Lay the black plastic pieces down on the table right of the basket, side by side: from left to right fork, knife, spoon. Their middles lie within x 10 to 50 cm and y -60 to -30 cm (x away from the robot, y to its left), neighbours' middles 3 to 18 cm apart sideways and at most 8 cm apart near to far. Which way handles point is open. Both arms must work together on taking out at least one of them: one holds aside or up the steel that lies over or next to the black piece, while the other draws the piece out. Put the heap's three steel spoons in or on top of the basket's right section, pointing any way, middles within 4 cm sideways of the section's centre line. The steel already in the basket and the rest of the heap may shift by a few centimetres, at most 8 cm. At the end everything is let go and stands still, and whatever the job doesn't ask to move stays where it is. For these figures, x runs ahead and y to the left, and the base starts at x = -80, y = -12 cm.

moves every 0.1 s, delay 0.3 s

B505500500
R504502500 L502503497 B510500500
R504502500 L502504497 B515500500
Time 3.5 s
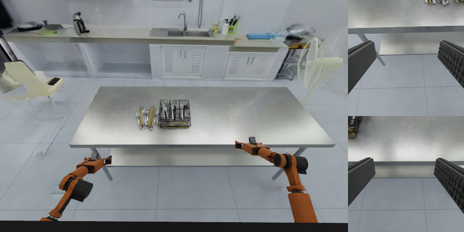C545 R599692393500567574600500500072e603649254 L403705377501568574600500498072e396651238 E500545

R503501500 L501503498 B519500500
L501502498 B520500500
L501502498 B521500500
B521501500
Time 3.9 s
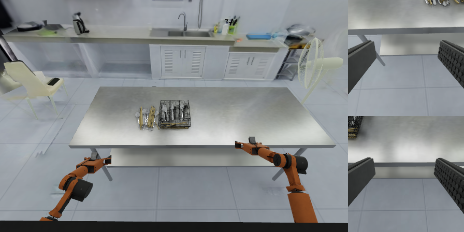C545 R599692393500567574600500500072e602649255 L403705377501568574600500498072e396651238 E500545

B521501500
B521501500
B520501500
B520501500
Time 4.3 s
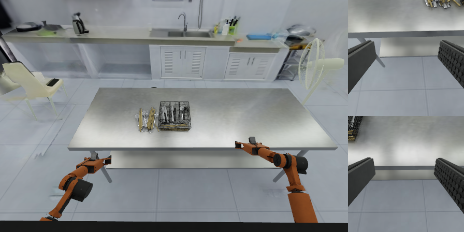C545 R600692389500567574600500499072e604649251 L404705374501568574600500498072e397651235 E500545

B520501500
B520501500
B521501500
B521501500
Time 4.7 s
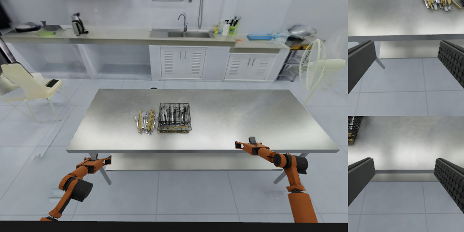C545 R602696392500567574600500499072e605652254 L406708377501568574600500498072e399654238 E500545

B521501500
B520501500
B520501500
B520501500
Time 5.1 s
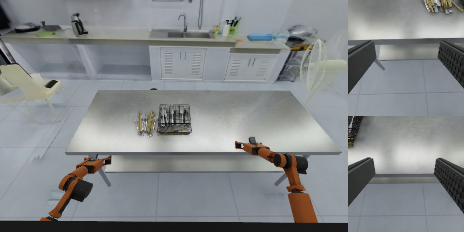C545 R601693395500567574600500500072e605649257 L405706379501568574600500498072e398652239 E500545

B520502500
B521502500
B521502500
B521501500
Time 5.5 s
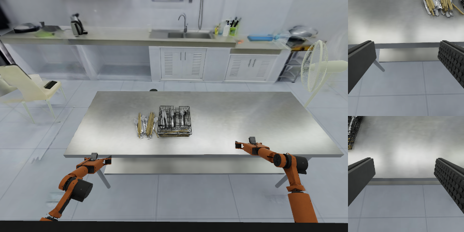C545 R599693394500567574600500500072e603649256 L403705377501568574600500498072e396651238 E500545

B521501500
B520501500
B520501500
B520501500
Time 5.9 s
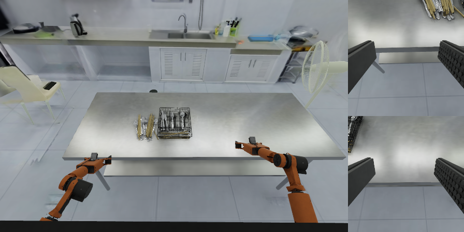C544 R600688398499567574600500501072e606645260 L404701379500568574600500500072e400647240 E500545

B520501500
B521501500
B521502500
B521502500
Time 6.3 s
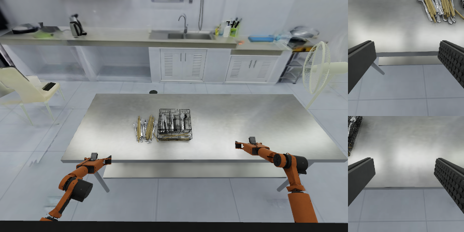C545 R599694393500567574600500500072e604650255 L404707376501568574600500499072e397653237 E500545

B520502500
B520501500
B520501500
B520501500
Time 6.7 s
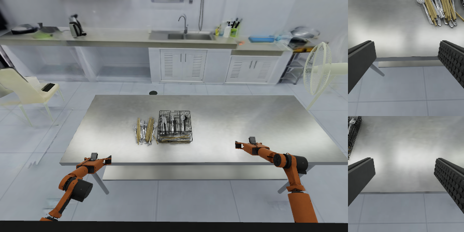C544 R598695397501567574600500499072e602651259 L402708382501568574600500498072e395654243 E500545

B521501500
B521501500
B521501500
B521501500
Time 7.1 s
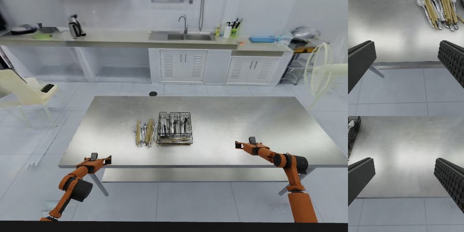C545 R601693393500567574600500500072e606649255 L406706376501568574600500498072e399652237 E500545

B520502500
B520502500
B520502500
B520501500
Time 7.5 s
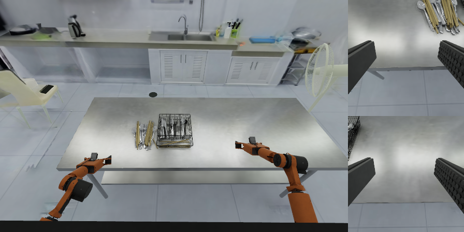C545 R598694394500567574600500500072e601650256 L402707378501568574600500498072e395653239 E500545

B521501500
B521501500
B521501500
B521501500
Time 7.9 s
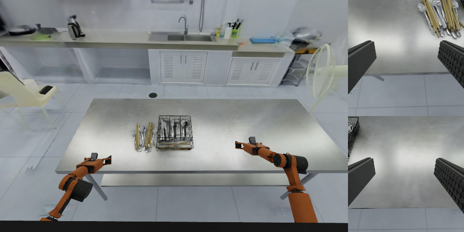C544 R600692394500567574600500500072e604648256 L404705378501568574600500498072e397651239 E500545

B520501500
B520501500
B520501500
B520502500
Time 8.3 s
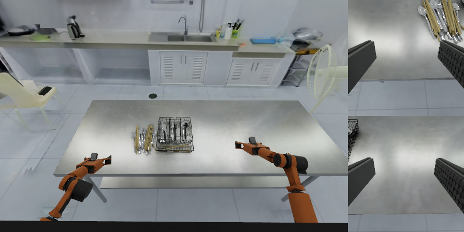C545 R597693395500567574600500500072e601649257 L401706378501568574600500498072e394652239 E500545

B520502500
B521502500
B521501500
B521501500
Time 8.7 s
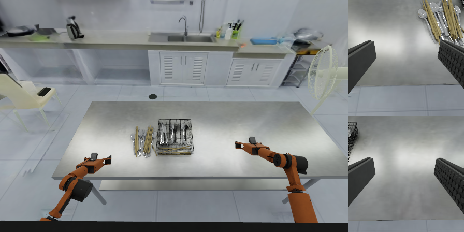C544 R601690399500567574600500501072e607646261 L406703380500568574600500499072e400649241 E500545

B521501500
B520501500
B520501500
B520501500
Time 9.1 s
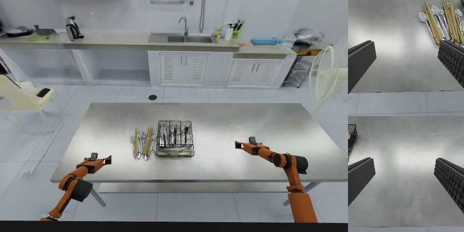C545 R600692392500567574600500500072e604649254 L404705375501568574600500499072e398651236 E500545

B520501500
B521502500
B521502500
B521502500
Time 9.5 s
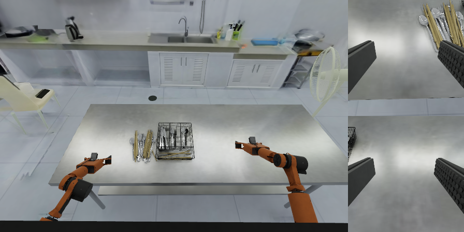C545 R600692391500567574600500500072e604648252 L404705374501568574600500499072e398651235 E500545

B521501500
B520501500
B520501500
B520501500
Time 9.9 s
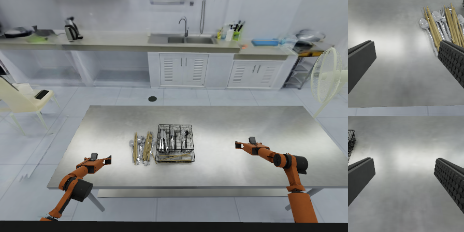C544 R598691394501567574600500499072e601647256 L402704380502568574600500497072e394650241 E500545

B520501500
B521501500
B521501500
B521502500
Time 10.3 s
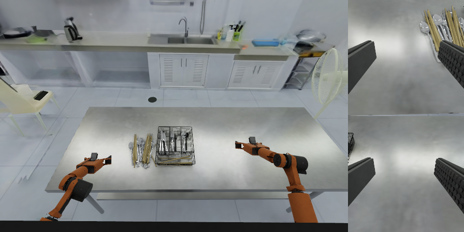C545 R600695393500567574600500500072e604651255 L404707376501568574600500499072e398653237 E500545

B521502500
B520502500
B520501500
B520501500
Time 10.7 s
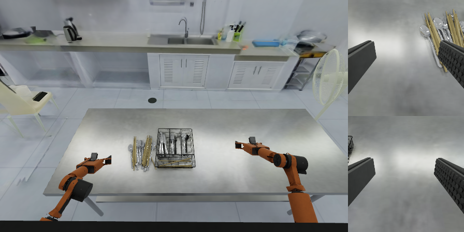C545 R598694397501567574600500499072e601650259 L402707383502568574600500497072e394653244 E500545

B520501500
B521501500
B521501500
B521501500
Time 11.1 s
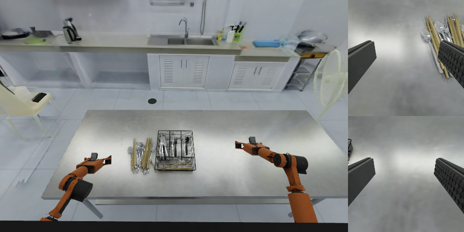C545 R601697396500567574600500500072e605653258 L405709380501568574600500498072e399655241 E500545

B521501500
B520501500
B520502500
B520502500
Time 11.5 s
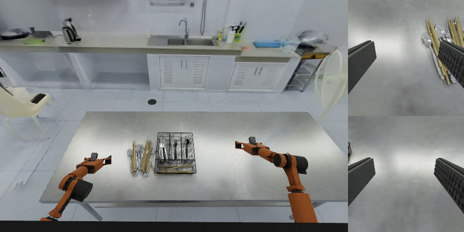C545 R599695393500567574600500500072e603651255 L403708376501568574600500498072e397654237 E500545

B520502500
B520501500
B521501500
B521501500
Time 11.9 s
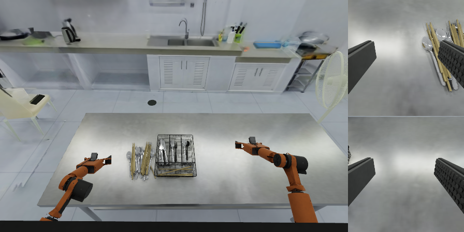C543 R597691400501567574600500499072e600647262 L401704385501568574600500498072e393649246 E500545

B521501500
B521501500
B520501500
B520501500
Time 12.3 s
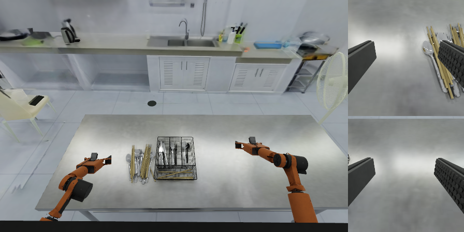C545 R600694393500567574600500500072e603650255 L404707377501568574600500498072e397652238 E500545

B520502500
B520502500
B521502500
B521501500
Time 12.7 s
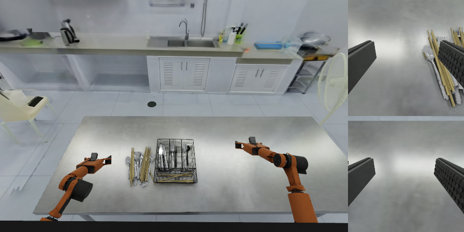C545 R599693393500567574600500501072e604649255 L403706375500568574600500499072e398652236 E500545

B521501500
B521501500
B520501500
B520501500
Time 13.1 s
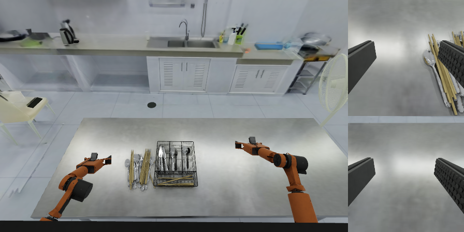C545 R603696392501567574600500499072e606652254 L407709377501568574600500498072e399654238 E500545

B520501500
B520501500
B521502500
B521502500
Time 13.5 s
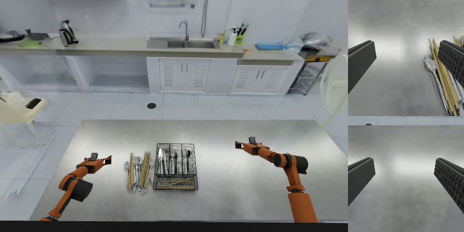C544 R598693396500567574600500500072e602649258 L403706380501568574600500498072e396652241 E500545

B521502500
B521501500
B520501500
B520501500
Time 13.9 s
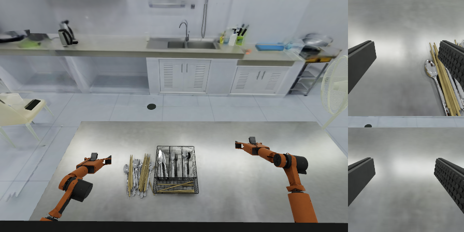C545 R599694393501567574600500499072e603650255 L403706377501568574600500498072e396652238 E500545

B520501500
B520501500
B520501500
B521501500
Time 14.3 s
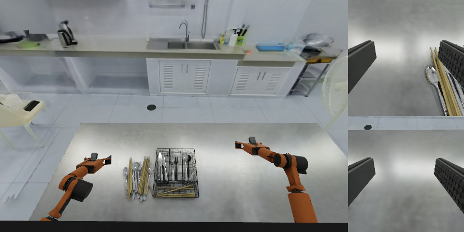C544 R598692393500567574600500500072e602648255 L402705375501568574600500499072e396651236 E500545

B521502500
B521502500
B521502500
B520501500
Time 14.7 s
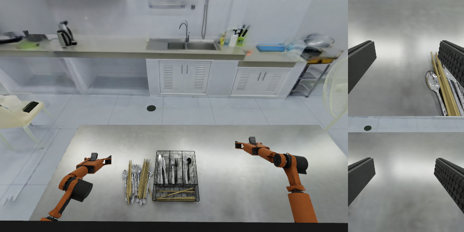C544 R596696394500567574600500499072e600652256 L400709379501568574600500498072e393655240 E500545

B520501500
B520501500
B520501500
B521501500
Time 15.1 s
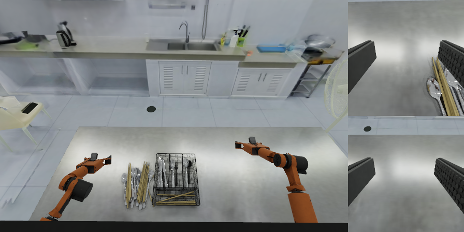C544 R599694393500567574600500499072e603650255 L403707378501568574600500498072e396653239 E500545

B521501500
B516501500
B511501500
B506501500
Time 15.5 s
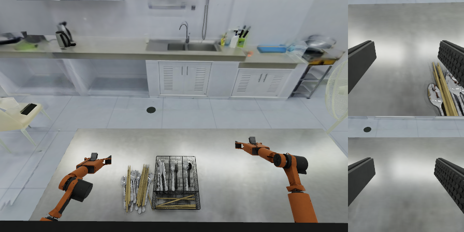C545 R598696391500567574600500500072e602652252 L402709375501568574600500498072e395655236 E500545

hold
hold
hold
R490499498497500500500 L506496496496499500500
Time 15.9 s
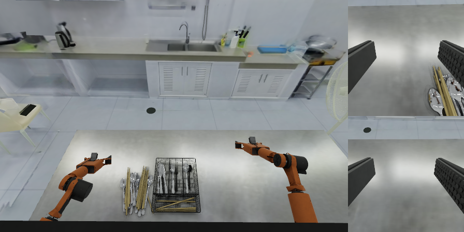C546 R602695384501567574600500498072e603652246 L406708370502568574600500497072e397654232 E500545

R480498495494500500500 L512493492493498499500
R461496490490501501489 L520488489489497498488
R445495486485501501489 L525484484485496499488
R436492485483500501483 L528482484485496499483
R434490485483501501491 L528482484484495498492
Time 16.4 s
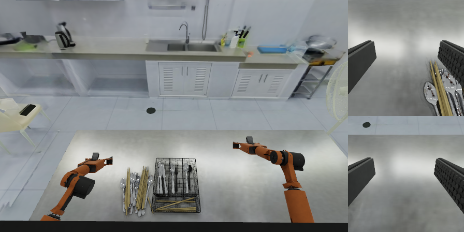C546 R596696381502573569600500498071e599651249 L409707367501574567600500499070e400654234 E500545

R433491484482501501486 L528482484484495498488
R432490485482500501490 L529481484485496498491e515491539
R433489485482501501485 L527482483484496498486e509489540
R434489484482501501491 L526482483484496499492
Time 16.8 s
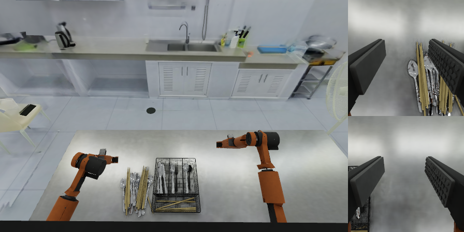C546 R570693375501588548600501496051e581646263 L421701359498588547600499506051e412653247 E500545

R436489485484500501487 L527482484485496499487
R441490486485500500492e474462535 L528482485485496498492e513483537
R457493490489500500492e486470528 L522485488488497498491e501486531
R475494496494500501500 L514489492492499499500
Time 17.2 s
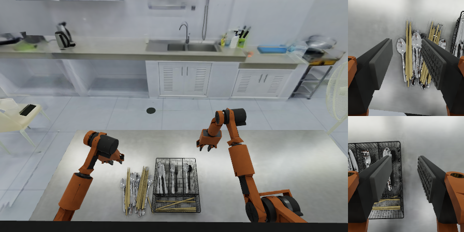C546 R541690368500598522600501494033e564633280 L432693351498597525599499513035e420648263 E500545

R488497499 L507495496496499500500
R497499499 L502499500e497499504
Le495500502
hold
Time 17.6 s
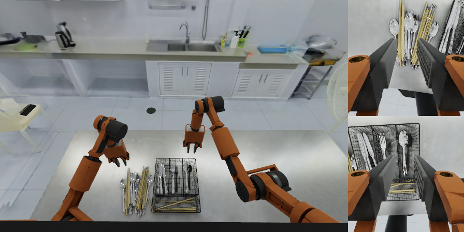C546 R526687364500600507600501493024e557622289 L441688346499600509599499517025e424643274 E500545

hold
hold
R500507500e500506501 L500507500e499507500
R500514500e500513501 L500514500e500514500
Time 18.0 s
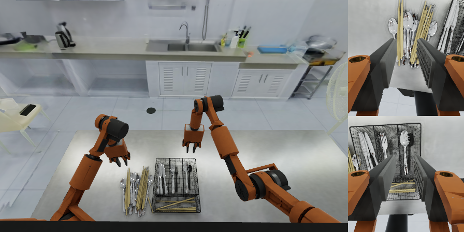C546 R525687364499600507600501493024e557622290 L441687346499600509598499517025e423643275 E500545

R500518500e499517501 L500517500e500518500
R500518500e499517501 L500518500e500518500
R500517500e500517501 L500518500e500518500
R500517500e500517501 L500517499e500518500
R500518500e499517501 L499517500e499518500
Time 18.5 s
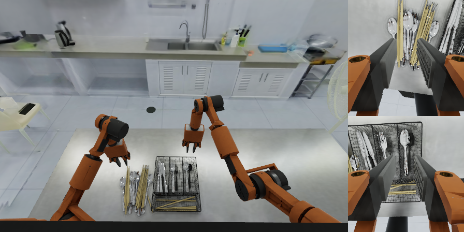C544 R523685374499600507600501495024e555619300 L439686354499600509598499519025e422641283 E500545

R500518500e499517501 L500518500e500518500
R499517500e500517501 L500518500e500518500
R500517500e500517501 L500517500e500518500
R500518500e499517501 L500517500e500518500
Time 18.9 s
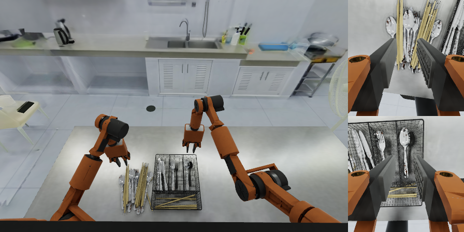C544 R521685370499600507600501494024e554619296 L437685352499600509598499518025e420640280 E500545

R500518500e499517501 L500518500e499518500
R500518500e500517501 L500518500e499518500
R500517500e500517501 L500518500e500518500
R500517500e499517501 L500518500e500518500
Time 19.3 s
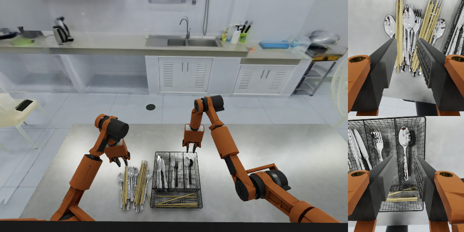C544 R522685373499600507600501495024e555619299 L439685353499600509598499519025e422640281 E500545

R500518500e499517501 L500517500e500518500
R500518500e500517501 L500517500e500518500
R500518500e500517501 L500518500e500518500
R499517500e499517501 L500518500e500518500
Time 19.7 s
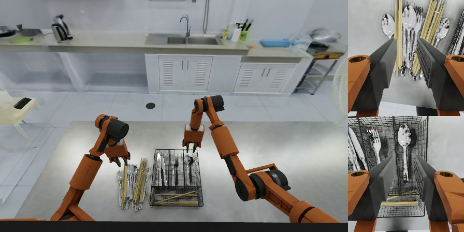C545 R522684373499600507600501494024e554618299 L438684355499600509598500518025e421639283 E500545

R500517500e499517501 L500517500e500518500
R500518500e500517501 L500517501e500518501
R499518500e500517501 L500518500e499518500
R500518500e500517501 L499518500e499518500
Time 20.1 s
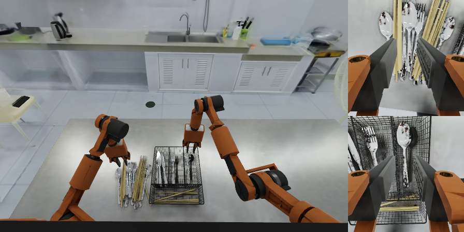C545 R524692374499600507600501494024e556626300 L440692355499600509598500519025e423647283 E500545

R500518500e500517501 L499518500e500518500
R500517500e499517501 L500518500e500518500
R500511500e499511501 L500511500e500512500
R500506500e500505501 L500505500e500506500
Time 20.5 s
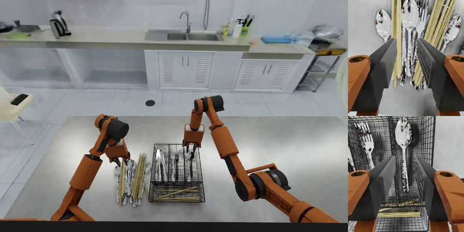C545 R524687372499600507600501495024e557621299 L440687353499600509598499519025e424642281 E500545

R500503500e500503501 L500503500e500503500
R500503500e499503501 L500503500e500504501
R500503500e499504501 L500503500e500505501
R500502500e499505501 L500503500e500506502
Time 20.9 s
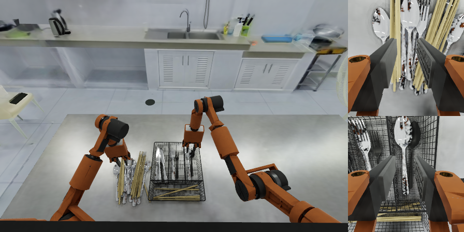C545 R522688372499600507600501494024e554621298 L438688354499600509598499518025e421643282 E500545

R499502500e499505501 L500503500e501506502
R499504500e499504501 L500504500e500505501
R500503500e499503501 L500502500e500503501
R500503500e499503501 L500502500e500504501
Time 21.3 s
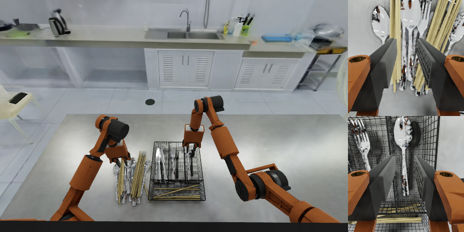C545 R522688372499600507600501494024e554621298 L438689353499600508598500518025e420643282 E500545

R500503500e499504501 L500503500e500505501
R500503500e499505501 L500503500e501506501
R500503500e499506501 L500503500e501506502
R500503500e500504501 L500504500e500505501
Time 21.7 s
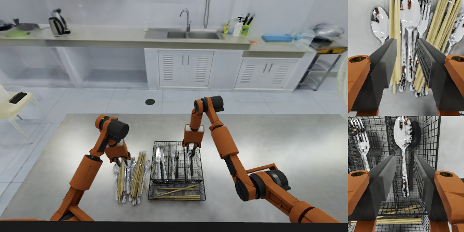C545 R522688372499600507600501494024e554621298 L438688354499600509598499518025e420643282 E500545

R500502500e500503501 L500502500e500503501
R500502500e499503501 Le500503501
Re499502501 Le500503501
Re499502501 Le500503501
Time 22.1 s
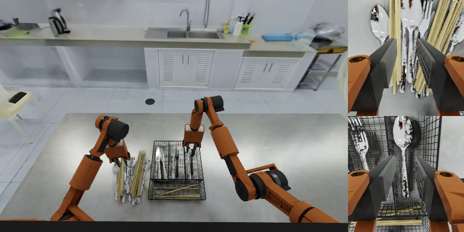C544 R525680372499600507600501495024e558614298 L441680352499600508598500519025e425635280 E500545

Re499502501 Le500503501
Re499502501 Le500503501
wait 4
R506509500500499499495 L502509499500500500495
R511517500500498499495 L504517499500500500495
R511526499500499500494 L504523498500500500494e485505495
R509532499 L503526499e480506496
R505524499e511506501 L500520499
R502514499e509502503 L499512499
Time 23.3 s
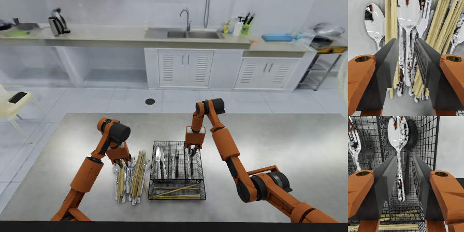C544 R527685372500600507600501497020e559615297 L442685352499600509598499520020e424636279 E500545

R501507500 L499505500
Le493500502
Le493500502
hold
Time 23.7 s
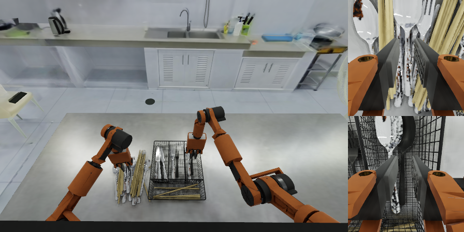C544 R529693371499600507600501497018e563618297 L443692352499600509598499519018e419637277 E500545

hold
hold
R499502500500500500493 L500502500
R499503500500500500493 L501504500
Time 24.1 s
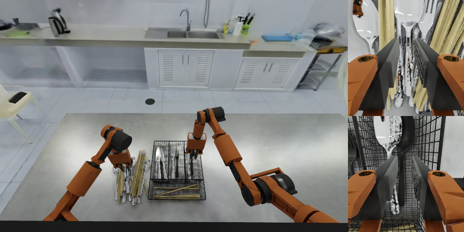C544 R529694371500600507600501497018e563618297 L442692351499600509598499519018e418637278 E500545

R500504500 L501505500
R500504500 L500505500e488500503
R499504500 L500504500e486500504
R499504500 L499504500
R500504500e506500504 L500505499
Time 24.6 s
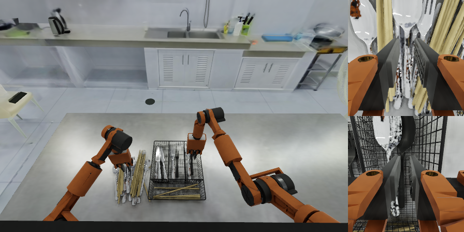C544 R529695372500600507600501497011e563618297 L443693352499600509598499520018e417637278 E500545

R500504500e507500504 L500505500
R501504501 L500504500
R501503500 L499503500e490500503
R500503500 L500504500e489499503
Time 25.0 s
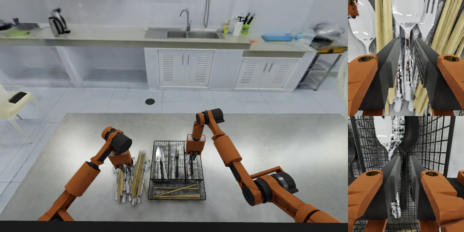C544 R528697371499600507600501497011e564618297 L443695352499600509598499519018e414637278 E500545

R500504500 L499505500
R500504500 L499505500
R500500500 L500500500
R500500500 L500500500
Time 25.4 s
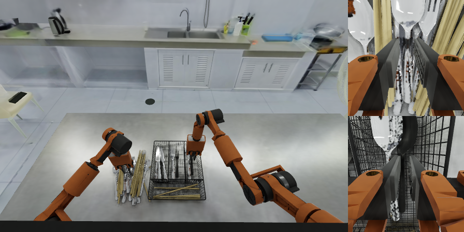C544 R529697372500600507600501497011e565618298 L443696352499600509598499519018e411637279 E500545

hold
R500500500 L500500500
R500499499 L500499499
hold
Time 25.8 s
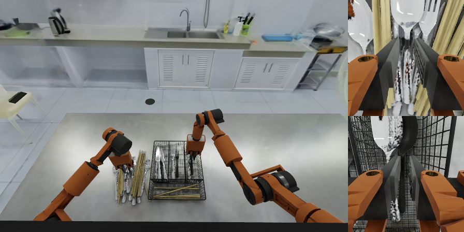C544 R529698372499600508600501497011e565618298 L443696352499600509598499519018e411637279 E500545

hold
hold
R501503500
R501504500
R500500500
R500500500
hold
R500500500
R500499499
R500498499
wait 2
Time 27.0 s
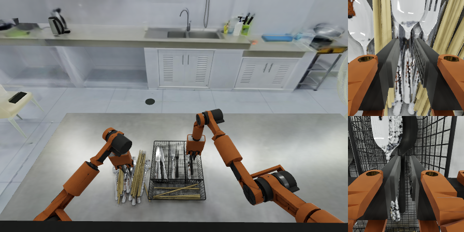C544 R528697372499600508600501497011e565618298 L443696352499600509598499520018e411637279 E500545

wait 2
R500499501
R500497500500501500500
R499498500
R498501500
R499502501
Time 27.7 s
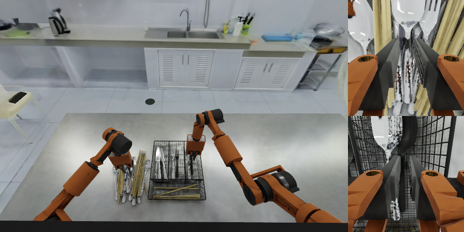C544 R528697372499600507600501497011e565618297 L443696352499600509598499520018e411637279 E500545

R500504500
R500504500
R499504500e505499504
R500500500
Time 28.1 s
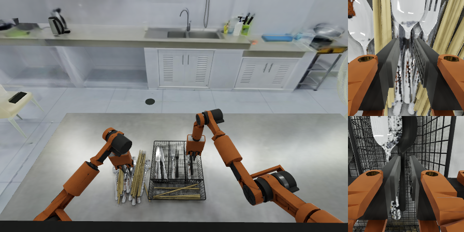C544 R528697372499600507600501496011e565618298 L443696352499600509598499520018e411637279 E500545

R500500500
R499502499
R500500500
R501499499
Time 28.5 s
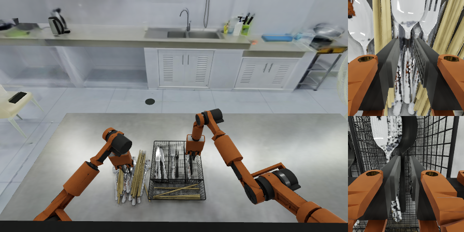C544 R528698372499600508600501496011e566618298 L443696352499600509598499520018e411637279 E500545

hold
hold
hold
hold
R499498500
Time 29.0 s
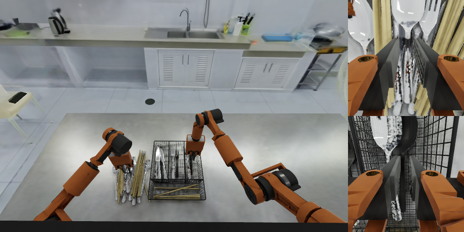C544 R528697372499600508600501496011e566618298 L443696352499600509598499520018e411637279 E500545

R499497501
R499497501
R498499501
R498501500
R498502500
R499504500
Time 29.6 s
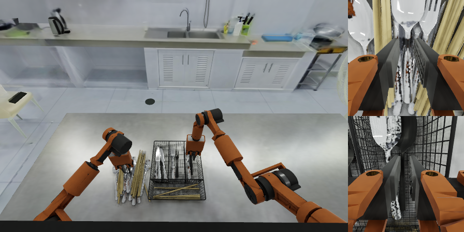C544 R528697372499600507600501496011e566618298 L443696352499600509598499520018e411637279 E500545

R500504501
R500504501e504499504
R500504500e505499504
hold
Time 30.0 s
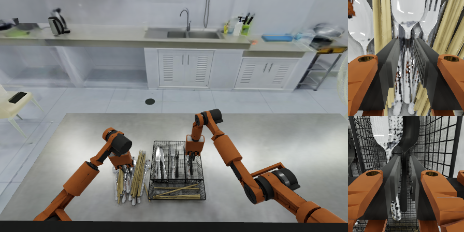C544 R528698371499600507600501496011e566618298 L443696352499600509598499520018e411637279 E500545

hold
hold
hold
L500502500
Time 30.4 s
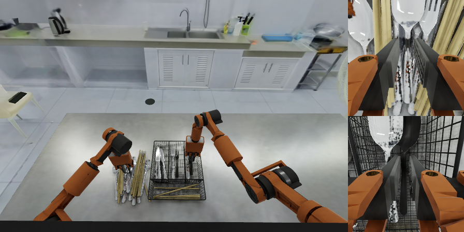C544 R527699371500600507600501496011e567618299 L443696352499600509598499520018e411637279 E500545

L500504500
R500500500499500500489 L500502500500500500482
R500500500499500500489 L500501500500500500482
R500500501500500500494 L499502500500500500492
R500501500500500500494 L499501500500500500493
R500501500500500500494 L500501499500500500493
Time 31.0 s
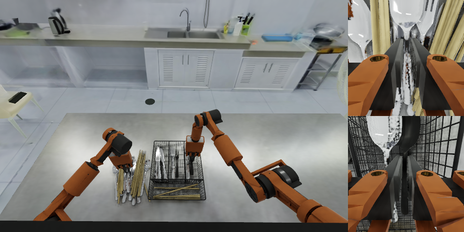C544 R528699371500600506600500496006e567617299 L443696352499600510598499519008e411637279 E500545

L500501499500500500493
R501495496 L500494500
R502491491 L499488500
R502483492 L500482500
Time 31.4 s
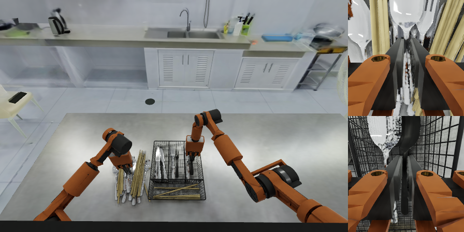C544 R528699372500600507600500496006e567617299 L443696352499600510598499519007e411637279 E500545

R502476494 L500477500
R500469497 L500475500e496494512
R500464499 L500474501e496493513
R500472500 L500479501
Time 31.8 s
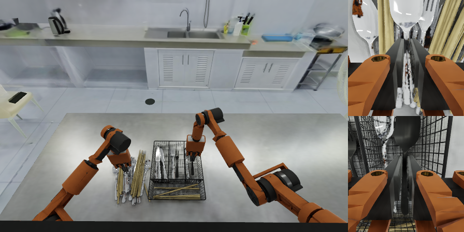C544 R528693369499600507600501496006e568619298 L442691351499600509598500519007e411636280 E500545

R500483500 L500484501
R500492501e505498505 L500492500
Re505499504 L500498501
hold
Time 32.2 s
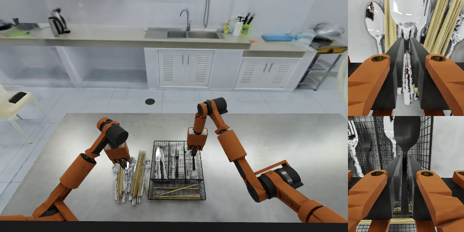C544 R528681368500600507600501496004e568618300 L442681351499600509598500519007e411634284 E500545

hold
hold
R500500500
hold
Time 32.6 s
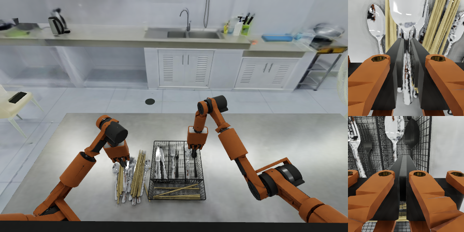C544 R528679369499600507600501496000e569617301 L443680352499600509598500519007e411634285 E500545

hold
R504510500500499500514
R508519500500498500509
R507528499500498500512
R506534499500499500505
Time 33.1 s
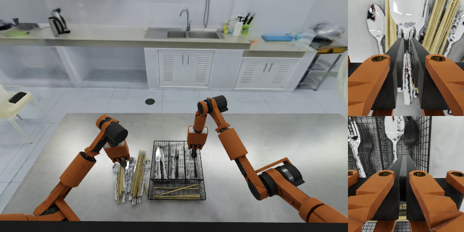C544 R529680369500600507600501496000e569617300 L443680352499600509598500519007e411634285 E500545

R504525499500499500505
R501514499
R500507499
hold
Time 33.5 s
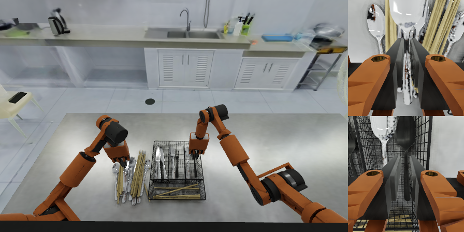C544 R531691368499600507600501498011e571620298 L443680352499600509598500519007e411634285 E500545

hold
hold
R500502500
R499504500
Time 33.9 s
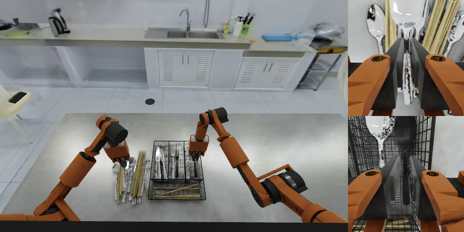C544 R532693368499600507600501499012e572621297 L443680352499600509598500519007e411634285 E500545

R499505500
R500504500
R500503500
R500504500
R500505500
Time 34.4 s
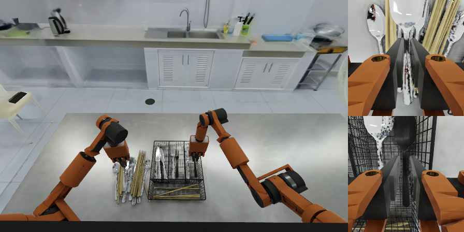C544 R532695368499600507600501499012e572621297 L443680352499600509598500519007e411634285 E500545

R500503500
R500503500
R500505500
R500505500
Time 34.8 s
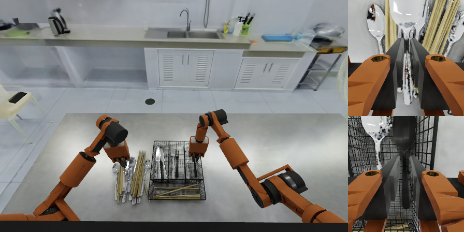C544 R532696368499600507600501499012e572621297 L443680352499600509598500519007e411634285 E500545

R499504500
R498504500e504500503
R498504500e504500503
R499502500
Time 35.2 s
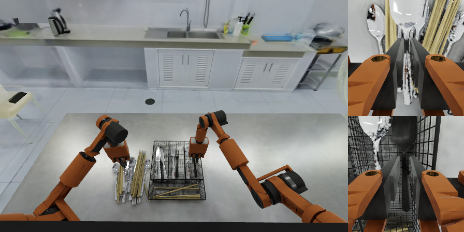C544 R532698368499600507600501499012e572622297 L443680352499600509598500519007e411634285 E500545

hold
hold
hold
R500501500500501500488
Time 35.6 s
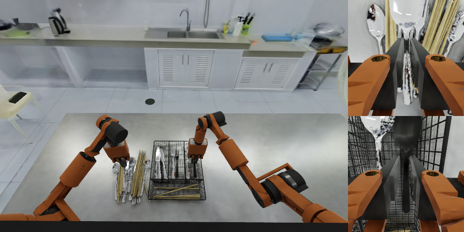C544 R531699368499600507600501499012e572621297 L443680352499600509598500519007e411634285 E500545

R500501500500500500488
R500500500500500500494
R500500500500500500494
R500501500500500500494
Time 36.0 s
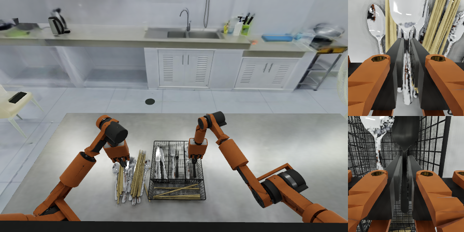C544 R531699368499600507600501499006e572621297 L443680352499600509598500519007e411634285 E500545

R500491498
R500481496
R501467498
R501456500
R500464501
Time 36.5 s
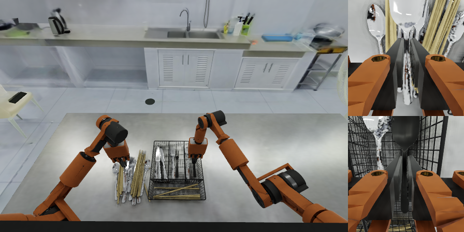C544 R530696367499600507600501499006e572621298 L443680352499600509598500519007e411634285 E500545

R500477500
R500489500
R500498500
hold
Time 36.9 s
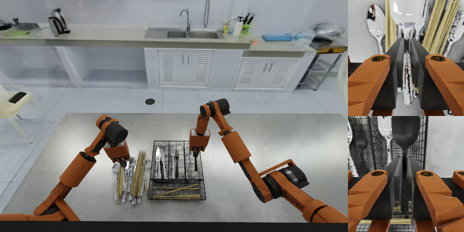C544 R531681367499600507600501499006e573619300 L443680352499600509598500519007e411634285 E500545

hold
R510500500 L509500502500501499493
R521500500 L518500503
R541501499 L534499507500502497493
R557501498 L548500510501503495493
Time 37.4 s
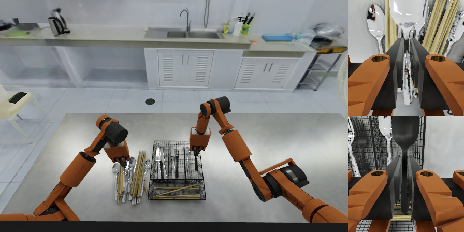C544 R531679367499600507600501499006e574619300 L443680352499600509598499519007e412633285 E500545

R566501498 L557499513501504494493e520488516
R568501498 L561499513500504494493e520484520
R571501499 L562499513500505494493
R571501498500500500494 L563498514501505494493
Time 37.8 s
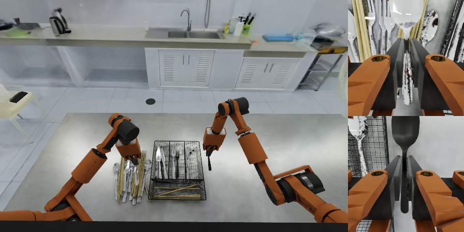C544 R551679367499600507600501499006e586623299 L460680355505599509599494516007e420631289 E500545

R568504498 L563499514501504494493
R564507498 L562499513500504495493e520475522
R545517499 L562498513501504494493e518470525
R527526499 L561497514501504494493
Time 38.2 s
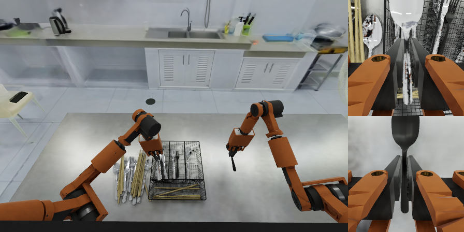C544 R580679367499600507600501500006e605626294 L486680361514599509598485510007e431623296 E500545

R512535499 L558499512501504495493
R503542499 L554501511501504495493
R500532499 L537509509500503496493e507463525
R500519499 L520517507
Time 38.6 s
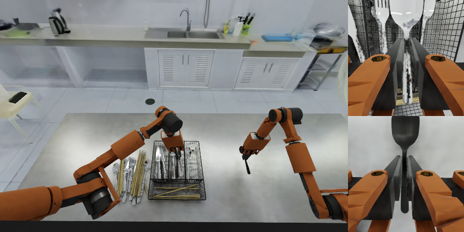C544 R597688367499600508600501499006e616627290 L513680367523597509597476504007e441611304 E500545

R500508500500499500518 L509526504
R499502501500499500518 L500534502
R500498500500500500516 L499527501e504494502
R500495500500500500505 L500517500
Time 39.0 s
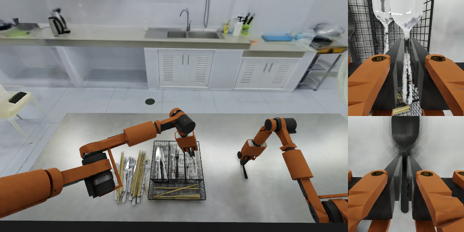C544 R597699367499600507600501499007e615630287 L528685369528596508596472500007e446597313 E500545

R500487500e497503504 L500510500500500500515e500508498
R500476500 L500502500500500500515
R497466501 L500498501500500500514
R494459501 L500495500500500500505
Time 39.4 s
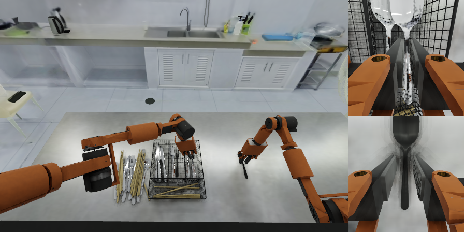C545 R593700366499600507600501500022e611634288 L524698370528596508596472500007e443597315 E500545

R482469501 L498485500
R472481501 L495476500e486511501
R463491501 L487470499e477517500
R458498502 L479468497
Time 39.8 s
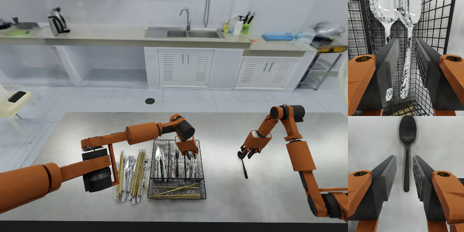C545 R591686366499600507600501500022e609632291 L524696370529596508596471500020e442598315 E500545

R456500501499499500500 L466479494500498501500
R455500501 L455491491499497501500e459532492
R455500502 L444498487499497501500e456541483
R455500501 L437502484499495501500
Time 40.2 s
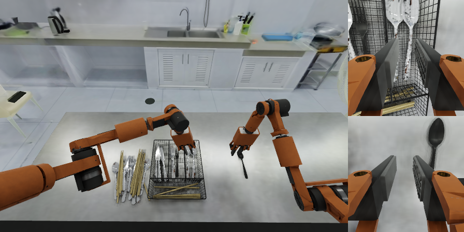C545 R575682367499600507600501500022e600630295 L517683369529595509596471500020e431603316 E500545

R455500501 L435503485499495501500
R455500502500498500500 L436503485499496501500e455530476
R456500501 L436503484499496502500e460529471
R456500501 L437503482499495501500
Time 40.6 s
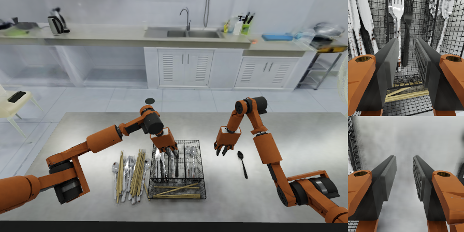C545 R556682367499600506600501500022e587629298 L493681363527596509596473506020e411616311 E500545

R455500501 L436502483499496501500
R454500501 L435502484499496502500
R455500501 L436502484499495502500e455509472
R456499501 L437502484499495501500e456507470
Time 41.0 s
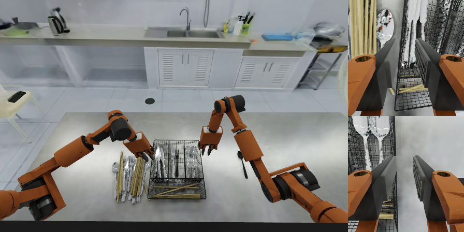C545 R537682367499600506600501501022e575625300 L466681356525596510596474512020e390625301 E500545

R456500501499499500500 L441503485499496501500
R456502501 L445504485499497501500
R467510501 L462513489
R476518500 L477521494500498501500
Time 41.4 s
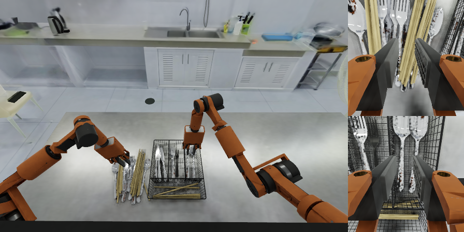C545 R518682367499600505600501501022e562619302 L439681350522597510595476519020e371628290 E500545

R488525500 L489527497
R497530500 L497532498
R500523500 L499523499
R500514500 L500513499
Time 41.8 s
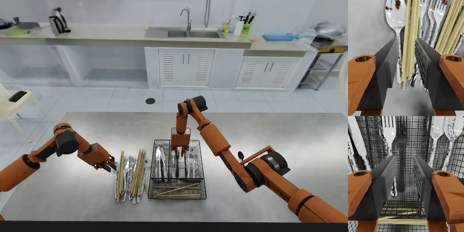C545 R505688368499600505600501502022e553613303 L425687346521597511595477522020e360628281 E500545

R500506500 L500506500
L500502500
hold
hold
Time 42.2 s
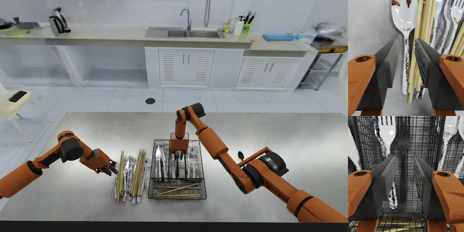C545 R505696368499600505600501501022e552614303 L424695346521597511595477523020e360630278 E500545

R500502500500499500492 L500502500500500500494
R499503500500499500492 L500504500500500500494
R499503499500500500494 L500505500500500500495
R499504499 L500505500
R499504499 L501504499
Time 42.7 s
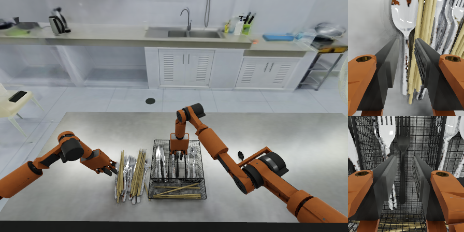C545 R505697368499600505600501502018e552614302 L424696346521597511595477523017e360630277 E500545

R499503500 L501503499
R499503500 L500504500
R500503500 L500505500
R500504500 L500504500
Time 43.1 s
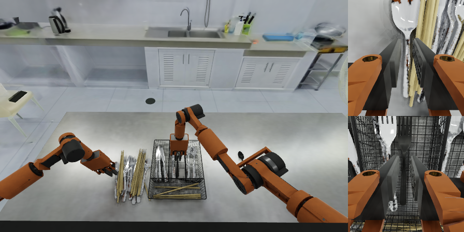C545 R504698368499600505600501502014e551614302 L424697346521597511595477523015e361631277 E500545

R500503500 L500503500
R500503500 L500504500
R500504500 L500505500
R500504500 L500504500
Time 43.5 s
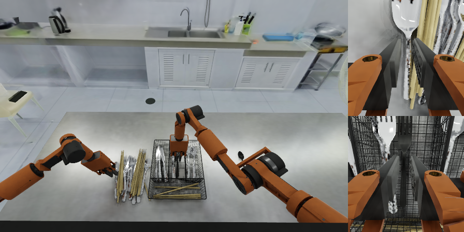C545 R504699368499600505600501502014e551614302 L424699346521597511595477523015e361631276 E500545

R500504500 L500504500
R500504499 L500504500
R500504500 L500504500
R499504500 L500505500
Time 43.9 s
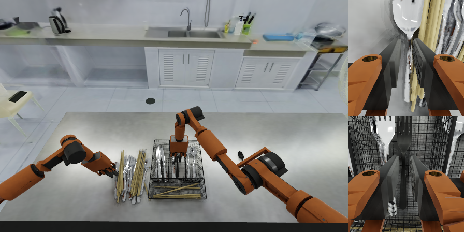C545 R504701368499600505600501502014e551614302 L424700346521597511595477523015e361631276 E500545

R499502500 L500504500
R500500500 L500500500
L500500500
L500501500
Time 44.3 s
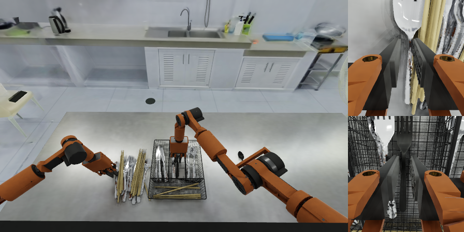C545 R504702368499600505600501502014e551613302 L424701346521597512595476522015e361632276 E500545

L500499500
L499499499
hold
hold
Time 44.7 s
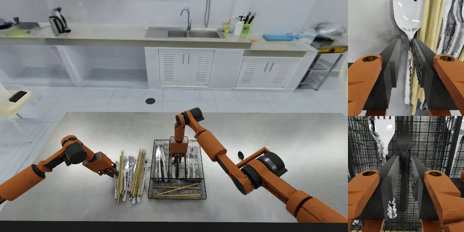C545 R504702368499600505600501502014e551613302 L424701346521597511595477522015e361632276 E500545

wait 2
L500502500
R500501500500500500485 L500502500500500500485
R500501500500500500485 L501501500500500500485
R500500500500500500494 L500501500500500500494
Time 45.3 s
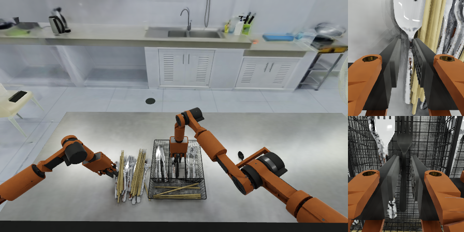C545 R504702368499600505600501502014e551613302 L424701346521597511595477522015e361632276 E500545

R500500500500500500495
R500501500500500500495
hold
R500491500 L498492500
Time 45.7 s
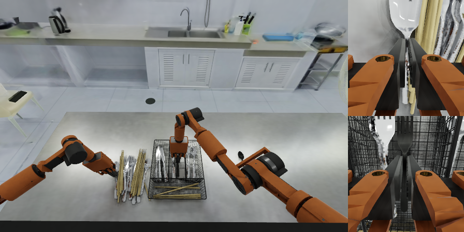C545 R504702368499600505600501502005e551613302 L425701346522597511595476522004e361632276 E500545

R500481500 L495482500
R500467500 L496466500
R500456500 L499454500
R500465501 L500463501
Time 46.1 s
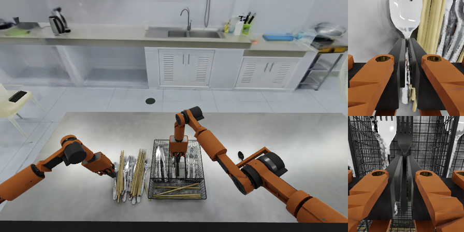C545 R504699368499600505600501503005e551613302 L424699345521597510595477522004e361631276 E500545

R500476500 L500475502
R500489500 L500488502
L500497501
hold
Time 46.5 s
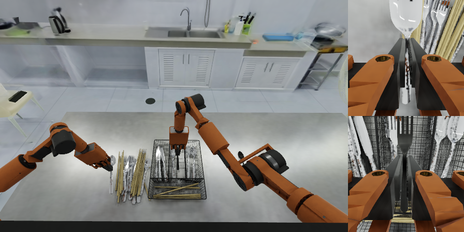C545 R504684368499600505600501503005e552612304 L423683345521597511595477522004e359627281 E500545

hold
hold
R510500500 L499508500
R519500499 L496515500
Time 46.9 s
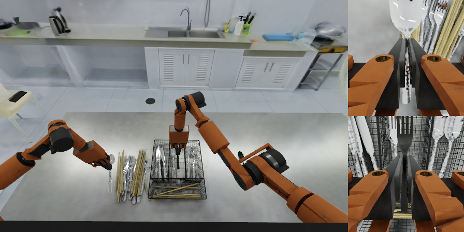C545 R504682367499600505600501503005e552612304 L423681346521597511595477522004e358626282 E500545

R537501498 L493526500
R551501497500501500495 L490536500
R561502496 L491534499
R565502497 L493530499
R567502497500502500495 L496521500
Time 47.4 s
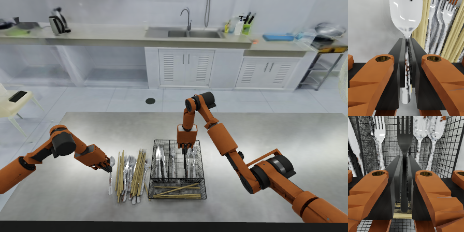C545 R515681368499600506600501503005e560617303 L422689346521597511595477522004e358628279 E500545

R567502496 L499514500
R561506496 L500506500500500500514
R555510497500502499495 L500501500500500500513
R535519498 L500503500500500500511
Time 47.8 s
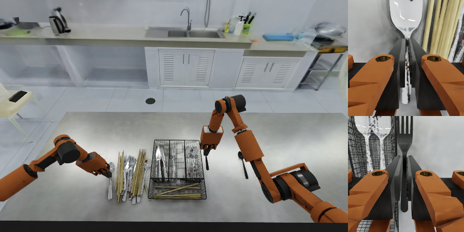C545 R543682366499600506600501501005e578627299 L418700345521597511595477523004e357630274 E500545

R520528498 L500504500
R509535499 L500503500
R502539499
R500528499
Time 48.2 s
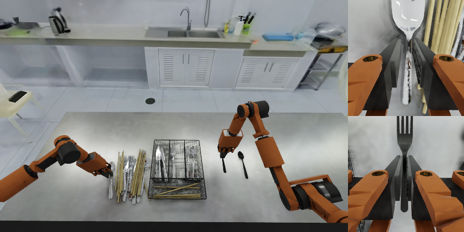C545 R562687365499600506600501499005e591631295 L418701346521597511595477523014e357630274 E500545

R500517499
R500508500500500500519
R500502500500500500519
R500501500500500500516
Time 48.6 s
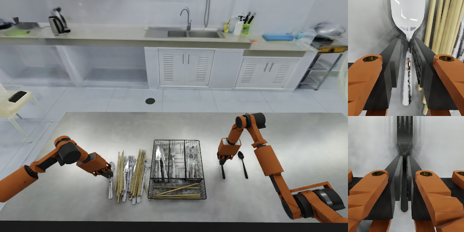C545 R563701365499600505600501499005e592635291 L418702346521597511595477523014e357630274 E500545

hold
hold
hold
hold
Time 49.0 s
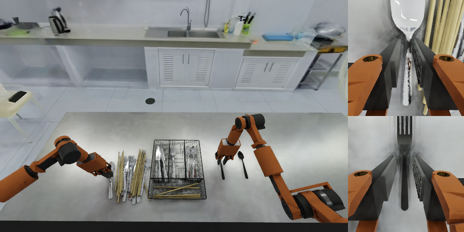C545 R563702365499600506600501499022e592635291 L418702346521597511595477523014e357630274 E500545

R500497500
R500495500
R500487500
R500479500
R500467500
R500459500
R500467501
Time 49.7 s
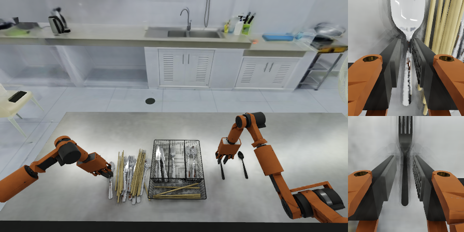C545 R563698365499600505600501500022e592634292 L418702346521597511595477523014e357630274 E500545

R500479501
R500490500
hold
hold
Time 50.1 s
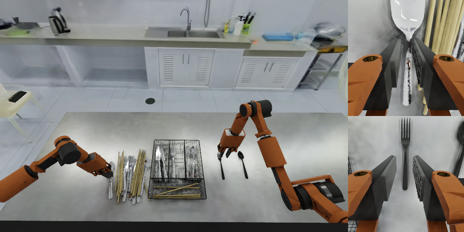C545 R563684365500600506600500500022e592631296 L418702346521597511595477523014e357630274 E500545

hold
L500501500
L500502500
L499502500500500500485
L500501500500500500485
L500501500500500500492
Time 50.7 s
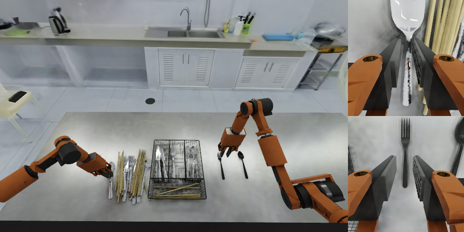C545 R563682365500600506600500500022e592630296 L418702346521597511595477523014e357630274 E500545

L500501500500500500493
L500501500500500500493
L500490500
L500479500
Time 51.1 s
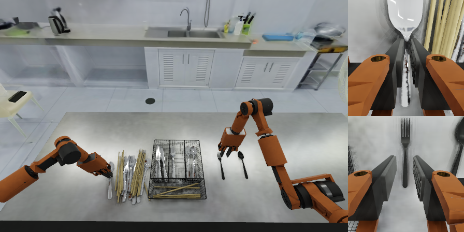C545 R563682365500600506600500500022e592630296 L418702346521597511595477523008e357630274 E500545

L500464500
L500452501
L500461502
L500474501
L500487500
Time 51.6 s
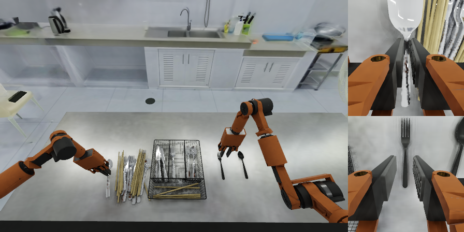C545 R563682365500600506600500500022e592630296 L419691345521597510595477523008e356628276 E500545

L500497500
hold
hold
hold
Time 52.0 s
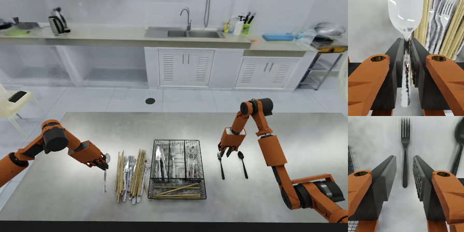C545 R563682365500600506600500500022e592630296 L419681346521597511595477522008e355625280 E500545

hold
L510500502500501500493
L519500505
L537500510500502499493
L551500513500504499493
L560499515501504499493
L564499516501504499493
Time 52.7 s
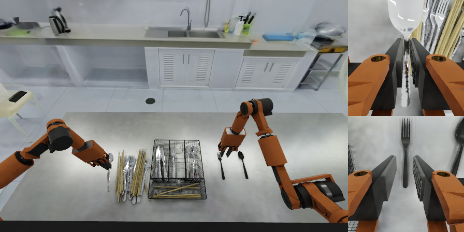C545 R568680366500600506600500499022e597629297 L429679349522597510595477520008e364624287 E500545

L565499516500505499493
L565499516500504499493
L566498516500504498493
L565498516500505498493
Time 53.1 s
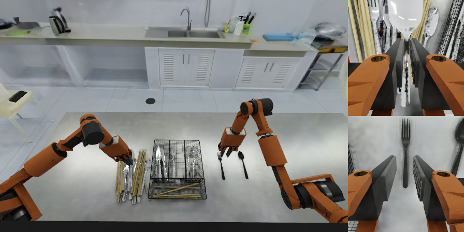C545 R568680366500600506600500498022e597629297 L455680355523597509596476515008e383625298 E500545

L566499516501504499493e560490514
L566499515501504499493e561487512
L567498514500505499493
L566498515500504499493
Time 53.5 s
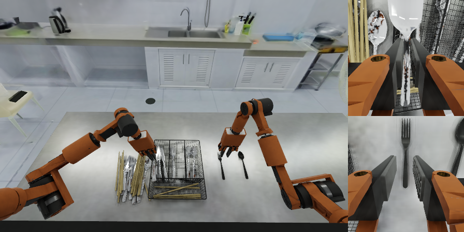C545 R568680366500600506600500498022e597629297 L482680362525596507596474509008e406621307 E500545

L562500515500504499493
L561499515500504498493
L545506511500503499493
L529515506
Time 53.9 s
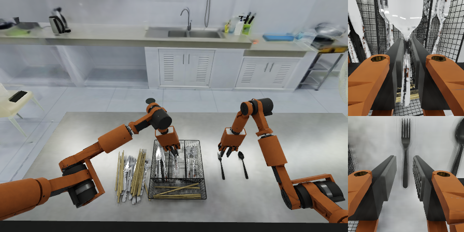C545 R568680366500600506600500498022e597629297 L510680368527596506596473503008e431612313 E500545

L515525504
L503531504
L500526501e503507501
R500502501 L500520500e500517499
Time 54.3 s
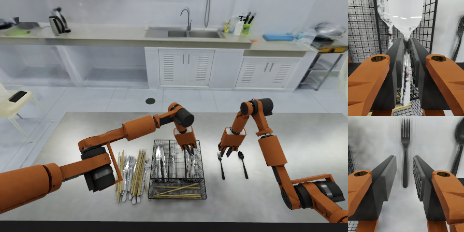C545 R568680366500600506600500498022e597629297 L528685372529596504596471499008e447596317 E500545

L501509500500500500515
L501504501500501500515
R500496500 L500500501500501500513
R500496500
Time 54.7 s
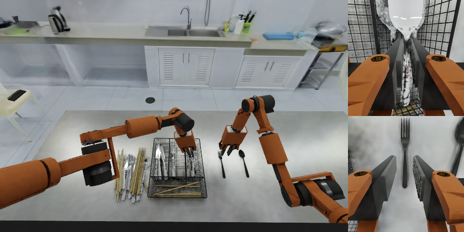C544 R567678365500600506600500499022e595629298 L526692371528596505596472500008e447592317 E500545

R501496500
R501498500
hold
L500497500
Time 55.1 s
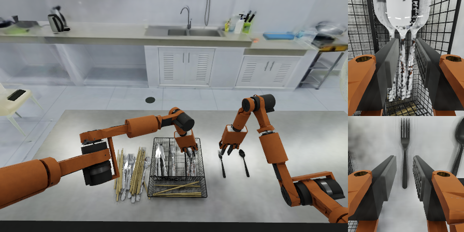C544 R567677365500600506600500499022e595628298 L527691371529596505596471499020e447592317 E500545

L500494500
L497485500e490512499
L495477500e484515500
L486473498
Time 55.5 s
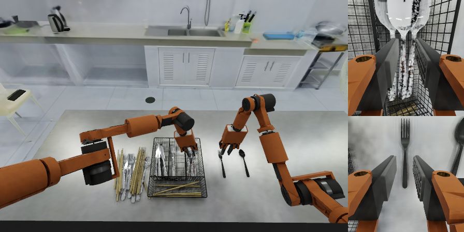C544 R567677365500600506600500499022e595628298 L526690371529596505596472499020e446592318 E500545

L478470495
L464481490500501503500
L453492486500502506500e468530493
L444499483500502507500e467538486
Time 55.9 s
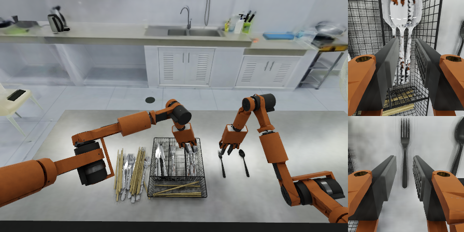C544 R567677365500600506600500499022e595628298 L523679370529596504596471499020e438596319 E500545

L440503478499501506500
L439503477499501506500
L438503479500502507500e465528483
L441504480500502507500e472530478
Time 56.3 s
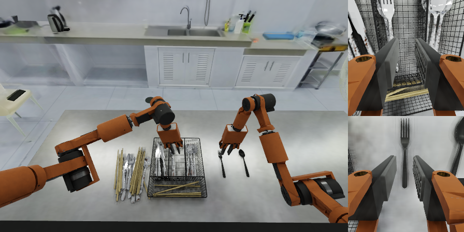C544 R567677365500600506600500499022e595628298 L502675364521598504598479496020e423607317 E500545

L444504479499501506500
L459511485499501504500
L474518492500501503500e490519482
L487525495e502522480
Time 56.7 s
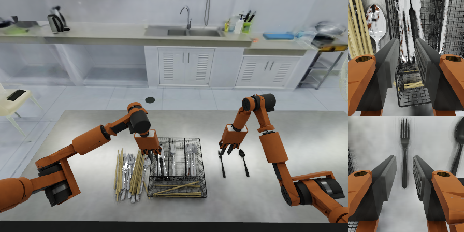C544 R567677365500600506600500499022e595628298 L476676355512599503599489494020e407617311 E500545

L497530497
L500522499
L500513499
L500506500e507508492
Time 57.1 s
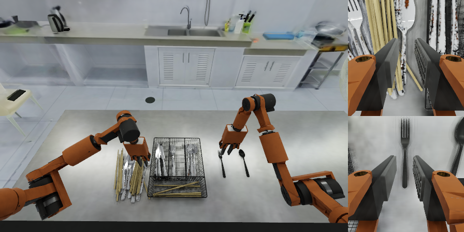C544 R567677365500600506600500499022e595628298 L466684352508600503599492493020e401624304 E500545

L499502500e507507494
hold
hold
hold
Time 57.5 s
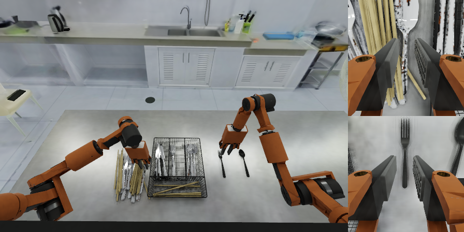C544 R567677365500600506600500499022e595628298 L466689351508600503599492493020e402626302 E500545

L500502500500500500493
L500504500500500500493
L499505500500501500494
L500504500
L500504500e507506493
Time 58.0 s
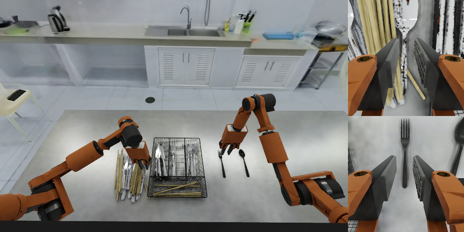C544 R567677365500600506600500499022e595628298 L466689351508600503599492493017e403627301 E500545

L499505501e507507493
L500504500
L500503500
L500504500
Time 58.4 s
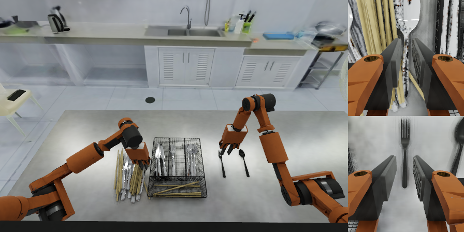C544 R567677365500600506600500499022e595628298 L466691352508600503599492492013e404628300 E500545

L500505500
L500505500
L500504499e505505495
L500504500e506505495
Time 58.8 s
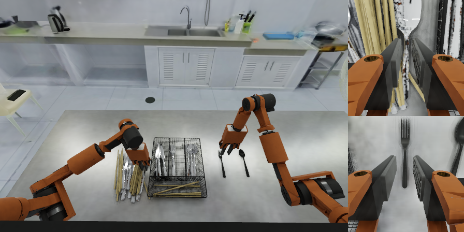C544 R567677365500600506600500499022e595628298 L466692352508600503599492492013e404629299 E500545

L500505499
L500505500
L500503500
L500503500
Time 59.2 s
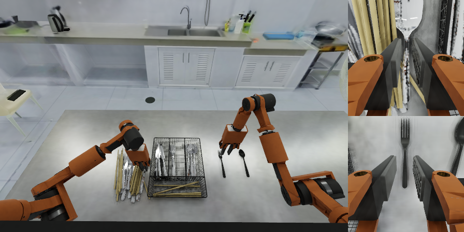C544 R567677365500600506600500499022e595628298 L466694352508600503599492492013e406630297 E500545

L500504500
L500500500
L500500500
hold
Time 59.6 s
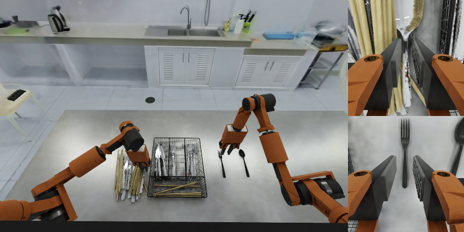C544 R567677365500600506600500499022e595628298 L466695352508600503599492492013e406631297 E500545

hold
hold
hold
L502501500
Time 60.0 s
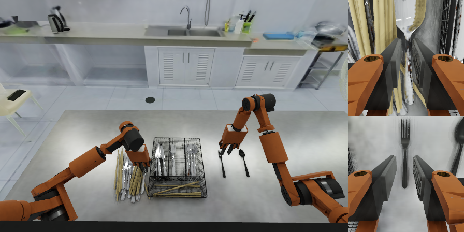C544 R567677365500600506600500499022e595628298 L466695352508600503599492492013e406631297 E500545

L503500500
L503500500
L503500500
L502502499
L501504500
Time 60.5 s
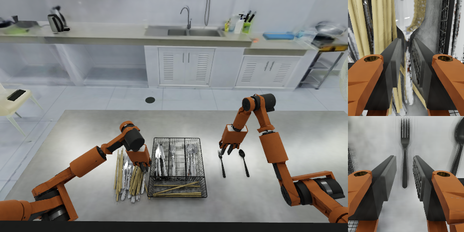C544 R567677365500600506600500499022e595628298 L466695352508600503599492492013e406631297 E500545

L501504500
L501503500
L500500500
L500500500
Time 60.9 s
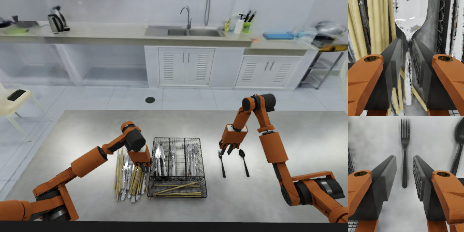C544 R567677365500600506600500499022e595628298 L467696352508600503599492492013e407631297 E500545

hold
L500500500
L500499500
hold
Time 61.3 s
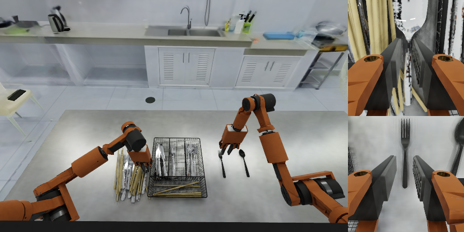C544 R567677365500600506600500499022e595628298 L468696352508600504599492492013e407631297 E500545

L500500500500500500487
L500500499500500500487
L500501500500500500492
L500501500500500500493
L500500500500500500493
L500491500
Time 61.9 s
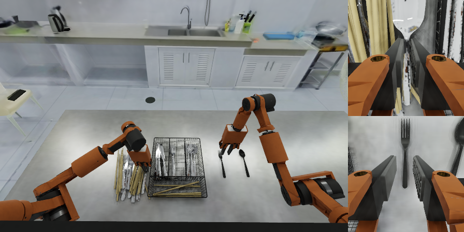C544 R567677365500600506600500499022e595628298 L468695352509600503599492492008e407631297 E500545

L500481500
L500466500
L500455500
L501463501
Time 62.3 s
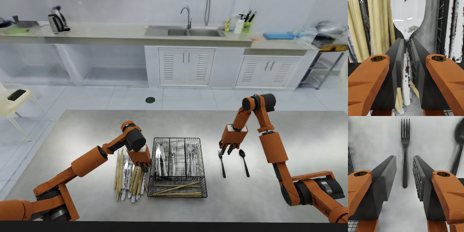C544 R567677365500600506600500499022e595628298 L467694351508600503599492492008e407630298 E500545

L500476501
L500488501
L500498500
hold
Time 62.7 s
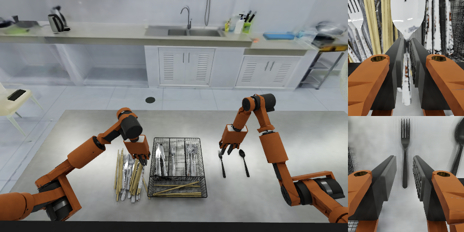C544 R567677365500600506600500499022e595628298 L467678351508600503599492492008e408626302 E500545

hold
L509500503
L518500506500499498493
L535499512500499496493
L548499516500499495493
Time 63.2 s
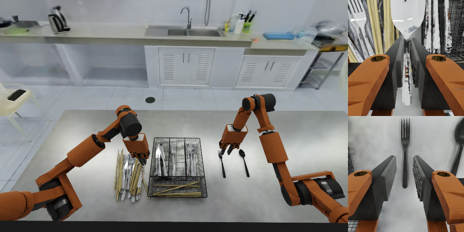C544 R567677365500600506600500499022e595628298 L468676352508600503599492492008e410625303 E500545

L557498519500498494493
L561499520500498494493
L562498520500498494493e534471516
L562497520500498494493e533466518
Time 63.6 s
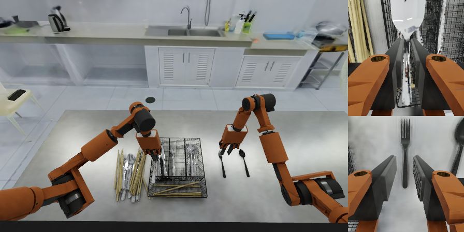C544 R567677365500600506600500499022e595628298 L484676357514599502599486494008e420621306 E500545

L559498520500498494493
L557499519500498494493
L544506514500499495493
L528513510
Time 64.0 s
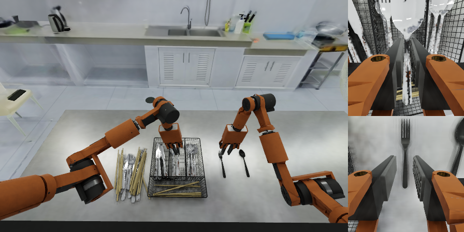C544 R567677365500600506600500499022e595628298 L510676366522597503597478498008e435608312 E500545

L514521507
L502528506e506487503
L499525501e501512499
R500502500e500506503 L501519500e500514498
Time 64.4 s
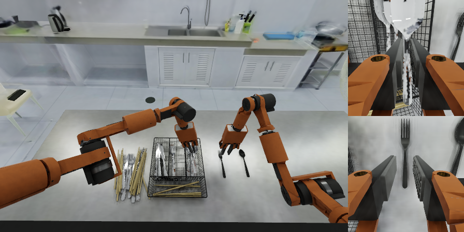C544 R567677365500600506600500499022e595628298 L527681370528596503596472499008e446592318 E500545

L501509499500500500515
R500498500 L500503501500500500515
R500497500 L500501500499500500513
R500497500
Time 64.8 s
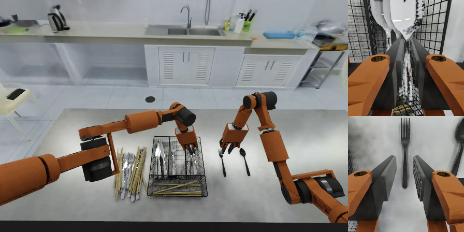C544 R567677367500600506600500498022e595630301 L528689374529596503596471499008e447591322 E500545

hold
hold
hold
L500498500
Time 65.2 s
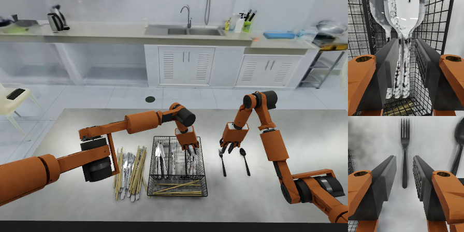C544 R567676367500600506600500498022e595629301 L528689373529596503596471499020e447591322 E500545

L500495501
L497485501
L494476500
L483473498500499502500
L473472496499498504500e475512504
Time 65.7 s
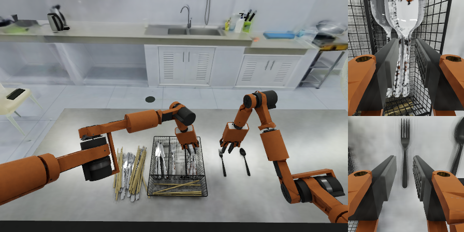C544 R567676367500600506600500498022e595629302 L528687374529596503596471499020e446591322 E500545

L457484493496496508500e479516501
L446497489494493512500
L442501487494492514500
L441503488494492513500e485516497
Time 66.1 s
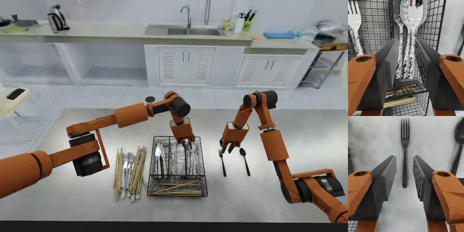C544 R567676367500600506600500498022e595629302 L519675372524597502597476502020e437593325 E500545

L457511491495494509500e493524491
L474520493497496506500
L488528496499498503500
L498533499
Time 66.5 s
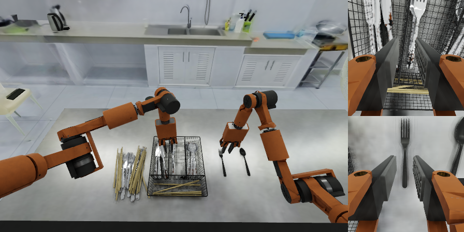C544 R567676367500600506600500498022e595629302 L495676368506600495599495514020e430597325 E500545

L499525499e508517489
L500514499e508514490
L501506499
L501502499
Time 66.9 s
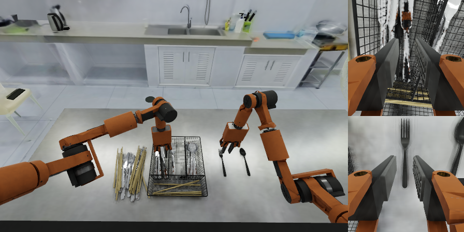C544 R567676367500600506600500498022e595629302 L489687367502600493599499517020e429603322 E500545

hold
hold
hold
hold
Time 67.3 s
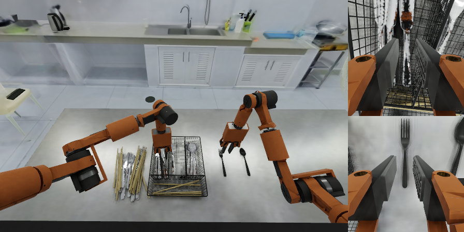C544 R567676367500600506600500498022e595629302 L489690366502600493599499517020e431606320 E500545

L500502500500500500494
L499504500500500500494
L499504501500500500495
L500505500
L500504500
L500504500
L500504500e504506496
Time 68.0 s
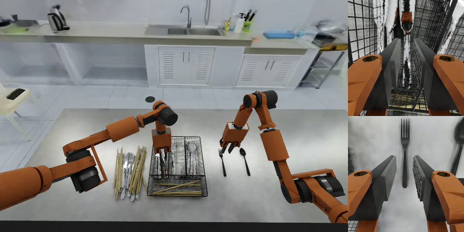C544 R567675367500600506600500498022e595629302 L489691366502600493599499517014e431607320 E500545

L500505500e504506495
L500505500
L500504500
L500504500
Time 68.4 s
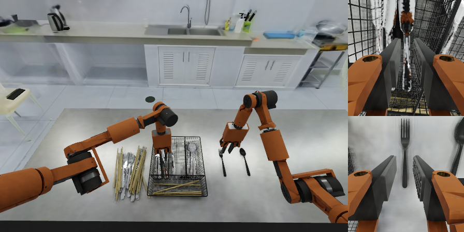C544 R567675367500600506600500498022e595629302 L489693367502600494599499517014e432608319 E500545

L500505500
L500505500
L500505500
L500504500
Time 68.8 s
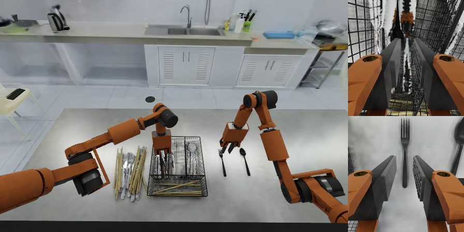C544 R567675367500600506600500498022e595629302 L489694367502600493599499517014e433608318 E500545

L500500500
L500500500
hold
hold
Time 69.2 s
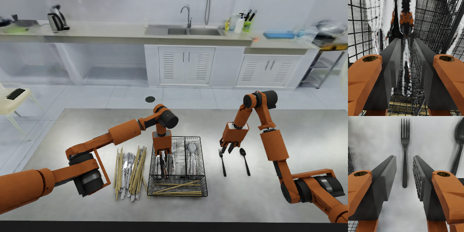C544 R567675367500600506600500498022e595629302 L490695367502600494599499517014e433608318 E500545

R500501500500500500478 L500501500500500500485
R500501500500500500478 L500501500500500500485
R500501500500500500488 L500501500500500500491
L500501500500500500491
L500501500500500500491
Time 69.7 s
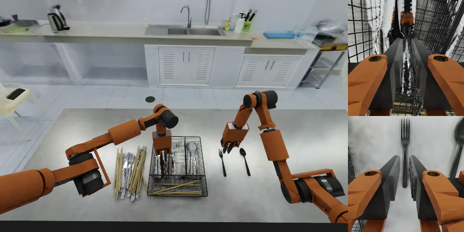C544 R567675367500600506600500498006e595629302 L490695367502600494599499517009e433608318 E500545

hold
R490500498501499500500 L499494499
R479500497502499500500 L498486500
R460500496504498501500 L491488501500508500491
R444500494506497501500 L484492502500516500491
R436500492507496500500 L482495502500516500491
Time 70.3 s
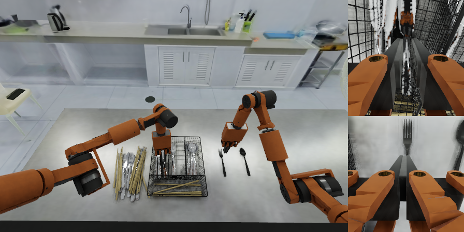C544 R564675367500600507600501499000e593630301 L489694367502600493598500517009e432608318 E500545

R432500491507496500500 L483497502500514500491
R431500491507497501500 L490500501500507500491
R430500491508496501500 L497501500e503505497
R431499491508496501500 Le505505496
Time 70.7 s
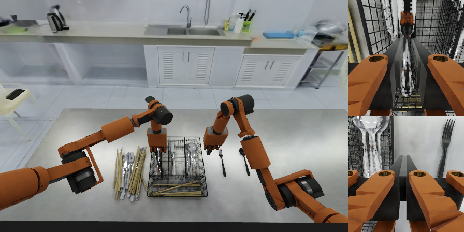C544 R541675365499599515600501503000e580631298 L483690367501600493600499496009e427609320 E500545

R432499492508496500500
R435500492507496500500
R439501492507497501500
R456510495505498501500e484494499
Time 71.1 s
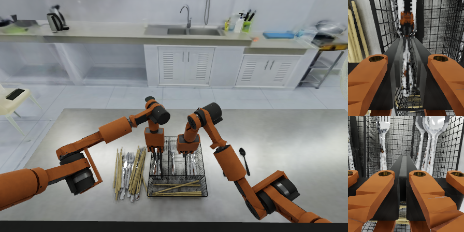C544 R511675361497596527600501507000e564631293 L481690367500600493600499492009e426610319 E500545

R473520496502498500500e496497502
R488529499
R497535500
R500526499
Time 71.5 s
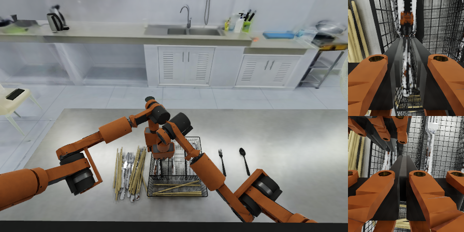C544 R489678359495594535599501511000e553629290 L481690367500600493600499492009e426610319 E500545

R500515499
R500507500e506500506
Re506499507
hold
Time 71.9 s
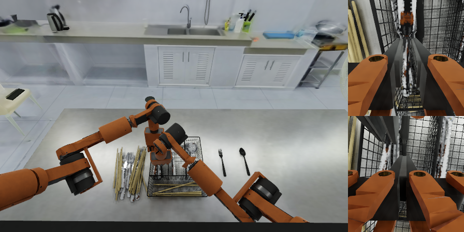C544 R487689358495594535599501512000e554630288 L481690367500600493600499492009e426610319 E500545

hold
hold
hold
hold
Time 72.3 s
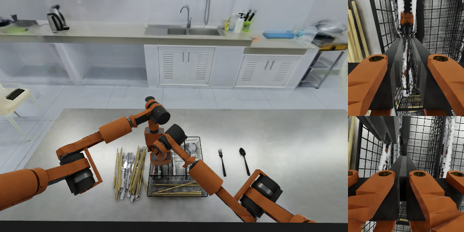C544 R487690358495594535599501512000e555630289 L481690367500600493600499492009e426610319 E500545

R501502500
R503503500
R503503500
R503504500
R503504500e509500507
R503503500e510499509
R502503501
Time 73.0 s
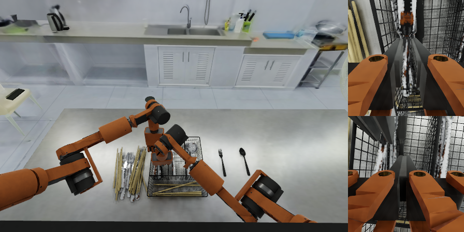C544 R488691359495593535599501511000e556631290 L481690367500600493600499492009e426610319 E500545

R501504500
R500504500
R500503500
R500504500e505498506
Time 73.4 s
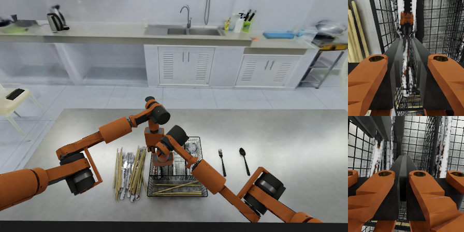C544 R489693358495594535599501512000e558631291 L481690367500600493600499492009e426610319 E500545

R500505500e506498507
R500500500
R500500500
hold
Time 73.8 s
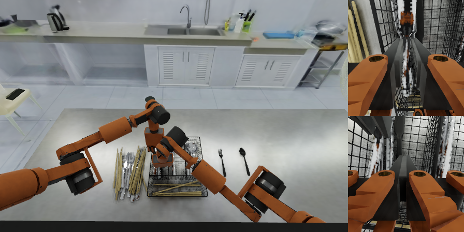C544 R489694358495593535599501512000e559630292 L481690367500600493600499492009e426610319 E500545

hold
R501501500
R502502500
R505502500
R507501500
R507501500
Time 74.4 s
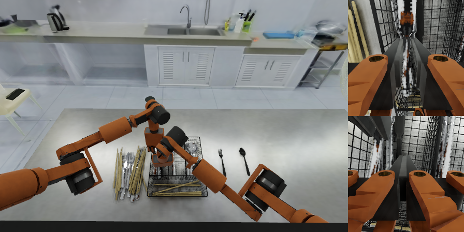C544 R489694359495593536599501512000e560630293 L481690367500600493600499492009e426610319 E500545

R507501500e510500506
R504498500e508498508
R502495500
R496495501500500500519
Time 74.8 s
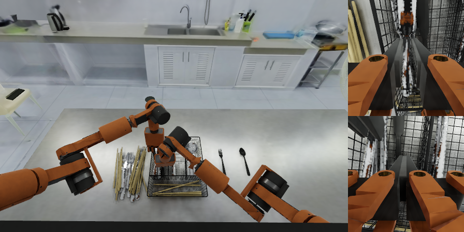C544 R491694359494593536599502512000e562631293 L481690367500600493600499492009e426610319 E500545

R492496502500500500519
R495497501500500500516
hold
hold
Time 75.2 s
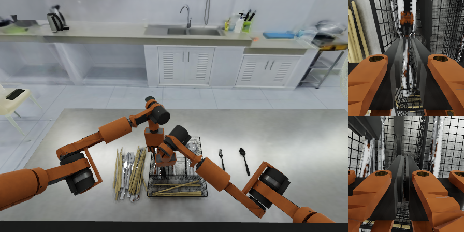C544 R491693359495594535599501512008e563630295 L481690367500600493600499492009e426610319 E500545

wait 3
R499502501500500500496
R499504502
R499503501
R500503500
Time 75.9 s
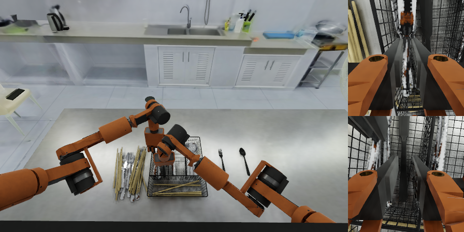C544 R490693359495594535599501512017e562629295 L481690367500600493600499492009e426610319 E500545

R500504500
R500505500
R500505500
R500503500
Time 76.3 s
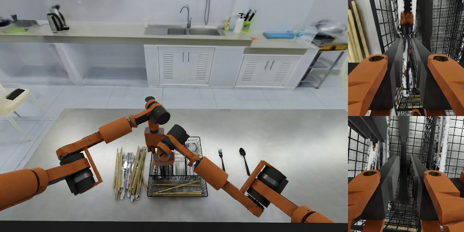C544 R490694359495594535599501512014e562629295 L481690367500600493600499492009e426610319 E500545

Re503499504
Re503499504
hold
hold
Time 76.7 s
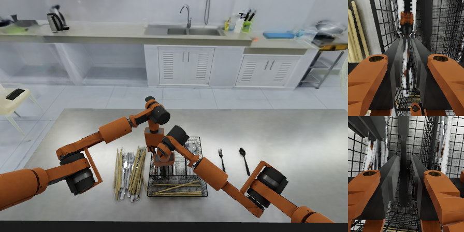C544 R490695359495594535599501512014e562629295 L481690367500600493600499492009e426610319 E500545

hold
R500500500500500500486
R500500500500500500486
R500500500500500500491
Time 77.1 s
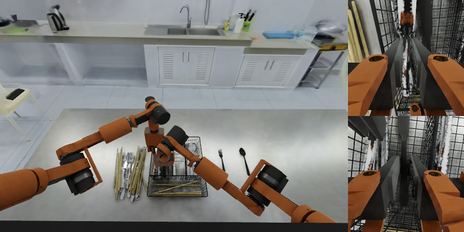C544 R490695359495594535599501512014e562629296 L481690367500600493600499492009e426610319 E500545

R500500500500500500491
R500501500500500500491
R500493498
R500485495
R501474494500506500491
R502464494500512500491
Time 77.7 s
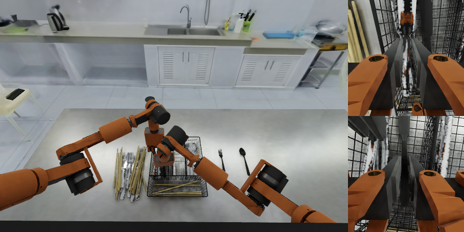C544 R490695359495594535599501512009e562629296 L481690367500600493600499492009e426610319 E500545

R501471495501509500491
R500481497501505500491
R500491499
hold
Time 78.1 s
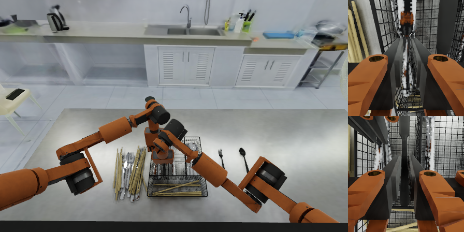C544 R491683356499594535600501501009e560627297 L481690367500600493600499492009e426610319 E500545

hold
hold
R509499499
R520498499
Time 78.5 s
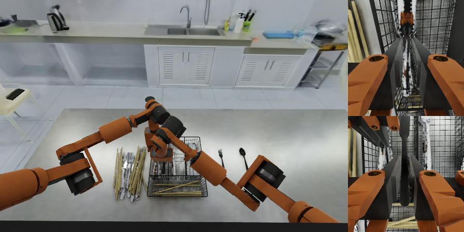C544 R491680356500593536600501498009e559626298 L481690367500600493600499492009e426610319 E500545

R539497499
R554496500
R563498502
R568499503 L501500500
R570499504 L509501499499493500491
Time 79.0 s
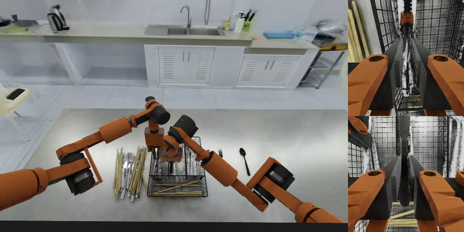C544 R503678356500593536600501498009e569629298 L481690367500600493600499492009e426610319 E500545

R569499504 L516502498500486500491
R569499503 L518504497500484500491
R570499504e551507482 L517507497500485500491
R569499504499500500491e548505480 L511510498500492500491
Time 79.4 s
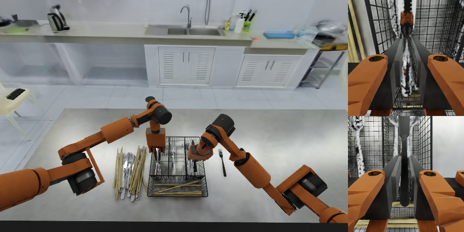C544 R531676357500593537600501498009e592634296 L483690367500600493600500500009e428609319 E500545

R569499503 L505513499
R563503503 L502508500500500500514
R557506503500500499491 L500502500500500500508
R540518501 L500498500500500500506
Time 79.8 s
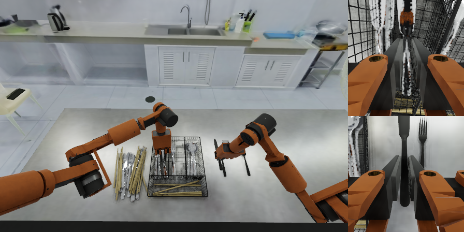C544 R561676358500593536600501498009e614636289 L489693366502600493599499517009e433610317 E500545

R523528500 L500495500
R510536500 L500487500
R503541499 L501480500
R500531498 L499468500
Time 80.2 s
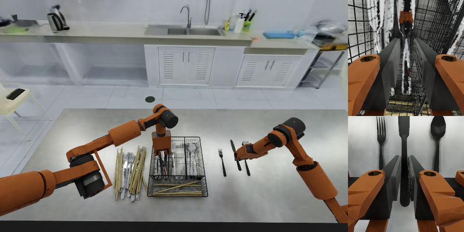C544 R580680359500593536600500498009e629636281 L489694366502600493599500517016e434610317 E500545

R500519499e496507489 L497458499
R500509500500500500515e496505493 L489464498503502500500
R499503499500500501515 L482472495506504500500
R500497499500500500513 L476480492507504501507e468514498
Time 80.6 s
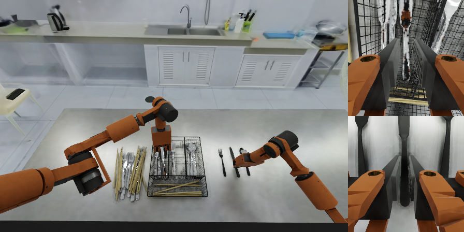C544 R582694359500594535600500498009e631638274 L489683365502600493599500517016e431608319 E500545

R500494500 L472485492508504501507e467516496
R500482500 L471487492508504501509
R500470500 L472488492508503501505
R504453499 L471487492508504501507
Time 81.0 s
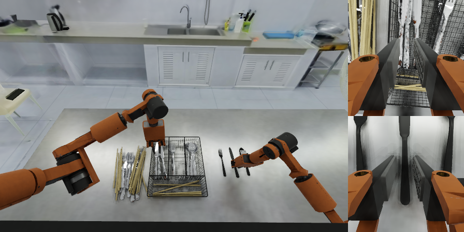C544 R582695359500594535600501499021e630639274 L481671363501600502599498512019e421611319 E500545

R508441496499499500500 L471487491508504501505e480519486
R517443491495499500510 L472487491507504501508e484521483
R524449486492500500510 L473487491507504501506
R519464489494500500510 L477490493506503500506
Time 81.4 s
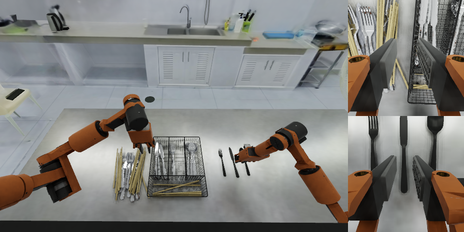C544 R583679358500594535600500499021e630636280 L469664360500599514600499505026e409617316 E500545

R512477493497500500506 L483492495505502500500
R507490497 L491497497e500509492
R502498500 L497500499e506508493
hold
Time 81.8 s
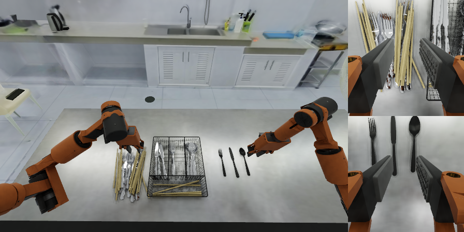C544 R591660353500596527600500499032e633628289 L458659357501597524600499500032e401623311 E500545

hold
hold
hold
hold
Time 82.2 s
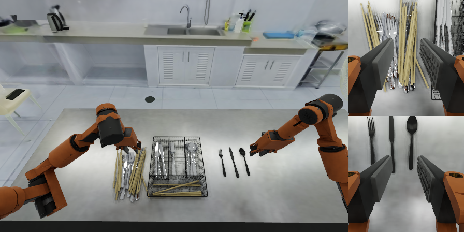C544 R592658353500597526600500499033e634627290 L457659356501597526600499499033e401625309 E500545

hold
hold
hold
hold
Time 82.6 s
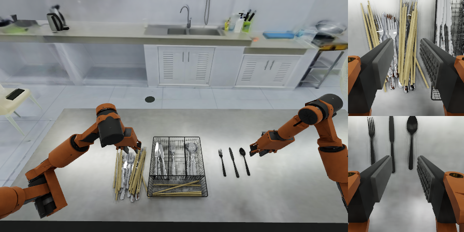C544 R592658353500597526600500499033e634627290 L457659356501597526600499499033e401625309 E500545

hold
hold
hold
hold
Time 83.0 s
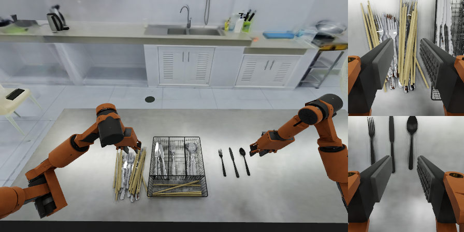C544 R592658353500597526600500499033e634627290 L457659356501597526600499499033e401625309 E500545

hold
hold
hold
hold
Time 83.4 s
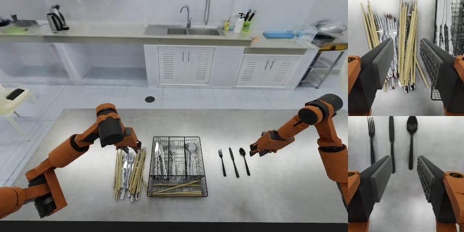C544 R592658353500597526600500499033e634627290 L457659356501597526600499499033e401625309 E500545

done
